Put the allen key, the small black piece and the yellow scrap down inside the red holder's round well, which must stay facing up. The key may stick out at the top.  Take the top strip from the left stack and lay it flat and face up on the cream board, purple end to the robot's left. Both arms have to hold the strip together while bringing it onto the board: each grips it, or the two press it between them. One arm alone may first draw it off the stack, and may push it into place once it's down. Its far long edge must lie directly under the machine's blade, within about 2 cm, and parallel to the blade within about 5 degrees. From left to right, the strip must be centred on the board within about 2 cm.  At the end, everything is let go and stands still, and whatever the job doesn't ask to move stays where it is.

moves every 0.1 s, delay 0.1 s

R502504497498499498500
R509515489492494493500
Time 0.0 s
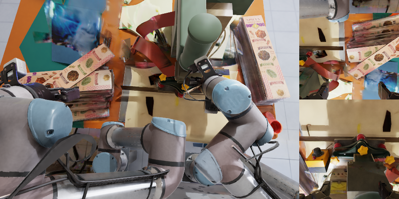C575 R547668315504587549400500508087 L427631294505588548400501508088

R518529476483489487500
R529543461472482482500
R537551446463477479500
R542551434457475480500
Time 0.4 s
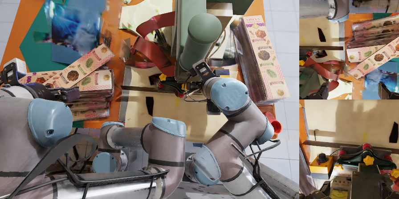C575 R551674310509592539400510499087 L427631294505588548400501508088

R542546428455475483500
R538537430458478487500
R529525443466483492500
R519515461477489496500
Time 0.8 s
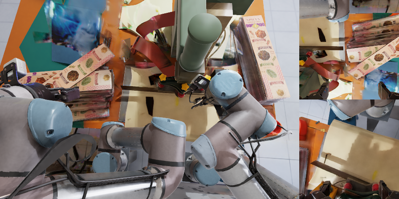C575 R561686294519598508406520474087 L427631294505588548400501508088

R511507476486493498500
R506503488493496499500
R503501494497498500500
R501500498
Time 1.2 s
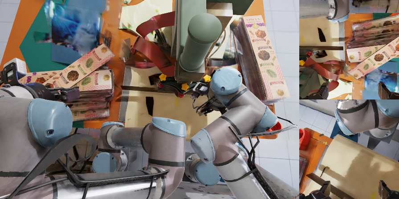C575 R564689287521598494408518464087 L427631294505588548400501508088

hold
hold
hold
hold
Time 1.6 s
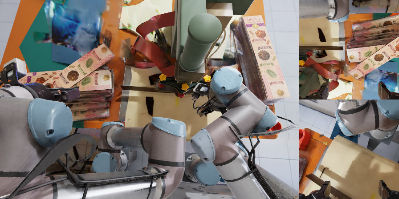C575 R565689286521598494409517463087 L427631294505588548400501508088

R502501502
R506504506500503501500
R513510514500506503500
R523517522499509504500
R535525529500512506500
R549533534500515508500
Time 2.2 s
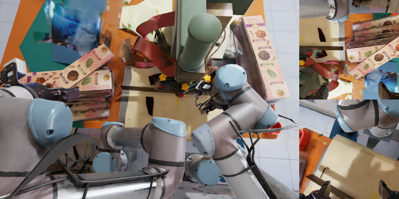C575 R567690289519598493407515467087 L427631294505588548400501508088

R564539537502517509500
R579544535503519510500
R592547530504520509500
R602548521505520509500
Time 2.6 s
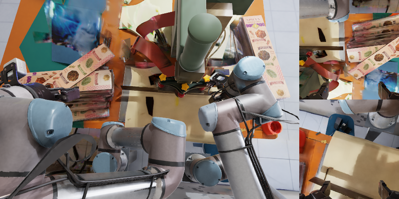C575 R581699298511599492402509480087 L427631294505588548400501508088

R607548511506519508500
R605546501507518506500
R597542493506516505500
R583536489506513503500
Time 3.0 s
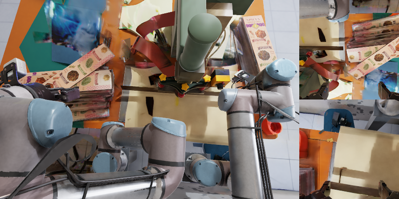C575 R605710302503600496400502496087 L427631294505588548400501508088

R562527488504510502500
R541518491503506501500
R523511493501504501500
R512507496
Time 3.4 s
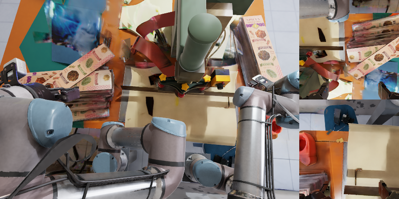C575 R622716300500600500400500505087 L427631294505588548400501508088

R505504498
R502503499
R501502499
hold
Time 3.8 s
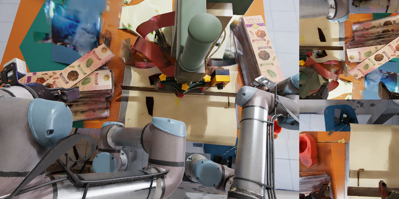C575 R624717299500600500400500507087 L427631294505588548400501508088

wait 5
R500502500500501500500
R503510499501506499500
R507521497501513499500
R511534493501521498500
R515547488502530497500
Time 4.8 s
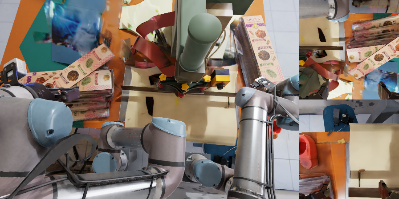C575 R625720299500600500401500511087 L427631294505588548400501508088

R518558483502538497500
R519567477503544497500
R520573470503549496500
R518575464504552496500
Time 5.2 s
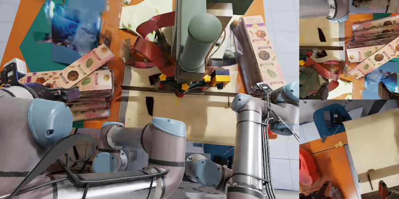C575 R629733295503600501408502539087 L427631294505588548400501508088

R516574458504554496500
R513571454504553497500
R510565452504551497500
R506558453504547497500
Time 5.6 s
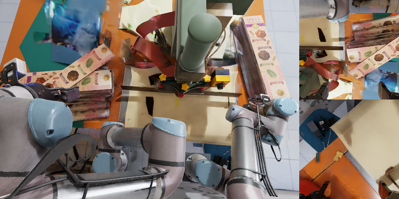C575 R633751286507600502433503575087 L427631294505588548400501508088

R504549456504542497500
R502539462504535498500
R501528471503526498500
R500517481502517499500
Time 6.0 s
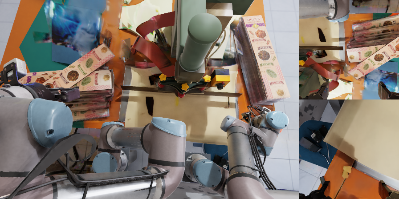C575 R634763275510599503464501593087 L427631294505588548400501508088

R500510489501510499500
R500505495501505500500
R500502498
hold
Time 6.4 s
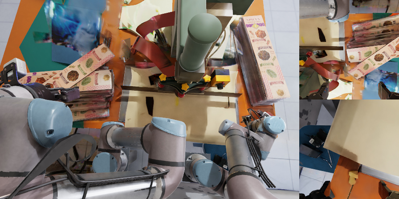C575 R634767272511599503474500597087 L427631294505588548400501508088

hold
hold
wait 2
R500501500500500500460
R500502500500500500460
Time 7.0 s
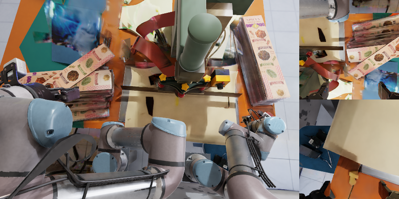C575 R634767272510599503475500597087 L427631294505588548400501508088

R501503500500501500460
R501504500
R500503500500501500460
R500503499500501500468
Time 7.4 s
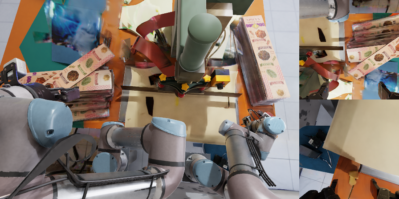C575 R634767272510599503476500597055 L427631294505588548400501508088

R500503499499501500482
R500503499499501500482
R500504500500501500491
R500503500
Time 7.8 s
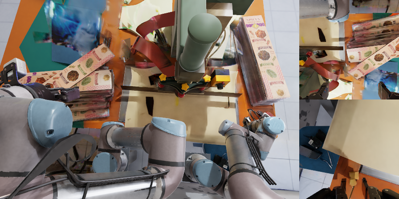C575 R634768272510599503477500597030 L427631294505588548400501508088

R500503500
R500503500
R500504500
R501504500
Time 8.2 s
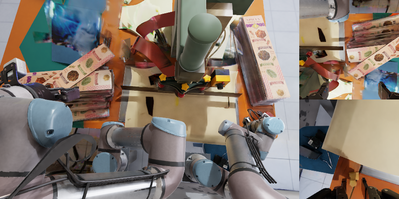C575 R634769272511599503477500597030 L427631294505588548400501508088

R500503500
R500503500
R500503500
R500504500
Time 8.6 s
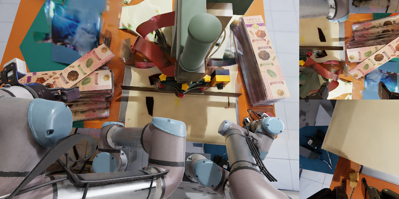C575 R634770272511599503477499597030 L427631294505588548400501508088

R500504500
R501504500
R501504500
R501503500
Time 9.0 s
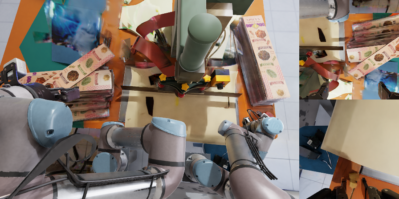C575 R634770272511599503477499597030 L427631294505588548400501508088

R500503500
R500503500
R500502500
R500502500
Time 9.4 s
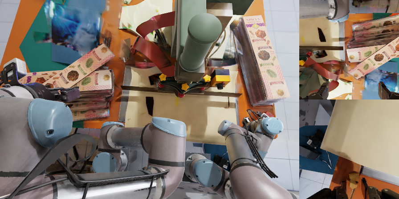C575 R634771272511599503477499597030 L427631294505588548400501508088

R500502500
R500502500
R500502500
R500502500
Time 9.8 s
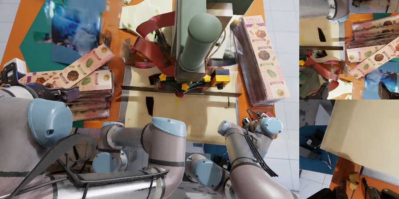C575 R634772272510599503477499597030 L427631294505588548400501508088

hold
R500502500
hold
R500502500
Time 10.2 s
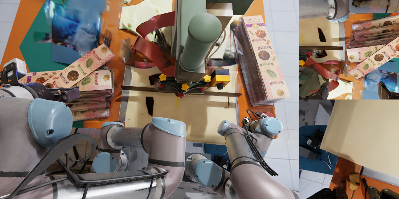C575 R634772272510599503477500597030 L427631294505588548400501508088

hold
R500502500
hold
hold
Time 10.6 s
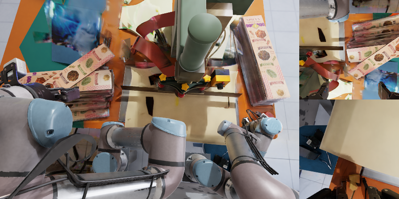C575 R634773272510599503477500597030 L427631294505588548400501508088

R500501500
R500501500
R500502500
hold
R500502500
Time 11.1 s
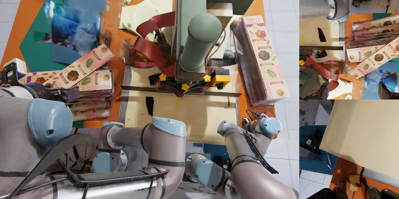C575 R634773272510599503477500597030 L427631294505588548400501508088

hold
R500502500
hold
R500502500
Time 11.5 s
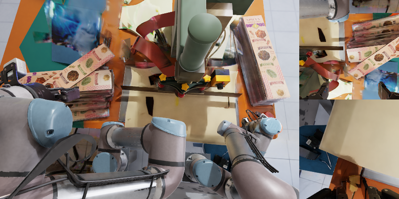C575 R634774272511599503477499597030 L427631294505588548400501508088

R500500500
hold
hold
hold
hold
R501500500
hold
hold
hold
hold
hold
hold
hold
R500499500
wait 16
R501498500
hold
hold
hold
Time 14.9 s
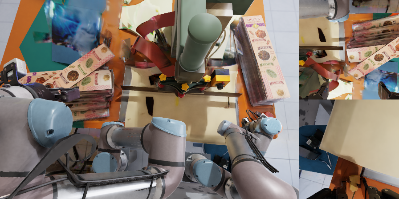C575 R634774272510599503477500597029 L427631294505588548400501508088

hold
hold
hold
hold
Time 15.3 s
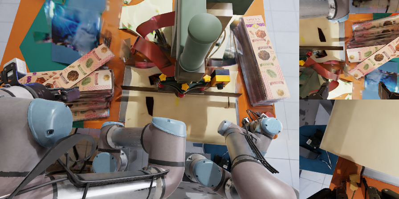C575 R635773272510599503477500597029 L427631294505588548400501508088

hold
R499501500499501500470
R499501500499501500470
R499501500499501500470
hold
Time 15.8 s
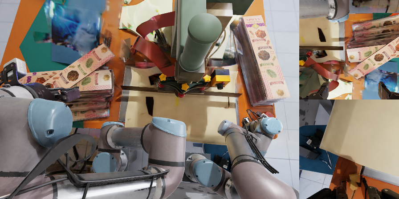C575 R635773272511599503478500597024 L427631294505588548400501508088

R500501500500500500482
hold
hold
hold
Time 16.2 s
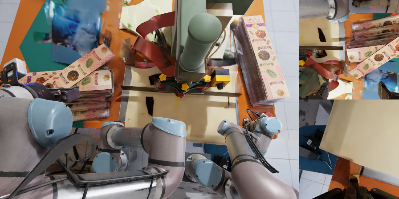C575 R635773272511599502478500598000 L427631294505588548400501508088

hold
hold
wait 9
R497485499
R496470499
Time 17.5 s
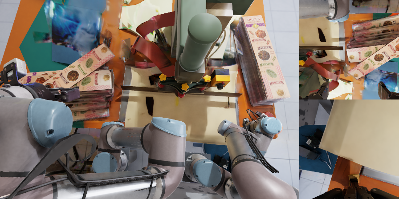C575 R635773272511599503478500597000 L427631294505588548400501508088

R495455499
R495445501
R496455501
R497468501
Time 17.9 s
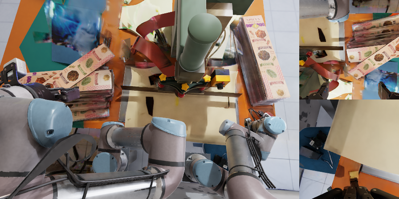C575 R634765271510599502478500597000 L427631294505588548400501508088

R498480501
R499489502
R500494502
R500496502
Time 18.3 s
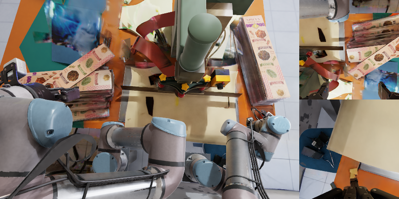C575 R633759271510599502478500597000 L427631294505588548400501508088

R500498502
hold
hold
hold
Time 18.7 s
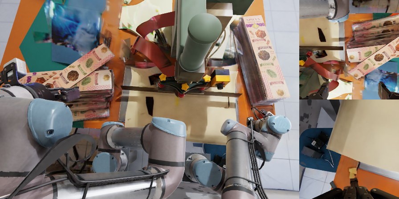C575 R633758271511599502478500597000 L427631294505588548400501508088

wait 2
R501506500500499500528
R501510499500499500528
R501514499500499500528
R501517498500499500528
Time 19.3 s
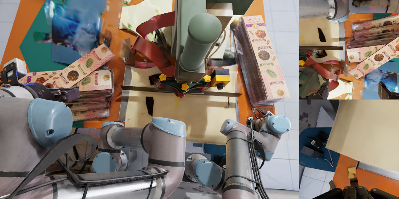C575 R633759272511599503477500597006 L427631294505588548400501508088

R501517498499499500516
R501516498
R501514498
R501513497
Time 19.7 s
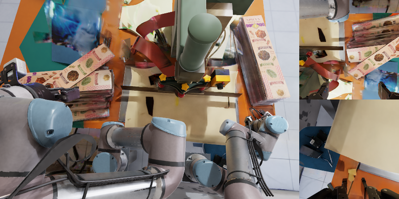C575 R633763272511599503476500597028 L427631294505588548400501508088

R500512497
R500511497
R500510498
R500509498500499500500
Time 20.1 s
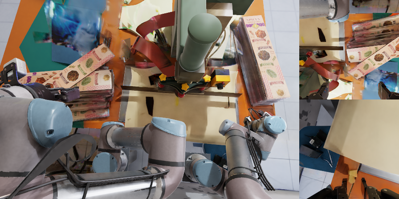C575 R634765272511599503476500597028 L427631294505588548400501508088

R501508498
R501508498
R500507498
R500507498
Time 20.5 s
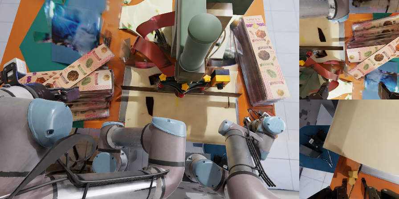C575 R634767272511599503475500597028 L427631294505588548400501508088

R500506498
R500506498
R500506498
R500505498
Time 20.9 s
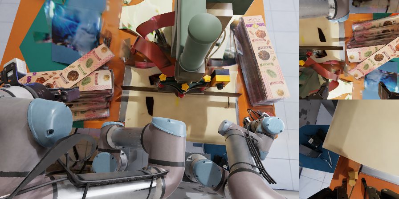C575 R634768272511599503475500597028 L427631294505588548400501508088

R500505498
R500505498
R499505498
R499505498
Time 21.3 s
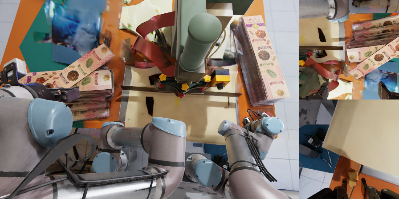C575 R634769272511599503475500597028 L427631294505588548400501508088

R499505498
R500505498
R500504498
R500503498
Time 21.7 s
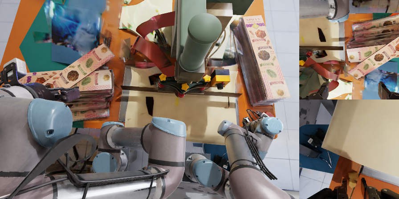C575 R634770272511599503475500597028 L427631294505588548400501508088

R500503498
R499502498
R499502498
hold
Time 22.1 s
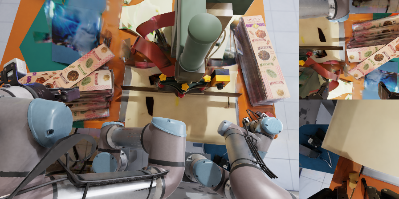C575 R634771272511599503475500597028 L427631294505588548400501508088

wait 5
R501500501
R501501501
R501502501
R502502502
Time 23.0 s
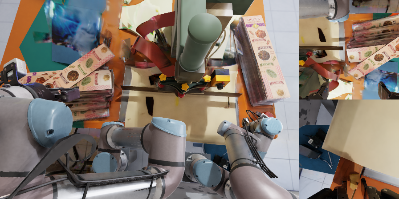C575 R634772271511599502475500597028 L427631294505588548400501508088

R502503502
R502502502
R502502502
R501502501
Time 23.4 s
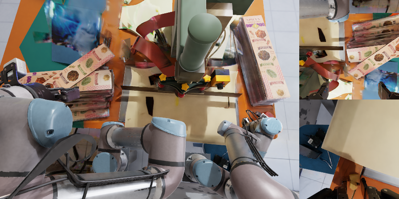C575 R634772271511599502475500597028 L427631294505588548400501508088

R501502501
hold
hold
R500502500
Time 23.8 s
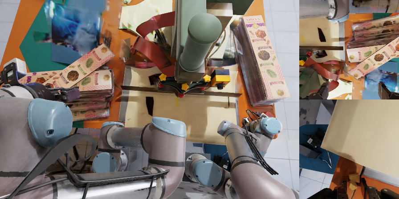C575 R635773272511599503475500597028 L427631294505588548400501508088

R500502500
R500503500
R500502500
hold
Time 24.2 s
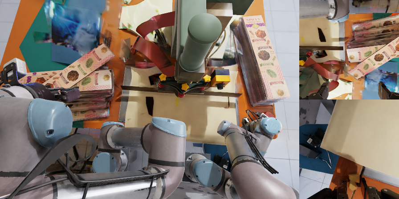C575 R635773272511599503475500597028 L427631294505588548400501508088

hold
hold
hold
R500500500500499500472
R500500500500499500472
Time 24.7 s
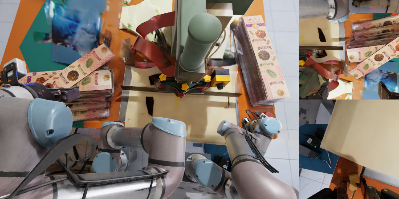C575 R635773272511599503475500597028 L427631294505588548400501508088

R500500500500499500472
hold
R500500500500500500481
R500500500500500500481
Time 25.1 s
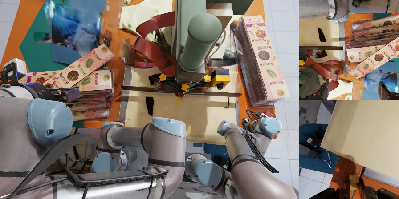C575 R635773272511599503474500597019 L427631294505588548400501508088

R500500500500500500481
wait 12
R498485499
R497470499
R495456499
R494446500
R495456500
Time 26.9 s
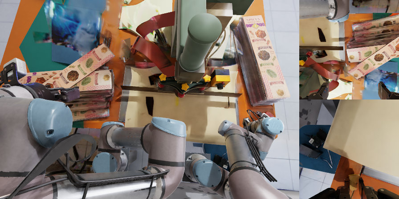C575 R634768271511599502475500597019 L427631294505588548400501508088

R497468500
R498481500
R499489501
R500494501
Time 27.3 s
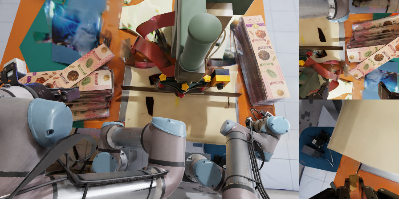C575 R633760271511599502474500597019 L427631294505588548400501508088

R500497501
R500498501
hold
hold
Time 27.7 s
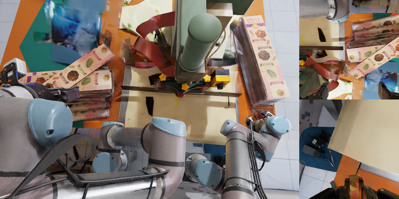C575 R633758271511599503474500597019 L427631294505588548400501508088

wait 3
R508498503500501501490
R528493509499502503490
R557488515498503505490
R588485516497504508490
R612487512498505509490
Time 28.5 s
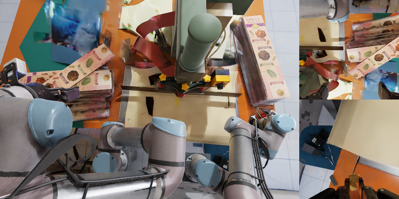C575 R639757273509600502476500597019 L427631294505588548400501508088

R619492504498505509490
R603497497499505508490
R574500494500503506490
R545502494500502504490
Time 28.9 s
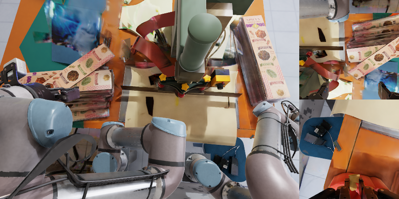C575 R664754276502600500479500598019 L427631294505588548400501508088

R524502496
R511501497
R505501498
R502500499
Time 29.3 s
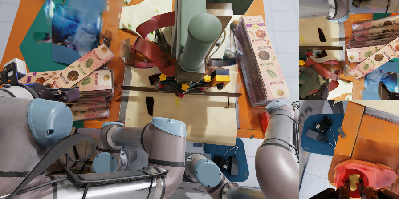C575 R673754275500600500481500598019 L427631294505588548400501508088

R501500499
hold
hold
hold
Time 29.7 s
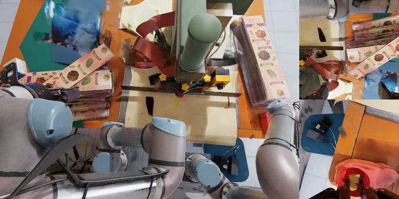C575 R673754274499600500481500598019 L427631294505588548400501508088

hold
R501506500
R502511500
R502516500
R501521499
R501522499
R500522499
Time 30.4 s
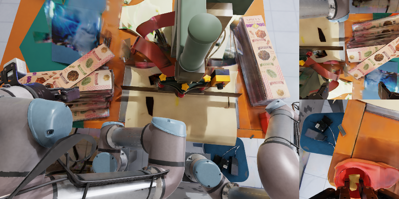C575 R674757275500600500481500598019 L427631294505588548400501508088

R500519499
R500516499
R500513499
R500511499
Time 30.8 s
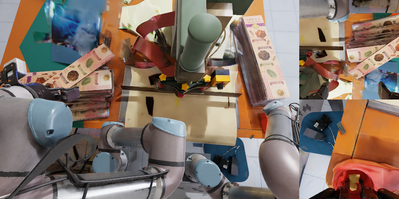C575 R674762275500600500481500598019 L427631294505588548400501508088

R500508499
R499505500
R499503500500500500514
R499502500500500500505
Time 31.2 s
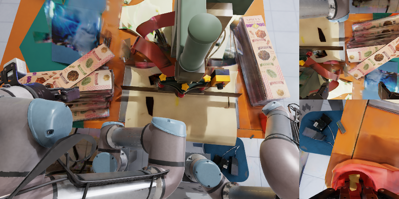C575 R674764274500600500481500598019 L427631294505588548400501508088

R499502500500500500505
R499501500500500500505
R499501500
hold
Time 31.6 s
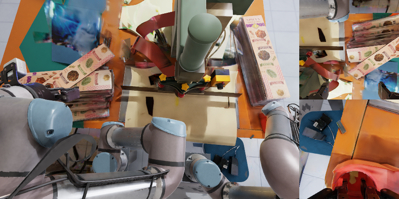C575 R674764274500600500481500598025 L427631294505588548400501508088

hold
hold
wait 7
R501476500
R501453500
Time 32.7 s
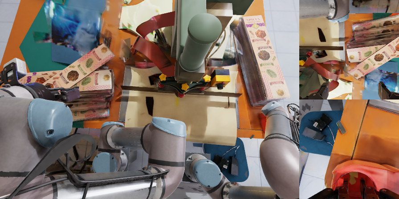C575 R674764274499600500481500598024 L427631294505588548400501508088

R501453500
R501461500
R501476500
R501487500
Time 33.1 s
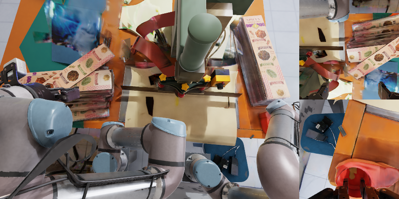C575 R674755274499600500481500598024 L427631294505588548400501508088

R501493500
R501496500
hold
hold
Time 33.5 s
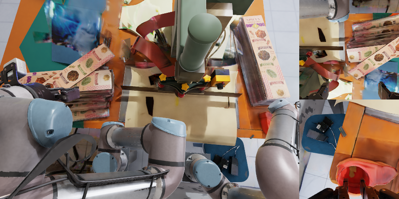C575 R674752274499600500481500598024 L427631294505588548400501508088

hold
R500502500
R500502500
R500502500
R499503500
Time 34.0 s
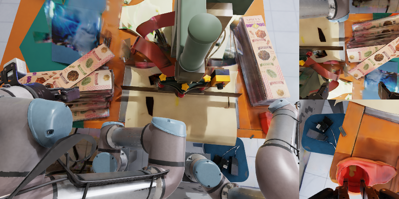C575 R674752275500600500481500598024 L427631294505588548400501508088

R499503499
R499502499
hold
hold
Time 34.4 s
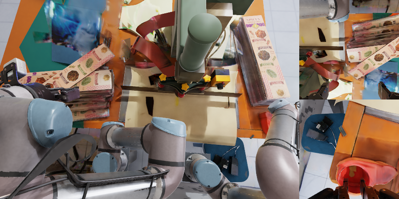C575 R674752274500600500481500598024 L427631294505588548400501508088

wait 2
R485496500500493499500
R453490498501479497500
R423487494502465495500
R417488491502461494500
R433491492502468495500
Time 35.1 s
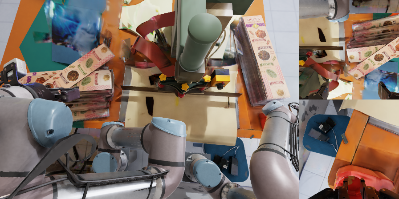C575 R665751274501600501467500595024 L427631294505588548400501508088

R456495493501479496500
R476498496501488498500
R489499499500494499500
R495499500
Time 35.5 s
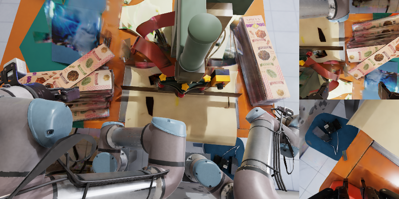C575 R652750272504600502448500585024 L427631294505588548400501508088

R498499501
hold
hold
hold
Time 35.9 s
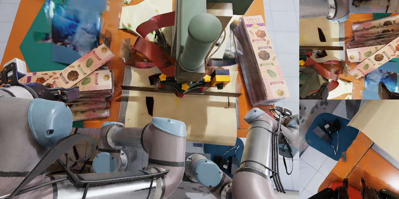C575 R651749272504600502446500584024 L427631294505588548400501508088

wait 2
R499513494500498500500
R492542479499491502500
R483568463497484504500
R479574457497482505500
R481559465497486504500
R486538476498490503500
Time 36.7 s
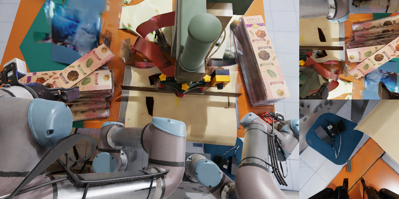C575 R648762266502600501438501578024 L427631294505588548400501508088

R492521486499495502500
R496510492
R498505496
R499503498
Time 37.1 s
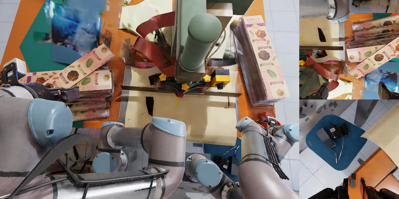C575 R646769261500600500433500574024 L427631294505588548400501508088

R499502499
hold
hold
hold
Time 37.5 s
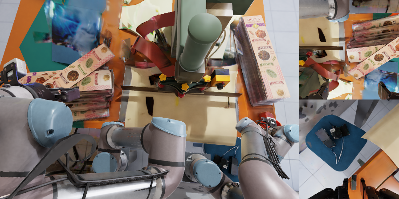C575 R645769261500600500433500574024 L427631294505588548400501508088

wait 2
R501500500500500500508
R501501501500500500508
R501502501500500500508
R501502501500500500508
R501503501
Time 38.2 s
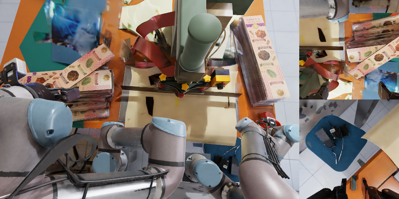C575 R645770261499600500433500574031 L427631294505588548400501508088

R501503501
R501503501
R501503501
R501504501
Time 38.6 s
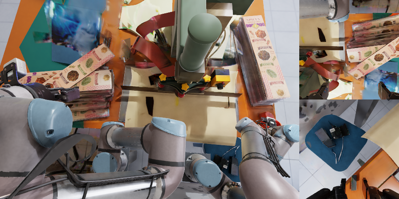C575 R646770261499600500433500574032 L427631294505588548400501508088

R501504501
R501504501
R500504501
R500504500
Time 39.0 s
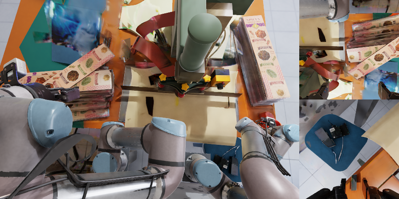C575 R646771261500600500433500574032 L427631294505588548400501508088

R500504500
R500504500
R500504500
R500504500
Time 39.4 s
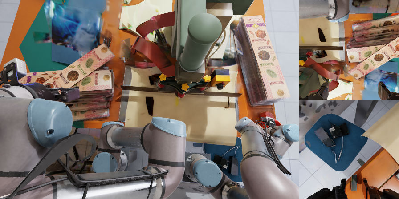C575 R646772261500600500433500574032 L427631294505588548400501508088

R500504500
R500504500
R499504500
R499503500
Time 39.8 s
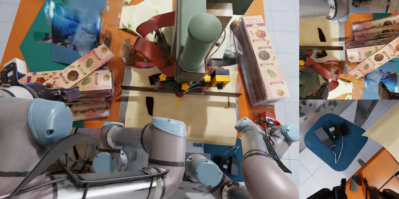C575 R646773261500600500433500574032 L427631294505588548400501508088

R499502500
R499502500
R500501500
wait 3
R500500500500500500468
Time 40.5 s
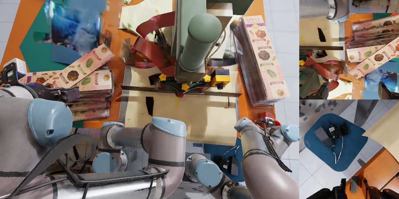C575 R646774261499600500433500574032 L427631294505588548400501508088

R500500500500500500468
R500500500500500500468
hold
R500500500500500500480
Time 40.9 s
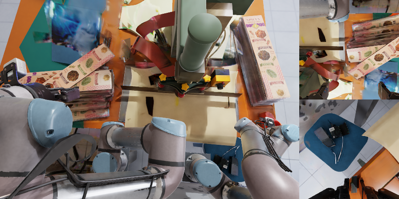C575 R646774261499600500433500574015 L427631294505588548400501508088

R500500500500500500490
R500500500500500500490
R500500500500500500490
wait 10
R500481500
R500462500
R500444500
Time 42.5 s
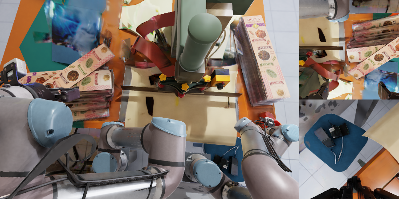C575 R646773261499600499433500574010 L427631294505588548400501508088

R501432501
R501444500
R500460500
R500476500
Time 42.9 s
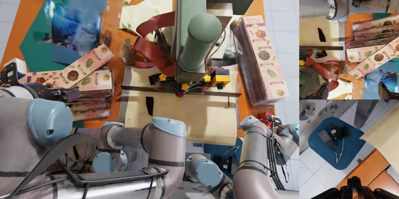C575 R646759261499600499433500574010 L427631294505588548400501508088

R500487500
R501493501
R501496501
R501498501
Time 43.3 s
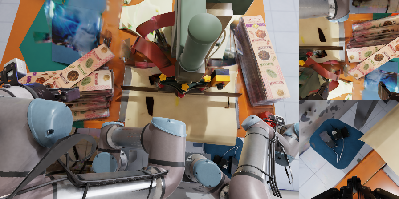C575 R646755261499600499433500574010 L427631294505588548400501508088

hold
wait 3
R508500505500502500490
R528497516500508500490
R554496529500516500490
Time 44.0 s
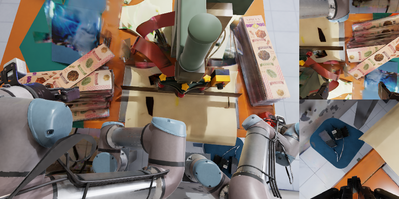C575 R646755262500600500433500575010 L427631294505588548400501508088

R578498538500523500490
R588501541500525500490
R580504534500523500490
R558505524500516500490
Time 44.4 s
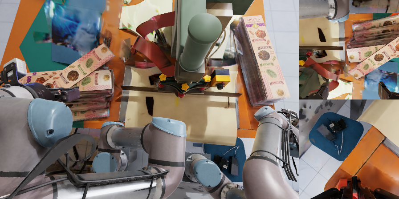C575 R662754270500600500446500584010 L427631294505588548400501508088

R536504514500510500490
R519503507500506500490
R509502502
R504502500
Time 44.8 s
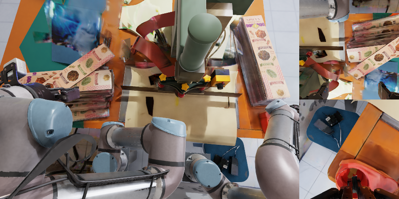C575 R673754275500600500455500589010 L427631294505588548400501508088

R502501499
hold
hold
hold
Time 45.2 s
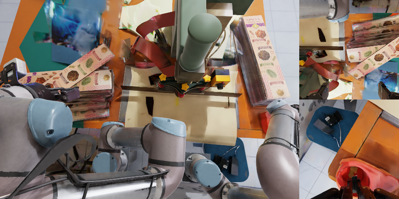C575 R674755275500600500456500590010 L427631294505588548400501508088

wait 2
R499505500
R499510500
R499515500
R499520500
R499521500
R499522500
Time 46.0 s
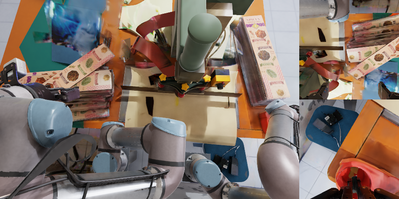C575 R674757275500600500457500590010 L427631294505588548400501508088

R499521500
R499520500
R499516500
R499513500
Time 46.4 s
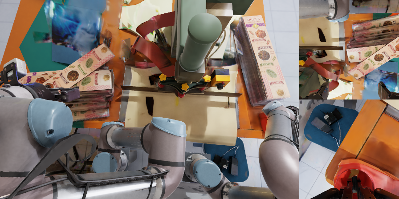C575 R674762275500600500457500590010 L427631294505588548400501508088

R499511500
R499510500
R499507500
R499505500
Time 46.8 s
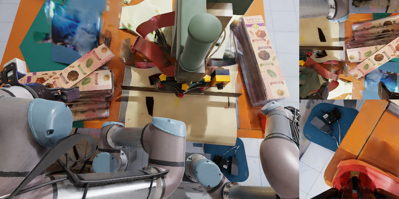C575 R674765275500600500457500590010 L427631294505588548400501508088

R499503500500499500514
R499502500500499500505
R499502500500499500505
R499501500500500500505
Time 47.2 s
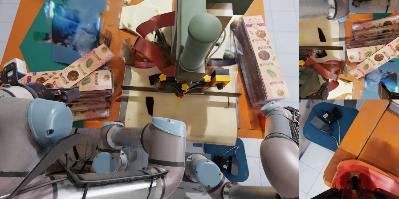C575 R674766275500600500456500590012 L427631294505588548400501508088

hold
hold
hold
hold
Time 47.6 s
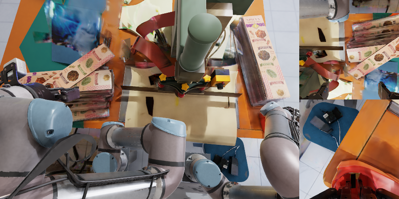C575 R674766275500600500456500590015 L427631294505588548400501508088

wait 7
R500486500
R500473500
R501460500500500500513
R501452501500500500513
R501461501500500500513
R501472500500500500513
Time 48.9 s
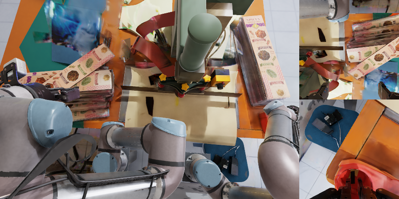C575 R674758275500600500456500590019 L427631294505588548400501508088

R500484500
R500492500
R500496500
R501498500
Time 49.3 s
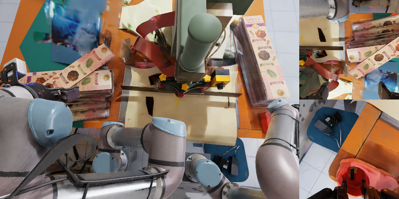C575 R674753274500600500456500590028 L427631294505588548400501508088

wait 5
R500501500
R499501501500503499500
R497501503501507498500
R495501504502512497500
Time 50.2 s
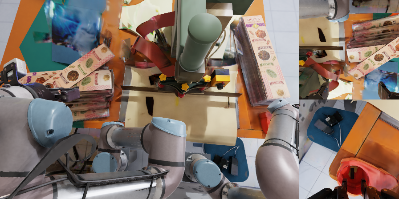C575 R674753275500600500457500590028 L427631294505588548400501508088

R492501505503517496500
R490500506505522495500
R488500507506526494500
R487500507508530493500
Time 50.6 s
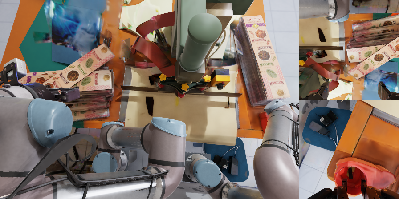C575 R673753276503600502469499595028 L427631294505588548400501508088

R485500508509533493500
R484499507511535493500
R483499507512537494500
R482498507513538495500
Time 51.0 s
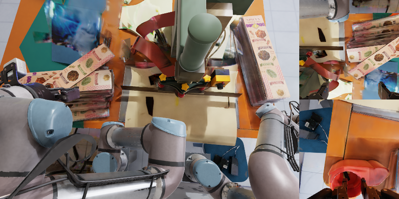C575 R670753278511599508495493600028 L427631294505588548400501508088

R481497506514538496500
R481497506515537497500
R481497505515536497500
R482497504515534498500
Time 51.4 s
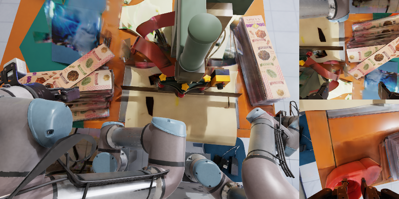C575 R666752279518597514525481595028 L427631294505588548400501508088

R483497503515531499500
R484497502514528500500
R486497501512523500500
R488498501510519500500
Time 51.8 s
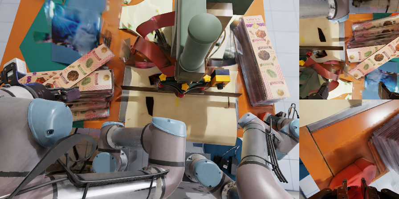C575 R662751280524595521549470582028 L427631294505588548400501508088

R491498500507514500500
R494499500505509500500
R496500500503505500500
R498500500
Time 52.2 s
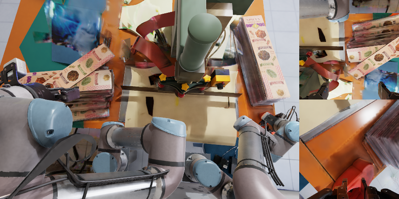C575 R660750280527593524559464572028 L427631294505588548400501508088

hold
hold
hold
hold
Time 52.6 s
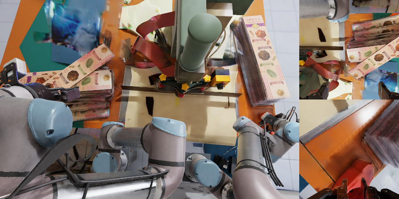C575 R659750280528593524560463571028 L427631294505588548400501508088

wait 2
R499501501
R497503504501502501500
R493506510503505503500
R488509516506509504500
R482513523509512506500
R477516528511516508500
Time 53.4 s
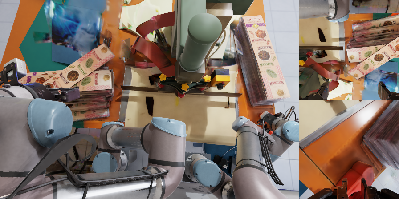C575 R658751282527593526563463568028 L427631294505588548400501508088

R471519533513519510500
R466521536515521513500
R461522538516523515500
R457522539516524516500
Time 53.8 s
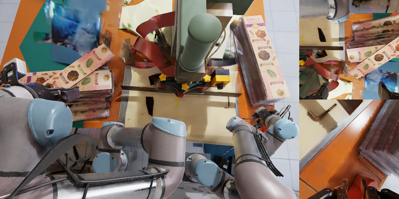C575 R651755290524592532575462554028 L427631294505588548400501508088

R453521538516525518500
R450520536516526519500
R448519534515526521500
R447518531514525521500
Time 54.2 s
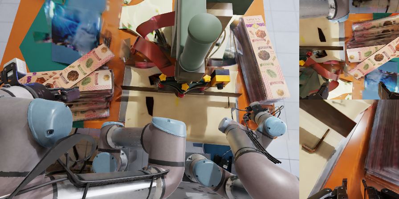C575 R640760299519590540589467532027 L427631294505588548400501508088

R448516527513524522500
R450514523512522521500
R453512520511520520500
R458510516509518519500
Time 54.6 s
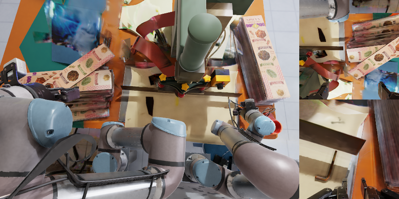C575 R628764306512587547598482510027 L427631294505588548400501508088

R463508513507515517500
R470506509505512514500
R478504506504509510500
R486503504502506506500
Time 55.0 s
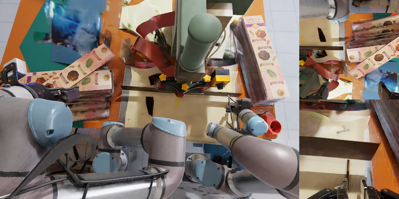C575 R619766310506585552600496496027 L427631294505588548400501508088

R492502502501503504500
R496501501
hold
hold
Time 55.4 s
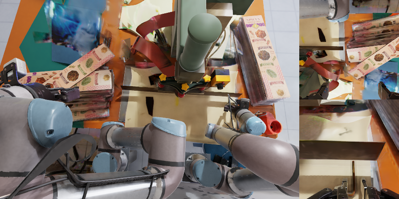C575 R616767310504585553600500492027 L427631294505588548400501508088

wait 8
R501500501
R501501502
R501502502
R501502502
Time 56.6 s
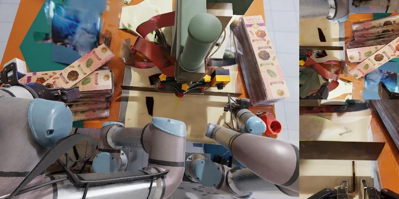C575 R616767311504585553600500492027 L427631294505588548400501508088

R500502503
R500502503
R500502503500499500500
R500502503
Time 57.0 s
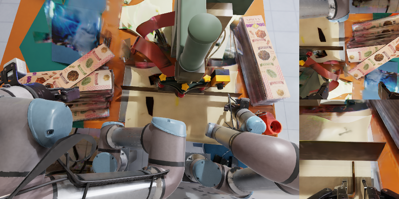C575 R616767311504585552600500492027 L427631294505588548400501508088

R500502503
R500502503
R501502503500499500500
R501502503
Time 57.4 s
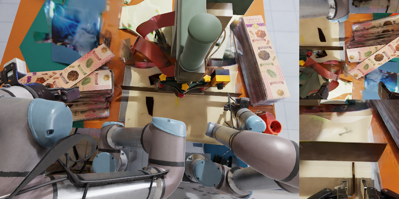C575 R617768312504585552600500493027 L427631294505588548400501508088

R501502503
R500503502
R500503502
R500502502
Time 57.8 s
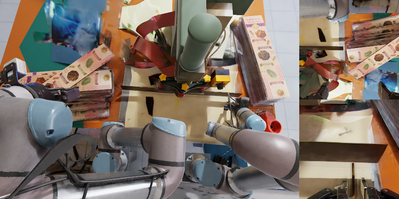C575 R617768312503585552600500493027 L427631294505588548400501508088

R500502502
R500503502
R500503502
R499503502
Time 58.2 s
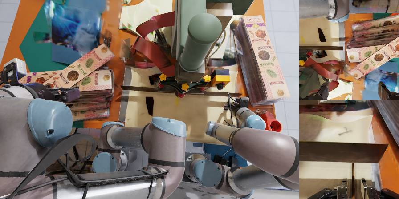C575 R617769313503585552600500493027 L427631294505588548400501508088

R499503502
R499503502
R499503503
R499503503
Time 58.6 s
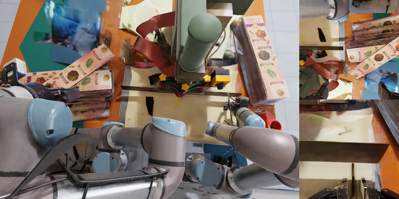C575 R617770313503585552600500493027 L427631294505588548400501508088

R499502502
hold
hold
hold
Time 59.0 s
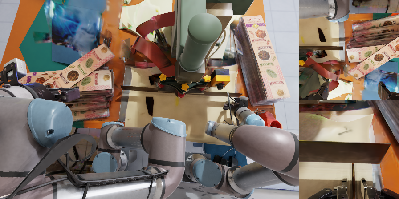C575 R617770314503585552600500493027 L427631294505588548400501508088

hold
R500500500501499500472
R500500500501499500472
R500500500500499500472
hold
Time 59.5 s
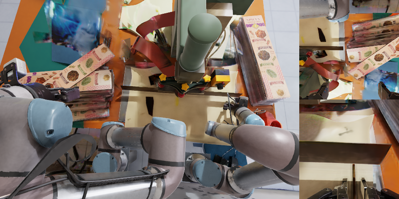C575 R617770314503585553600500494022 L427631294505588548400501508088

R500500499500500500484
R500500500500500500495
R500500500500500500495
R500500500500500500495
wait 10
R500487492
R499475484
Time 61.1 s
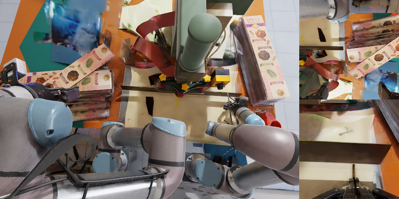C575 R617770314503585553600500494004 L427631294505588548400501508088

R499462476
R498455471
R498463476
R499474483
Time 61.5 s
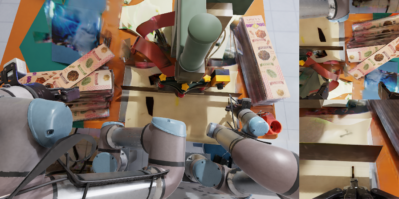C575 R617763309503585553600500494000 L427631294505588548400501508088

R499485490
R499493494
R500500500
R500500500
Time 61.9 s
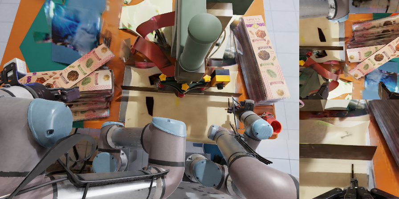C575 R616758306503585553600500494000 L427631294505588548400501508088

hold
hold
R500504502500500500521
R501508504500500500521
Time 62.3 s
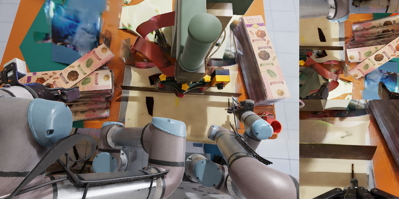C575 R616758306503585553600500494000 L427631294505588548400501508088

R501510505500499500521
R501512505500499500521
R501512506500499500510
R501511505
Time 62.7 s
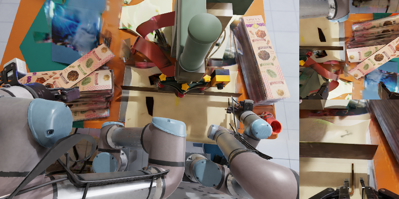C575 R617760307503585553600500495021 L427631294505588548400501508088

R501510505
R501509505
R500508505
R500507504
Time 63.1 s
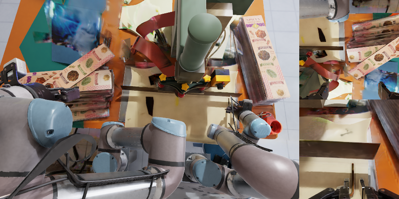C575 R617763308502585553600500495021 L427631294505588548400501508088

R500507504
R500506504
R500506504
R500505504
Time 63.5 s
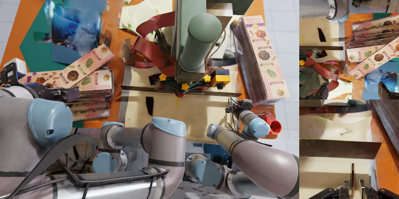C575 R617764308502585553600500495021 L427631294505588548400501508088

R500505503
R500504503
R500504503
R500504503500499500500
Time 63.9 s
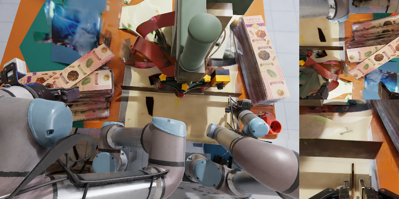C575 R617765309502585553600500495021 L427631294505588548400501508088

R500504503
R500504503
R500504503
R501504503
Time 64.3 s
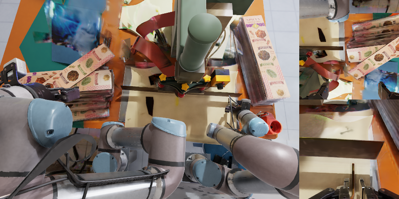C575 R617766309502585553600500496021 L427631294505588548400501508088

R501504503
R501503502
R501503502
R500502502
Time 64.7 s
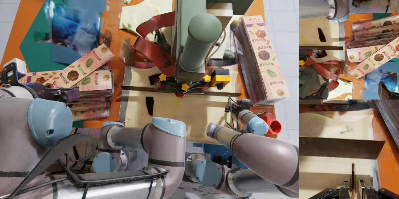C575 R617767310502585553600500496021 L427631294505588548400501508088

hold
hold
hold
hold
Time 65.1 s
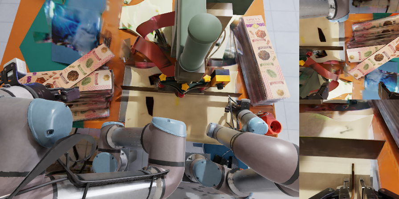C575 R617768310502585553600500496021 L427631294505588548400501508088

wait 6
R500501501
R500502501
R500503502
R500503502
R500503503
R500503503500501500500
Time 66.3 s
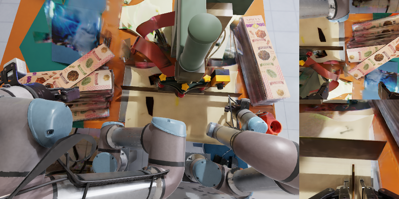C575 R617768311502585553600500496021 L427631294505588548400501508088

R500503503
R500503503
R500503503
R500503503
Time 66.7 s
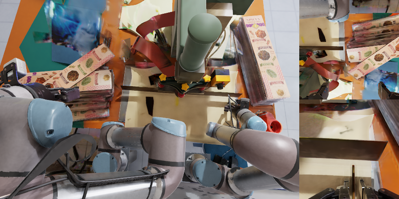C575 R617769311502585553600500495021 L427631294505588548400501508088

R500503503500501500500
R500503502
R500503502
R500503501
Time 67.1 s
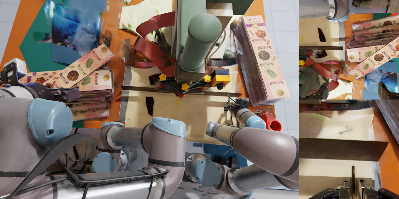C575 R617770312503585553600500495021 L427631294505588548400501508088

R500502501
R500502500
hold
R500502500
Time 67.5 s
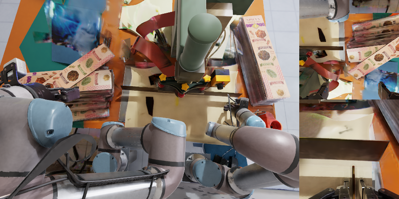C575 R617770312503585553600500494021 L427631294505588548400501508088

R500502500
R500502500
R500502500
R500502500
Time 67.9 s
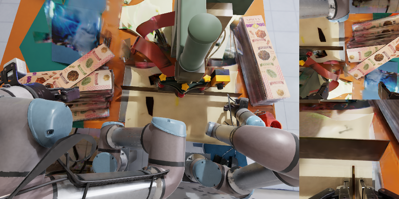C575 R617771312503585553600500494021 L427631294505588548400501508088

R500502500
R500502499
R500503499
R500500500
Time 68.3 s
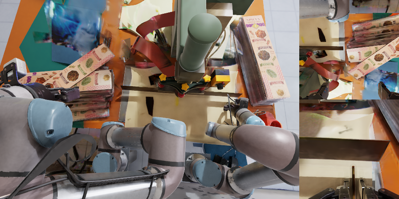C575 R617771312503585553600500494021 L427631294505588548400501508088

hold
R500499500
R500498499
R500498499
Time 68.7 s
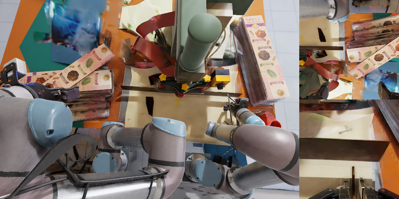C575 R617771313503585553600500494021 L427631294505588548400501508088

R500498499
hold
hold
R500499499
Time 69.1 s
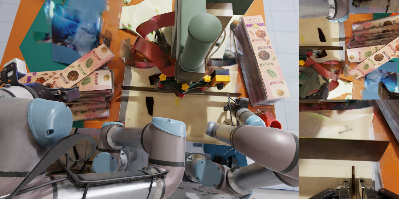C575 R617770312503585553600500494021 L427631294505588548400501508088

R499500498
R499501498
R499502498
R499501499
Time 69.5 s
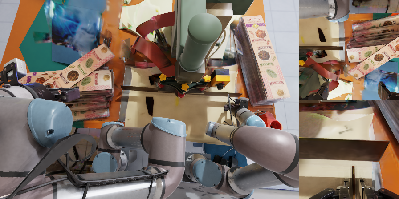C575 R617770312503585553600500494021 L427631294505588548400501508088

R500502499
R500502499
R500502499
hold
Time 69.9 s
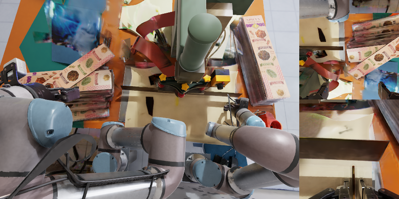C575 R617770312503585553600500494021 L427631294505588548400501508088

hold
hold
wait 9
R500500500500500500479
R500500500500500500479
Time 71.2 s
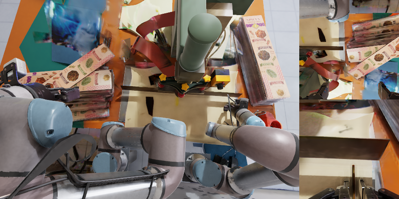C575 R617771312503585553600500494021 L427631294505588548400501508088

R500500500500500500479
hold
R500500500500500500490
R500500500500500500495
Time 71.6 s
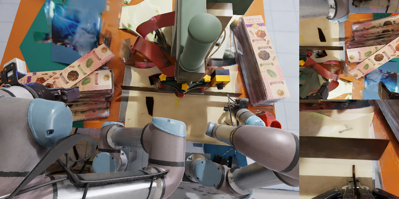C575 R617771312503585553600500494005 L427631294505588548400501508088

R500500500500500500495
R500500500500500500495
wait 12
R499487492
R499475484
R498463477
R498455471
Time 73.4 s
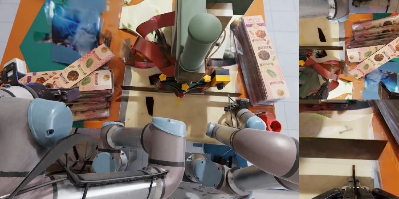C575 R617768311503585553600500494005 L427631294505588548400501508088

R498464477
R499475483
R499486490
R499493494
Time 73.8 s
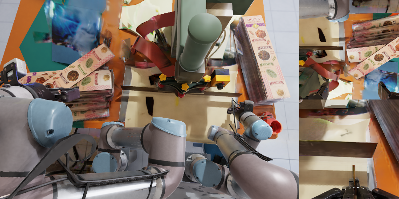C575 R617759305503585553600500494005 L427631294505588548400501508088

R499497497
R500499498
hold
hold
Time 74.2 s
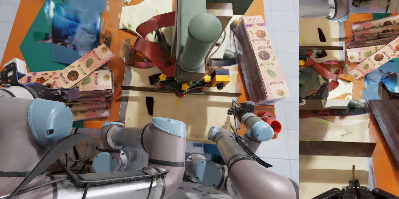C575 R616758304503585553600500494005 L427631294505588548400501508088

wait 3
R506501499499500497495
R522500493496498490495
R546498484490497481495
R571494471483494471495
R593485457475491464495
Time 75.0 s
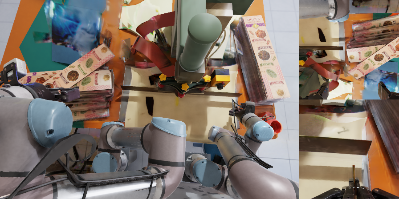C575 R621758302508586550600493496005 L427631294505588548400501508088

R605476442467488459495
R608466431462487459495
R582470443469489469495
R574465442468490473495
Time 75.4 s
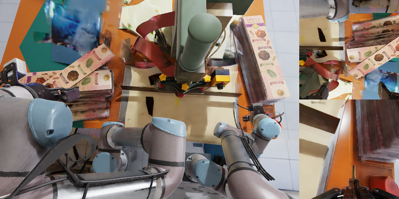C575 R644754290533589530592463509005 L427631294505588548400501508088

R561465446471491478495
R548469455475493483495
R533476467482495488495
R520484480489497493495
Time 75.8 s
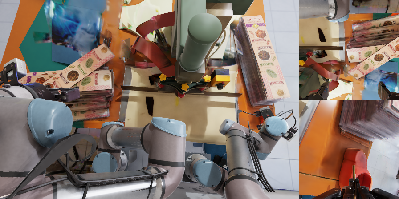C575 R660747277549587512582450527005 L427631294505588548400501508088

R511490490494498496495
R506494495497499498495
R503496498
R502497500
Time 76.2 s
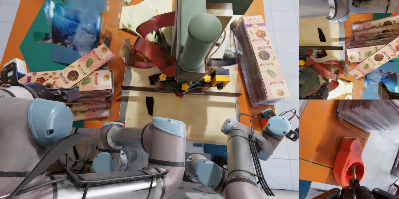C575 R663744273552585506579449533005 L427631294505588548400501508088

R501498500
hold
hold
hold
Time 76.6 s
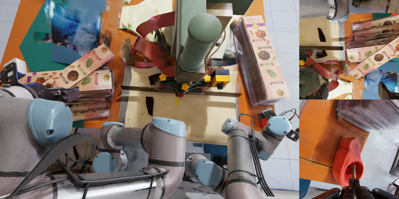C575 R664744273553585506579448533005 L427631294505588548400501508088

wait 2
R501501501498499500495
R506503501490495501495
R512506501479488502495
R519508501467481503495
R524508502457475505495
R526506502452471507495
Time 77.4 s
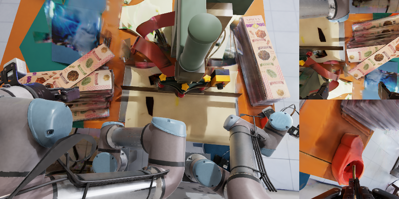C575 R666745273552586498576455546005 L427631294505588548400501508088

R526504502450470509495
R524501502454472510495
R519500502464478508495
R513499501476485506495
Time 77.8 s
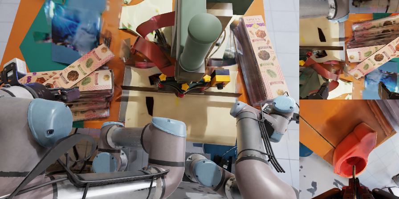C575 R673746273549584476564484575005 L427631294505588548400501508088

R507500501486491504495
R504500501492495502495
R501500501496497501495
hold
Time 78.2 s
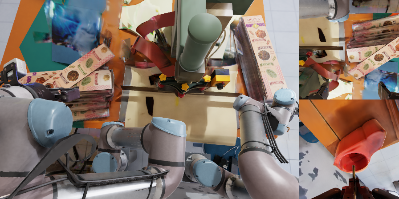C575 R675745274549581468557499582005 L427631294505588548400501508088

hold
hold
hold
hold
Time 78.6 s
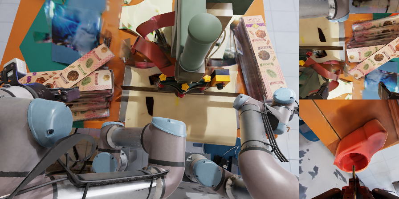C575 R675745274549581467555500583005 L427631294505588548400501508088

hold
R501506499
R501511498
R501516498
R501520498
R501522498
R500522498
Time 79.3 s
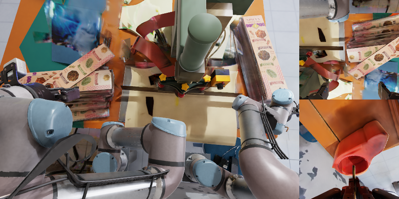C575 R675748274549581468555500583005 L427631294505588548400501508088

R500523498
R500523498
R500522498
R500521498
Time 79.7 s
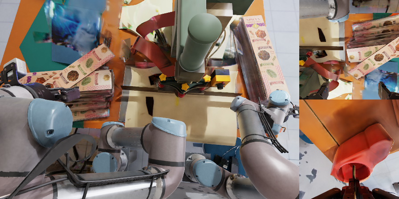C575 R675754274549581468555500583005 L427631294505588548400501508088

R500517498
R500514498
R500512498
R500510498
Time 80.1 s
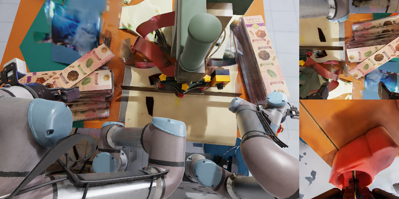C575 R675758274549581468555500583005 L427631294505588548400501508088

R500507499
R500505499
R500503499500500500514
R500502498500500500505
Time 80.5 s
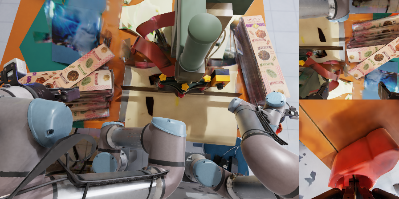C575 R675760274549581468555500583004 L427631294505588548400501508088

R500501498500500500505
R500501498500500500505
hold
hold
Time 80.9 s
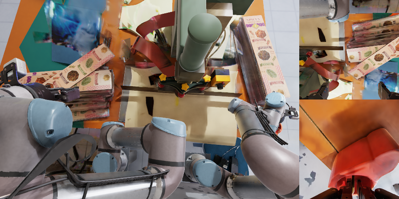C575 R675760274549581468555499583011 L427631294505588548400501508088

hold
hold
hold
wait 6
R500499501500500500512
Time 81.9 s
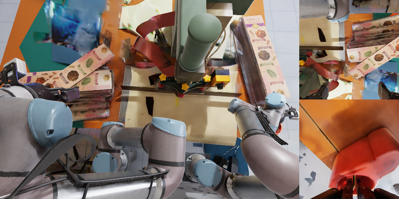C575 R675760273549581468555500583009 L427631294505588548400501508088

R500499501500500500512
R495484504500500500512
R490468508500500500512
R486453511500500500527
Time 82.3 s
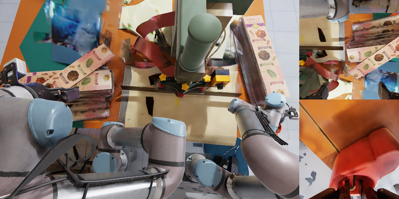C575 R675759273549581467556500583020 L427631294505588548400501508088

R483444513500500500524
R486455510500500500524
R490468507500500500524
R494481504500500500513
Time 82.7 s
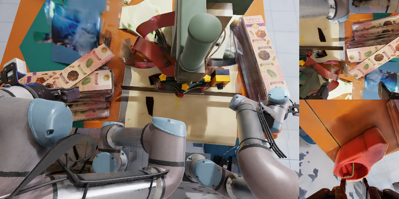C575 R672748276549581467556500583039 L427631294505588548400501508088

R497490502
R498495501
R499497501
hold
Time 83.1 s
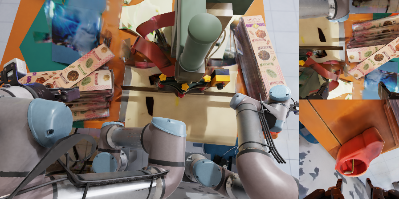C575 R671745277549581467556500583046 L427631294505588548400501508088

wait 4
L497501500500499499500
L489503500499496497500
L476508499498492494500
L461514499496487490500
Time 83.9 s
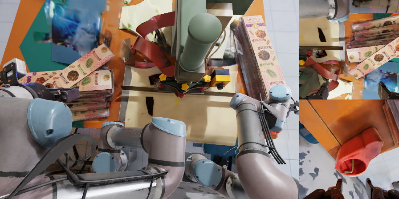C575 R670744277549581467556500583046 L426631294505588547400502507088

L446521499494481486500
L432529499492476482500
L422538499490472479500
L414547499488468477500
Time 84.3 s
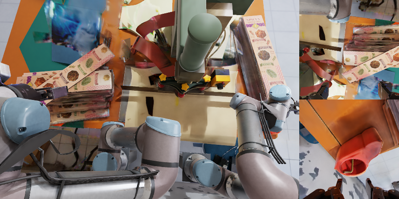C575 R670744277549581467556500583046 L415636294508589545401513493088

L409556500487465475500
L408564500485463475500
L409572501484461475500
L413578501483461476500
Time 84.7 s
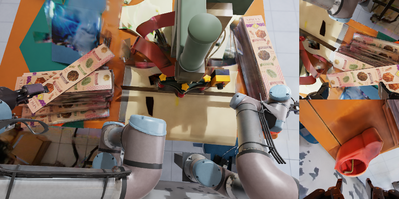C575 R670744277549581467556500583046 L393648294515591538412529464088

L419581502482462477500
L427582502482463479500
L436580502482466481500
L446575502483469483500
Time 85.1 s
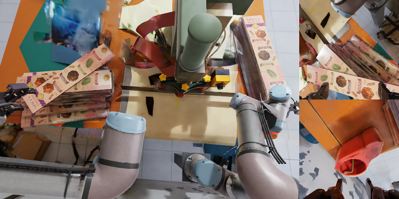C575 R670744277549581467556500583046 L373666294522593531435537434088

L456567501485473486500
L466556501488478489500
L477542500491484492500
L486527500494490495500
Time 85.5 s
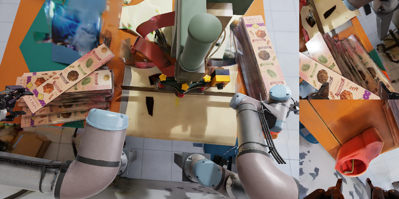C575 R670744277549581467556500583046 L362683294527593524457534417088

L492516500497494497500
L496509500498497498500
L498505500
L499503500
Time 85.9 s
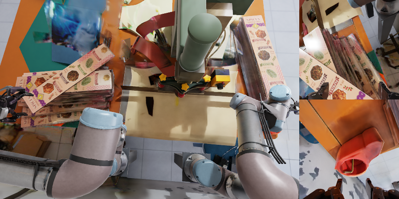C575 R670744277549581467556500583046 L359688294528593523464532413088

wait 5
L499501500
L494505500498497500500
L487511500496492501500
L478519500493487501500
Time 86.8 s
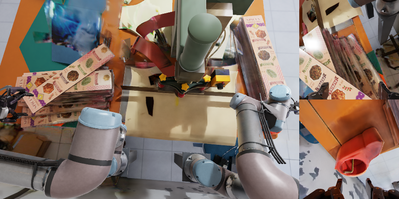C575 R670744277549581467556500583046 L358689294528593522465532412088

L470527500490481502500
L463534500487476502500
L457541501486471503500
L452546501484467503500
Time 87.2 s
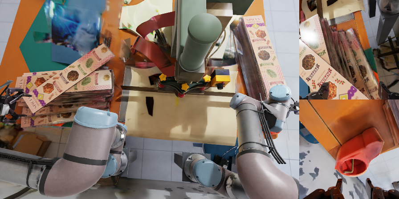C575 R670744277549581467556500583046 L352695294524595519477524406088

L449549502484463505500
L448552502484461506500
L448552502485460507500
L450552503487460507500
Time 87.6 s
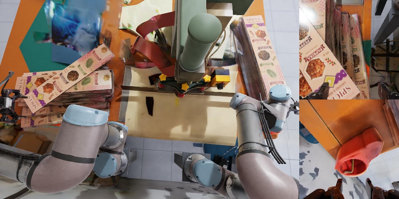C575 R670744277549581467556500583046 L340706295517598512505511401088

L453550503488461508500
L458547503490463508500
L463542503491466508500
L468537503493470507500
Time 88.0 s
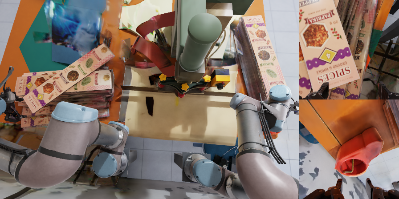C575 R670744277549581467556500583046 L329718295508600505537502407088

L475530502494475506500
L482522502496482505500
L488514501498488503500
L493508500499493502500
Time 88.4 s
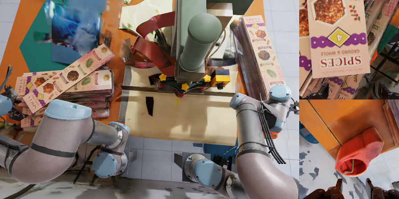C575 R670744277549581467556500583046 L322726296502600501556500417088

L496504500500497501500
L498502500
hold
hold
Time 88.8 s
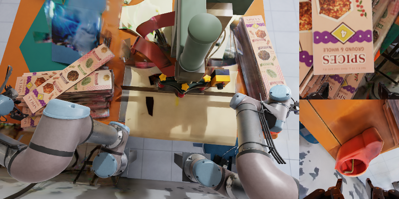C575 R670744277549581467556500583046 L321727296500600500559500419088

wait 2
R490501505502498502500
R463504519505493506500
R424508535511485513500
R381513547515477520500
R395511540513479518500
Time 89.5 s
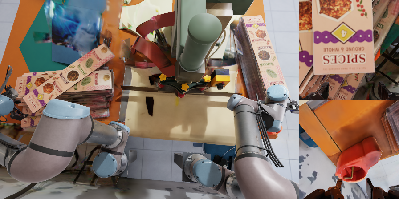C575 R663745281547584473551499586046 L321727296500600500559500419088

R369514538515474523500
R401511525511480518500
R380513521512476522500
R368514513512473525500
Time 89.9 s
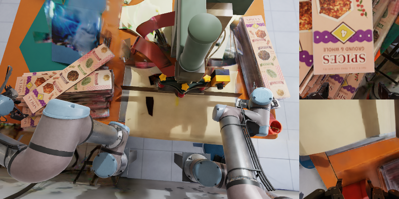C575 R635748291535593492534495594046 L321727296500600500559500419088

R393511508509477521500
R395511501508477521500
R417509496506482517500
R442506496504487512500
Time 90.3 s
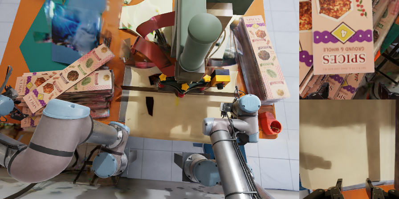C575 R607751293518598505516492598046 L321728296500600500559500419088

R463504496502492507500
R480503497501495504500
R490502498500498502500
R495501499
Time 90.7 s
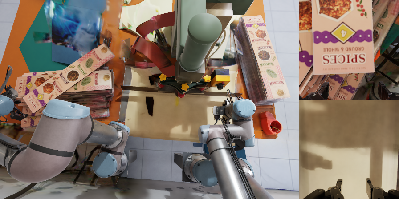C575 R596752293509599509509490599046 L321728296500600500559500419088

R498501499
hold
hold
hold
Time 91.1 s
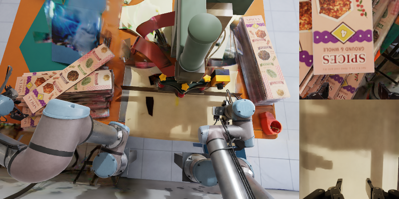C575 R595752292509599509508490599046 L321728296500600500559500419088

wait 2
R496499502
R485497505500499501500
R467494509501499502500
R445489513501499503500
R424485514500499505500
R405481510499499506500
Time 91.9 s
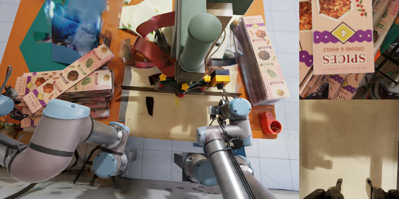C575 R589751294507599509508490599046 L321728296500600500559500419088

R391479502498498507500
R383477491497498507500
R381475479497498507500
R384475468496498506500
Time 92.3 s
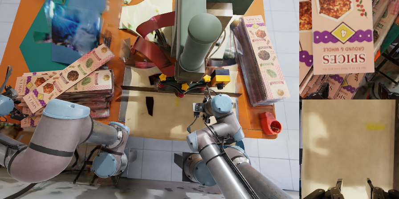C575 R564747295502600508507492599046 L321728296500600500559500419088

R393476459495499505500
R405477453495499504500
R421480452495499503500
R438483456495499502500
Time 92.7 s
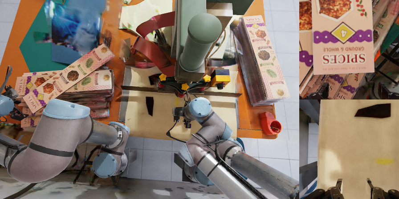C575 R538741287498600504506496600046 L321728296500600500559500419088

R456487466496499502500
R472491477
R483494487
R491496493
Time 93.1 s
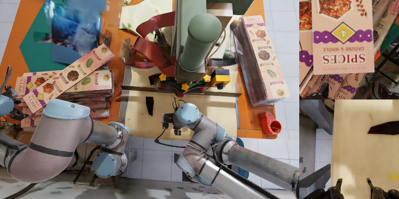C575 R526738278496600500506500600046 L321728296500600500559500419088

R495497497
R497498499
R498498500
R498498500
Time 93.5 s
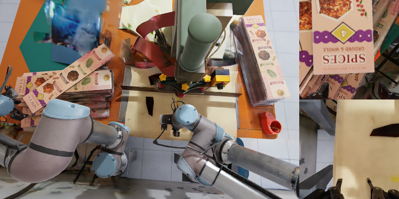C575 R525738277496600499505501600046 L321728296500600500559500419088

hold
hold
hold
hold
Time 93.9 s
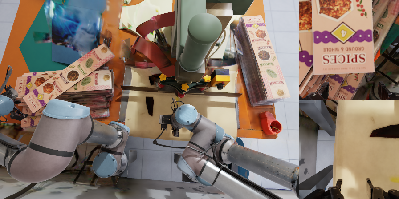C575 R524737277495600500505501600046 L321728296500600500559500419088

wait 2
R499499501
R495493505500499500500
R487485511501497499500
R478475518501495499500
R468465527501493499500
R457456536500492499500
R447449545500490500500
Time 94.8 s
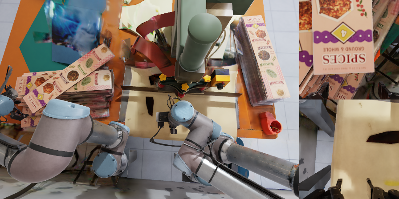C575 R519732280496600500502500600046 L321728296500600500559500419088

R438445555500488500500
R430443564500486500500
R423444573500485500500
R417448582500484499500
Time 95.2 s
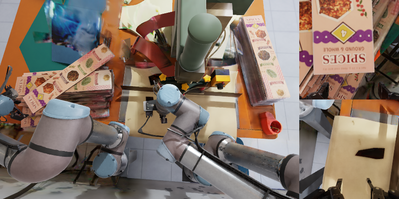C575 R505719293496600500492500600046 L321727296500600500559500419088

R413454589500483499500
R432467571500487499500
R431474576500486500500
R430481581500485500500
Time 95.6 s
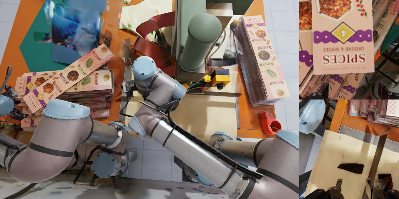C575 R486707312497600499479500598046 L321727296500600500559500419088

R424487592500484500500
R421495601500482500500
R439500580500486500500
R442508582500486500500
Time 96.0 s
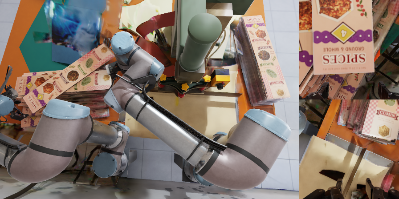C575 R468703332497600499467500594046 L321727296500600500559500419088

R445516583500486499500
R445524589500485499500
R446532592500484499500
R451539591500484500500
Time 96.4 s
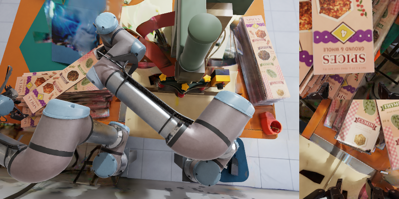C575 R454705352497600499456500590046 L321727296500600500559500419088

R458544586500484500500
R465546579499485500500
R472547570499486500500
R479545560499488500500
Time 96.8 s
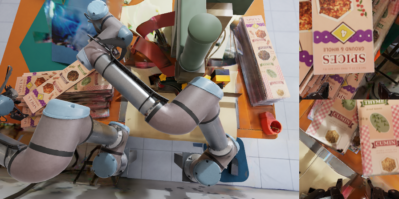C575 R443715373497600498444500583046 L321727296500600500559500419088

R485541550500490500500
R489534539500492500500
R493526528500495500500
R496518518500497500500
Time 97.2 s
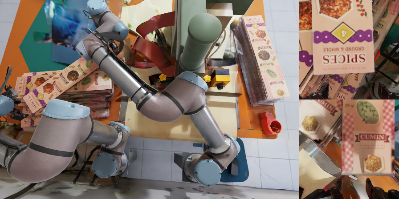C575 R439724386497600498437500577046 L321727296500600500559500419088

R499511510
R500507505
R501504503
R501503502
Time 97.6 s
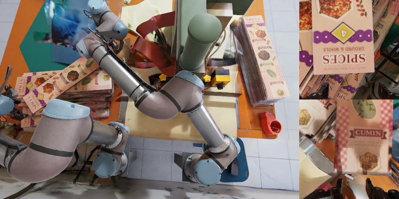C575 R438727389497600498435500576046 L321727296500600500559500419088

R501502501
R501502501
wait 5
R500502499 L501502500500500500460
R501505499 L501505499500500500460
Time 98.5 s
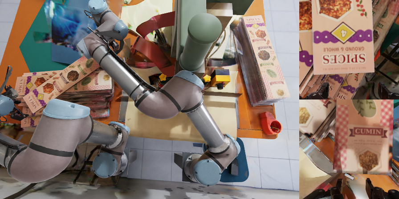C575 R438728390497600498435500576046 L321727296500600500559500419088

R502508499 L501507499500500500460
R503509499 L501509498
R502508499 L501511499499500500472
R501508499 L501513499499500500488
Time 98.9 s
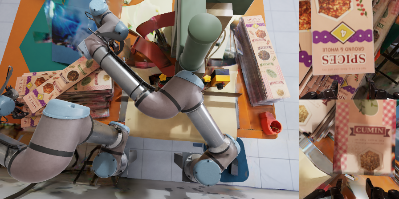C575 R439730389498600498435500576046 L321728296500600500559500419053

R500508499 L501514500
R499509499 L502514500
R499506499 L502512501
R497503497 L504509502
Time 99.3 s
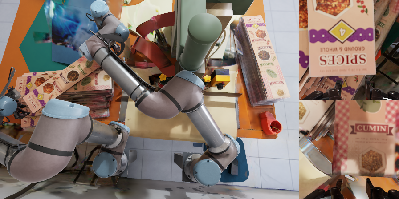C575 R439733389497600498435500576046 L321731296500600500559500419046

R496501496 L505506503
R495499495 L505504503
R494498495 L506503504
R494497495 L506502504
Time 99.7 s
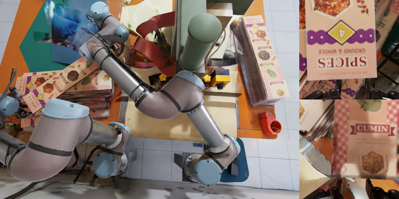C575 R438734389497600498435500576046 L322733296500600500559500419046

R494497495 L506501504
R494497495 L505501504
R495497495 L504501503
R496497496 L503501503
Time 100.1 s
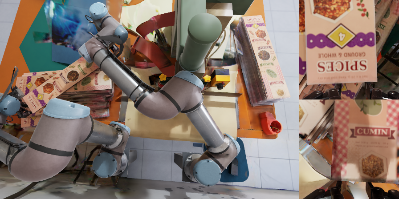C575 R437734388498600498435500576046 L323733297500600500559500419046

R497497496 L503501502
R497497497 L503501502
R496497497 L503501502
R496494497 L502498501
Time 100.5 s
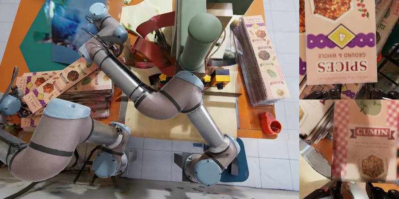C575 R437734388498600498436500577046 L323733297500600499559500420046

R496491497 L502495501
R496488497 L502492501
R496485497 L502489502
R496487497 L502491502
R496490497 L502494502
R496492497 L502497502
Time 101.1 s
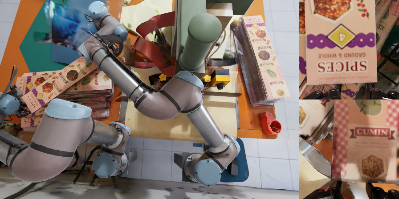C575 R437732388498600498436500577046 L323731297500600499559500420046

R496494497 L502499502
R496495497 L502499502
R496496497 L502500502
R496496497 L502500502
R496496497 L502500502
R498493493 L504497498
R500490489 L507494494
R504490484 L510494490
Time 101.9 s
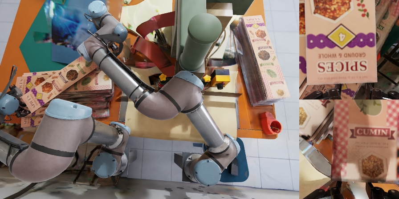C575 R437731388498600498436500577046 L323730297500600499559500420046

R506491480 L511496486
R507493477 L512498485
R508494476 L512499484
R508495475500500500500 L513499484
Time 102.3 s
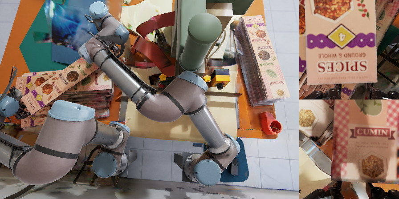C575 R440729384498600498436500577046 L325728294499600499559500420046

R508495476 L512500484501501499500
R508496476500501501500 L511500486501502499500
R508496476 L510501488
R509497476500502501500 L509501489501503499500
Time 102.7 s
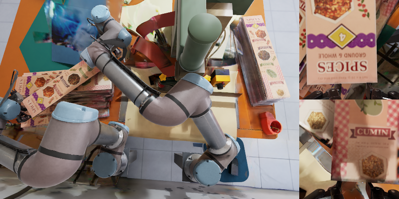C575 R443729379498600498436500577046 L328728290499600500559500419046

R509497475 L508501490
R509497475500502501500 L508501490500503499500
R509497475500502501500 L508501490500503499500
R509497475500502501500 L508502490500503499500
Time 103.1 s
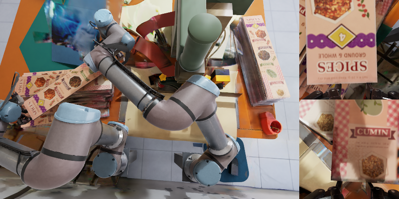C575 R446729374498600498438500578046 L329727288500600500557500418046

R508497475500502501500 L508502490
R508497475499503501500 L507502491500503500500
R508497475 L506502492500503500500
R508497475499503500500 L506501494500504500500
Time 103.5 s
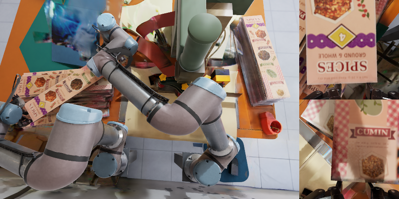C575 R449729369498600498440500580046 L330727285500600500555500417046

R508497475500503500500 L506501494500504500500
R508497475500503501500 L506501494500504499500
R509497475500503501500 L506501495500504499500
R509498475500503501500 L506502495500504499500
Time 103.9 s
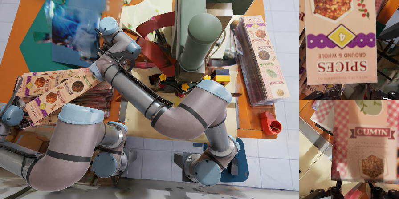C575 R452729364498600498442501581046 L331727283499600500553500415046

R509498475500503501500 L506502495500504499500
R508498475500503501500 L506502495500504499500
R508497475500503501500 L506502496501504499500
R508497475500503501500 L506502496501504499500
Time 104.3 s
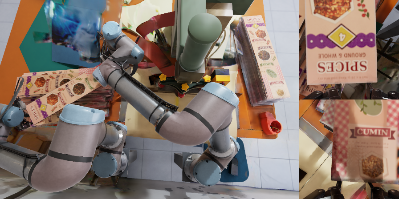C575 R455729359498600498445500583046 L332727282499600499550500414046

R509497475500503501500 L506502497501504499500
R509497476500503501500 L506501498501504499500
R509498476500504501500 L506501498500504499500
R509498476500504501500 L506501498500504499500
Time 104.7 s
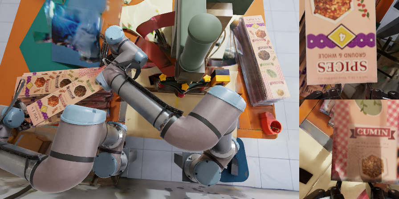C575 R458729354498600498447500585046 L332727281499600500548500412046

R508498477500503501500 L506502498500504499500
R508498477500503501500 L506502498500504499500
R509497477500503501500 L506502498500504499500
R509497476500504501500 L507502499500505499500
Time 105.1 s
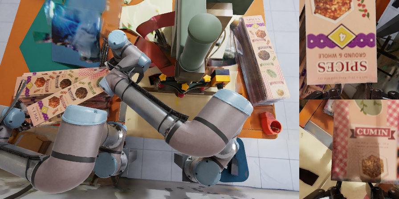C575 R461729349497600498450500587046 L333727280499600500545500411046

R509497476500504501500 L507502499500505499500
R510498476500504501500 L507502499500505499500
R510498476500504501500 L508502499500505499500
R510498476500504501500 L508502499500505499500
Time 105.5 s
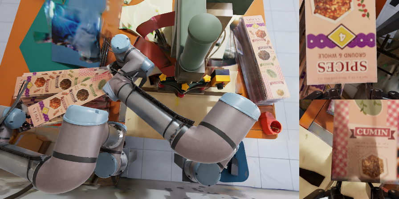C575 R464729344497600498453500588046 L334727280499600500541500409046

R509498478500503501500 L507502499500504499500
R509498478500503501500 L508502500500504499500
R509498478500503501500 L508502500500504499500
R510498477500504501500 L509501501500504499500
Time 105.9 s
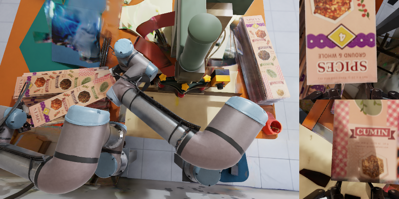C575 R467729339497600498456500590046 L335727280499600499538500408046

R510498477500504501500 L509501501500505499500
R511497477500504501500 L510501501500505499500
R511497477500504501500 L510502501500505499500
R511498477500504501500 L510502501500505499500
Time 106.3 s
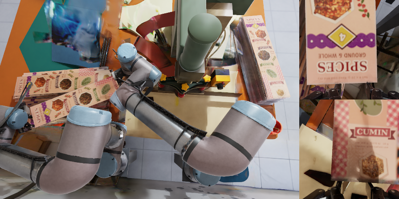C575 R471729334497600498460500592046 L336727279499600499535500406046

R509498480500503501500 L509502501500504499500
R509498480500503501500 L510502502500504499500
R510498480500503501500 L510502502500504499500
R511498480500503501500 L511502502500505499500
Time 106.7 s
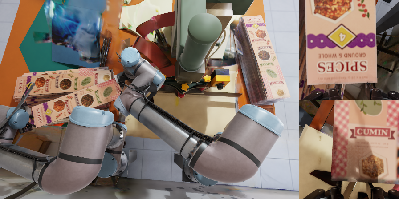C575 R474729330497600499463500593046 L338727279499600499532500405046

R511498479500504501500 L512502502500505499500
R512498479500504501500 L512502502500505499500
R512498478500504501500 L513502502500505499500
R512498478500504501500 L513502502500505499500
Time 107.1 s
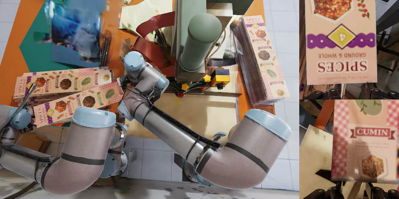C575 R477729325497600499466500594046 L339727280499600499528500404046

R511498480500503501500 L512502502500504499500
R510499480500503501500 L512502502500504499500
R510499480500504501500 L512502503500505499500
R510500479500504501500 L512502503500505499500
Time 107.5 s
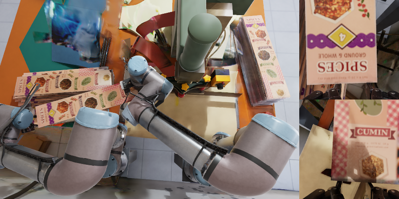C575 R481729321497600499469500595046 L341727280498600499525500403046

R511500478500504501500 L513503504500505499500
R511500478500504501500 L513503504500505499500
R511500478500504501500 L513503505500505499500
R511500479500504501500 L513503505500505499500
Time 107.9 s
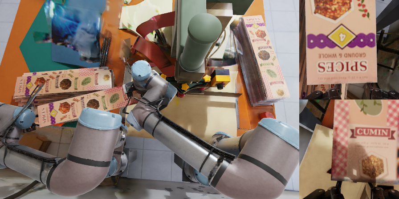C575 R484729316497600499473500596046 L344727281498600499522500402046

R510500479500504501500 L512503505500505499500
R507500484500503501500 L510503504500504499500
R506500485500503501500 L510503504500504499500
R505500486500503502500 L510504504500504499500
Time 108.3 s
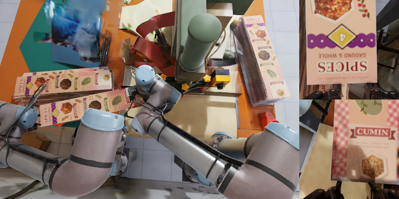C575 R487730312497600499476501597046 L345727281498600499518500402046

R505501486500503502500 L510504504500504500500
R505501486500503502500 L510504504500504500500
R505501486500503502500 L510504504500504500500
R504500487 L509503504500504499500
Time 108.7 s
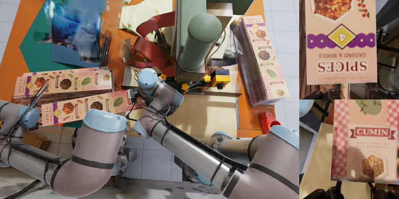C575 R490730309496600499479501598046 L347727282498600499515500401046

R503500488 L509503504500503499500
R502500489500502501500 L508503504500503499500
R502500490 L508503504
R501500491 L508503503
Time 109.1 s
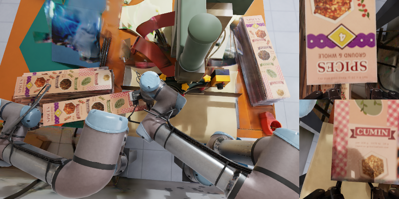C575 R491731306496600499481501598046 L348727283497600500513500401046

R501499492 L508503503500502499500
R501499493500501501500 L507504503
R500499493 L507504503
R500499494 L507504502500502499500
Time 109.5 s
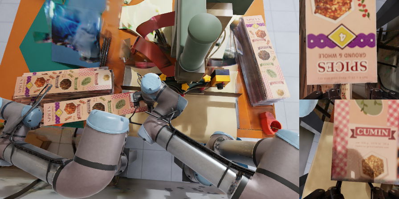C575 R492731304496600499483501598046 L349727284497600500512500401046

R499499494501501501500 L506503502
R499499495 L506503502
R499499495 L506503502
R499498496 L506503502500502499500
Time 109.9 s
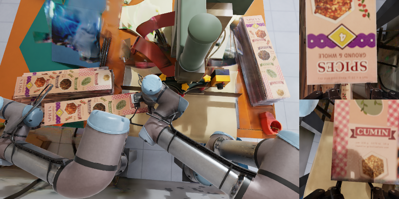C575 R493732303496600499484501599046 L349728284497600500511500401046

R499498496500501502500 L506503502
R499498496 L506503502
R498498495 L506503502
R498499495 L506503502
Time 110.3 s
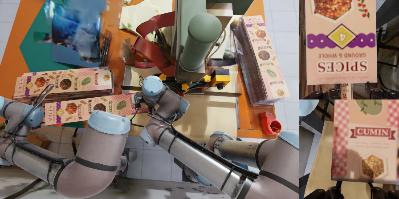C575 R494732303496600499484500599046 L350728284497600500510500400046

R499499495 L506503502500502499500
R499499495 L506503502
R498498496 L505503501
R497498497 L505503501
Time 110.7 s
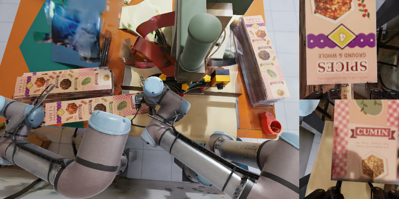C575 R494732302496600499485500599046 L350728284497600500509500400046

R497498497 L504502501
R497498498 L504502501
R497498498 L504502501
R496498498 L504502501
R496498498 L504502501
R496498499 L504502501
R496498499 L504502501
R500499494500502501500 L507503502500502499500
R504501490500503501500 L510504504500503499500
R507502486500504502500 L513505505500504499500
R510503483500504502500 L515506507500505499500
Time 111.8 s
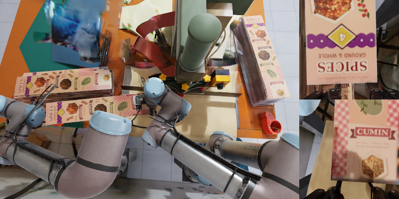C575 R495732300496600499486500599046 L351728285497600500507500400046

R511504482500504502500 L516506507500505499500
R512504481500504502500 L517506508500505499500
R512505481500505502500 L517506508500505499500
R510504483500504501500 L516506507500505499500
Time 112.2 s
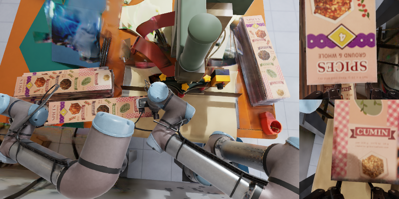C575 R499734296495600499490500600046 L354729286497600500504500400046

R511504484500504501500 L517506506500505500500
R512505484500504501500 L518506506500505500500
R514505485501503501500 L520507506500505500500
R515506485501503502500 L521507506500504500500
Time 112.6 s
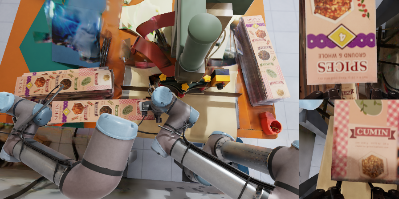C575 R502735293495600499494501600046 L357730288496600500500500400046

R515506485501503502500 L522508506500504499500
R515506485501504502500 L522508505500504499500
R515506485500504502500 L522508505500504499500
R514506487500503502500 L521507505500504499500
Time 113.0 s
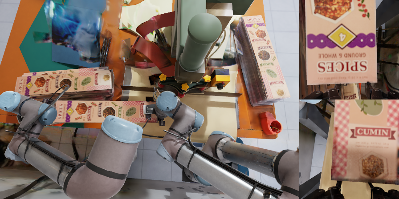C575 R506737289494600500497500600046 L362731289496600500497500400046

R515506489 L522508504500504500500
R516506491 L523508503500503500500
R518506493500502501500 L525509502
R519507494 L526509501
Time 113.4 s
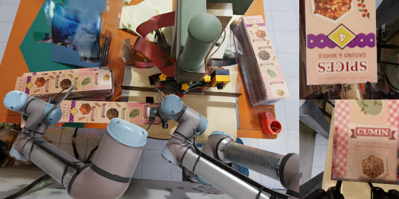C575 R511739286494600500499500600046 L366732290495600501494500400046

R519507494 L527509501
R520507494 L527509501499502499500
R520507495500501502500 L527509501
R519506495 L525509501
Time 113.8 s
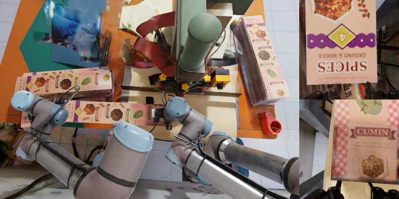C575 R516741285494600500501500600046 L371734291495600501493500400046

R519506497 L525510501
R518507498 L525510501
R519507500 L526511501
R519508501 L526511501
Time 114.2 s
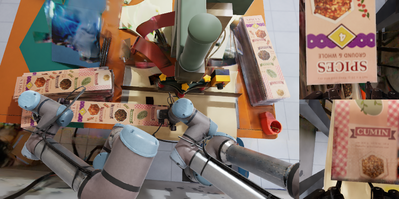C575 R521743284493600500502501600046 L377735291495600500492500400046

R520508501 L526511501
R520508502 L527511502
R520508502 L527511502
R519508502 L526511502
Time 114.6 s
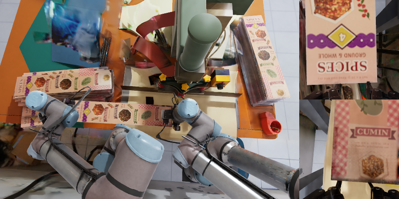C575 R527745284493600500502501600046 L382737291495600500492500400046

R519508502 L526511502
R519508502 L526512502
R519508503 L526512502
R519508503 L526512502
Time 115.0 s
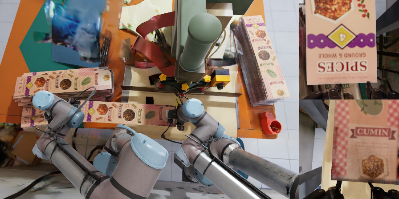C575 R532748285493600500502501600046 L387739292495600500492500400046

R519509503 L526512502
R520509503 L526512503
R520509503 L526512503
R520509503 L527512503
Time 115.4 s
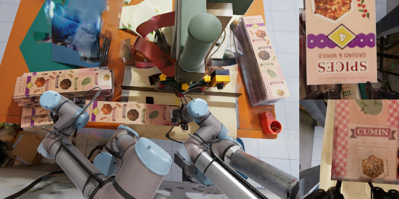C575 R537750285493600500502500600046 L393741293495600500492500400046

R515507503 L522510502
R515507503 L522510502
R515507503 L522510501500500500500
R517507502 L524511501
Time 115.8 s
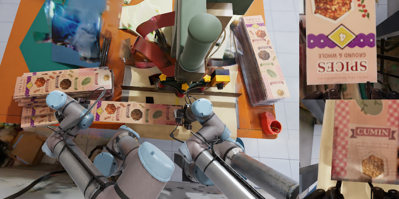C575 R542752286493600500502500600046 L397743293495600500492500400046

R519507502 L525511501
R519507502 L526512502
R520508502 L527512502
R520508503 L527512502
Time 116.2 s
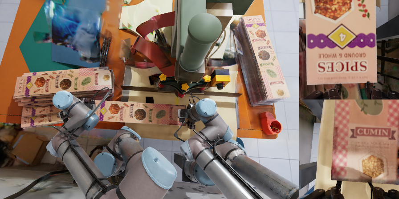C575 R547754287493600500502500600046 L402746294494600500492500400046

R518508503 L525511501
R518507502 L525511501
R519507502 L525510500
R519507501 L526511500
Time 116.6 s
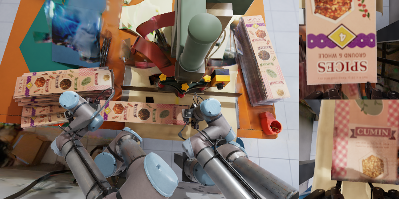C575 R552756287493600500502501600046 L408748295494600500492500400046

R520507501 L527511500
R520507501 L527511500
R520507501 L527511500
R521506501 L527511499
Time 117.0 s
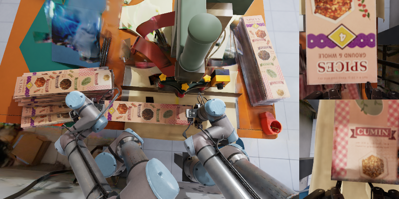C575 R558758288493600500502501600046 L413750295494600500492500400046

R519506501 L526510499
R519506500 L526510499
R519506500 L526511499
R520506500 L526511499
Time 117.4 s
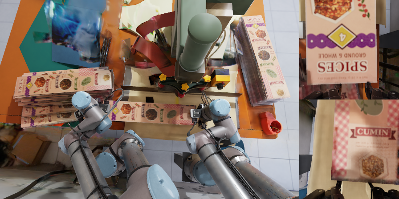C575 R563760288493600500502501600046 L419752295494600500492500400046

R520506500 L527511499
R520506501 L527511499
R520506501 L527511499
R520506501 L527511499500501498500
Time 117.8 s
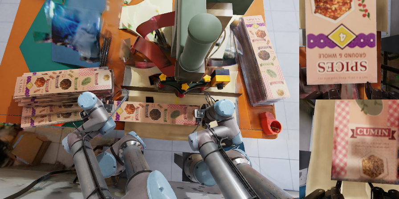C575 R569761288493600500502501600046 L424753295494600501492500400046

R520506501 L526511499
R520505501 L527511499
R520504502 L527511499
R520504502 L527511500
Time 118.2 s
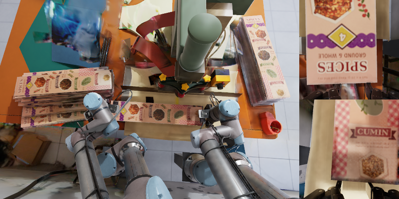C575 R574763287493600499502501600046 L430755295494600501492500400046

R520504502 L527511500
R520504502501500500500 L527511500499500498500
R521504503 L527511500
R521504503 L528511500
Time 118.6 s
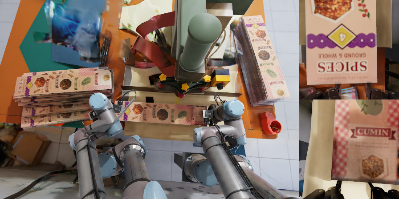C575 R580765288493600499502501600046 L435757296494600501492501400046

R521504503 L528511499
R521503503 L528511500
R521503503 L527511501499501497500
R520503503500500500500 L527511501
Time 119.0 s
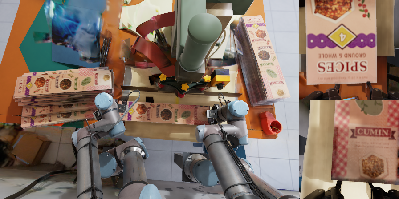C575 R585766288493600500502500600046 L441759296495600501492500400046

R520503503 L527512502499501497500
R520503503 L527512502
R521503503500500499500 L527512502
R521503504 L528512502
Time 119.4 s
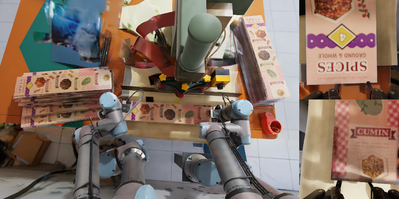C575 R591767288494600500502501600046 L446762297496600500492500400046

R520502504 L527511501
R519502505 L526511503500501497500
R519503505 L526511504
R518503506501500500500 L525511506500501497500
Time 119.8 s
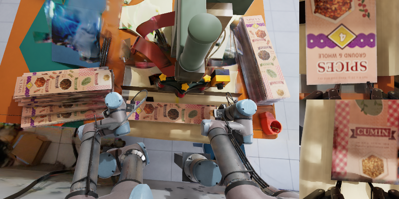C575 R596768289495600499502501600046 L451764298497600500491500400046

R518503507 L526511507
R518503507 L525510508
R518503508500501500500 L526510509
R518504508 L526510509499501498500
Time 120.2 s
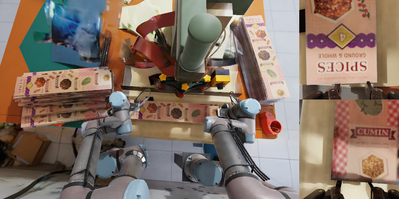C575 R601769290496600500503500600046 L457766299498600500491500400046

R517504507 L524510508
R514503510500500500500 L522509511
R512503513 L519508514500502498500
R510502516 L517506517
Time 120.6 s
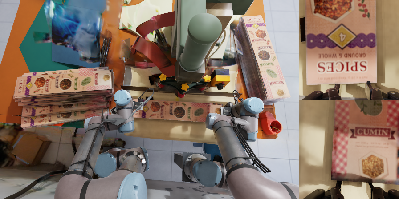C575 R606770292496600500504501600046 L461768302498600500491500400046

R508502518501500500500 L516506520
R508503519 L515505521
R507503520 L515505521
R505502515 L513504516
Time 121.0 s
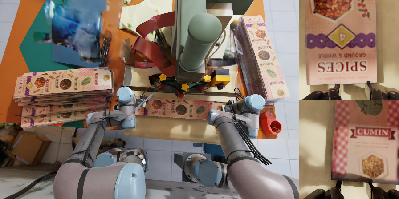C575 R609770296497600500504500600046 L464770307498600500490500401046

R504502516 L512504516
R503501517500501501500 L511504517
R502501519 L510504520
R502501518 L509503519499501498500
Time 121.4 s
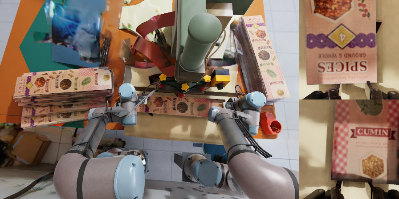C575 R611771299497600500504500600046 L466770311499600500490500401046

R500501514 L508503514
R499501509 L507502509
R502500505 L501502504
R505500503 L497501502
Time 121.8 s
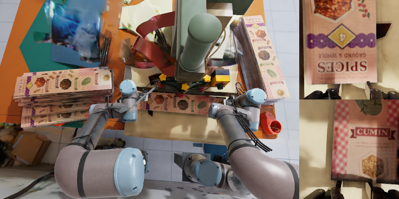C575 R612771303497600500505500600046 L467771315499600500489500401046

R508499501 L492500501
R512498500 L488499501
R512484497 L487485498
R511470494 L489471494
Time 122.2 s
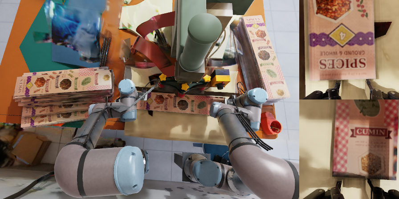C575 R613771303496600500505500600046 L466771315500600500489500401046

R508451488 L491453488
R505436484 L493438484
R503426480500500499540 L494428480500500500540
R502420477500500499540 L494422477500500500540
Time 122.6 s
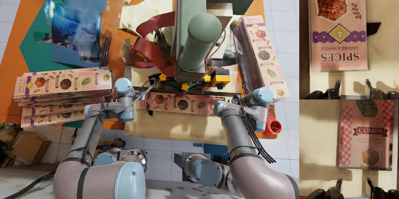C575 R615761301496600500505500600046 L464761313500600499489499401046

R502437481500500499540 L496439482500500500540
R501456486500500500540 L497457487500500500540
R501474492500500500530 L498476492500500500528
R500487496500500500516 L499488496500500500512
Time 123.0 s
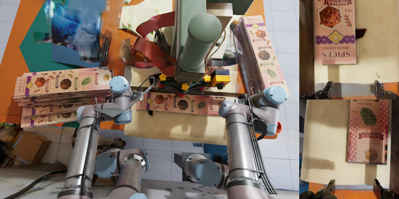C575 R616746296497600500505500600078 L463746309500600499489500401081

R500493498 L499494498
R500496500 L499497499
R500498500
hold
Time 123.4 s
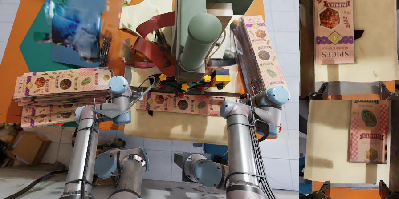C575 R616744296497600500505501600087 L463744308500600499488499401087

hold
hold
hold
hold
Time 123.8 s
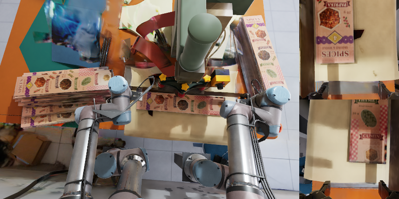C575 R616743296497600500505500600087 L462743308500600499489500401087

hold
hold
hold
hold
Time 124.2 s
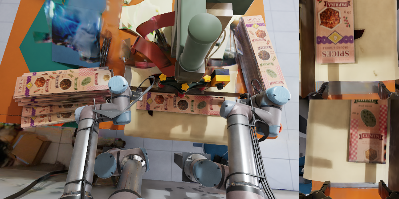C575 R616743296497600500505500600087 L462743308500600500489500401087

hold
hold
hold
hold
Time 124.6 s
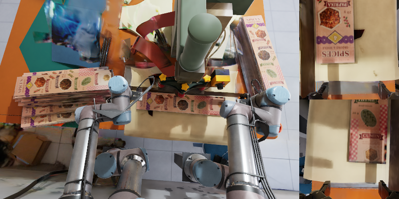C575 R616744296497600500505500600087 L462744308500600500489500401087

done
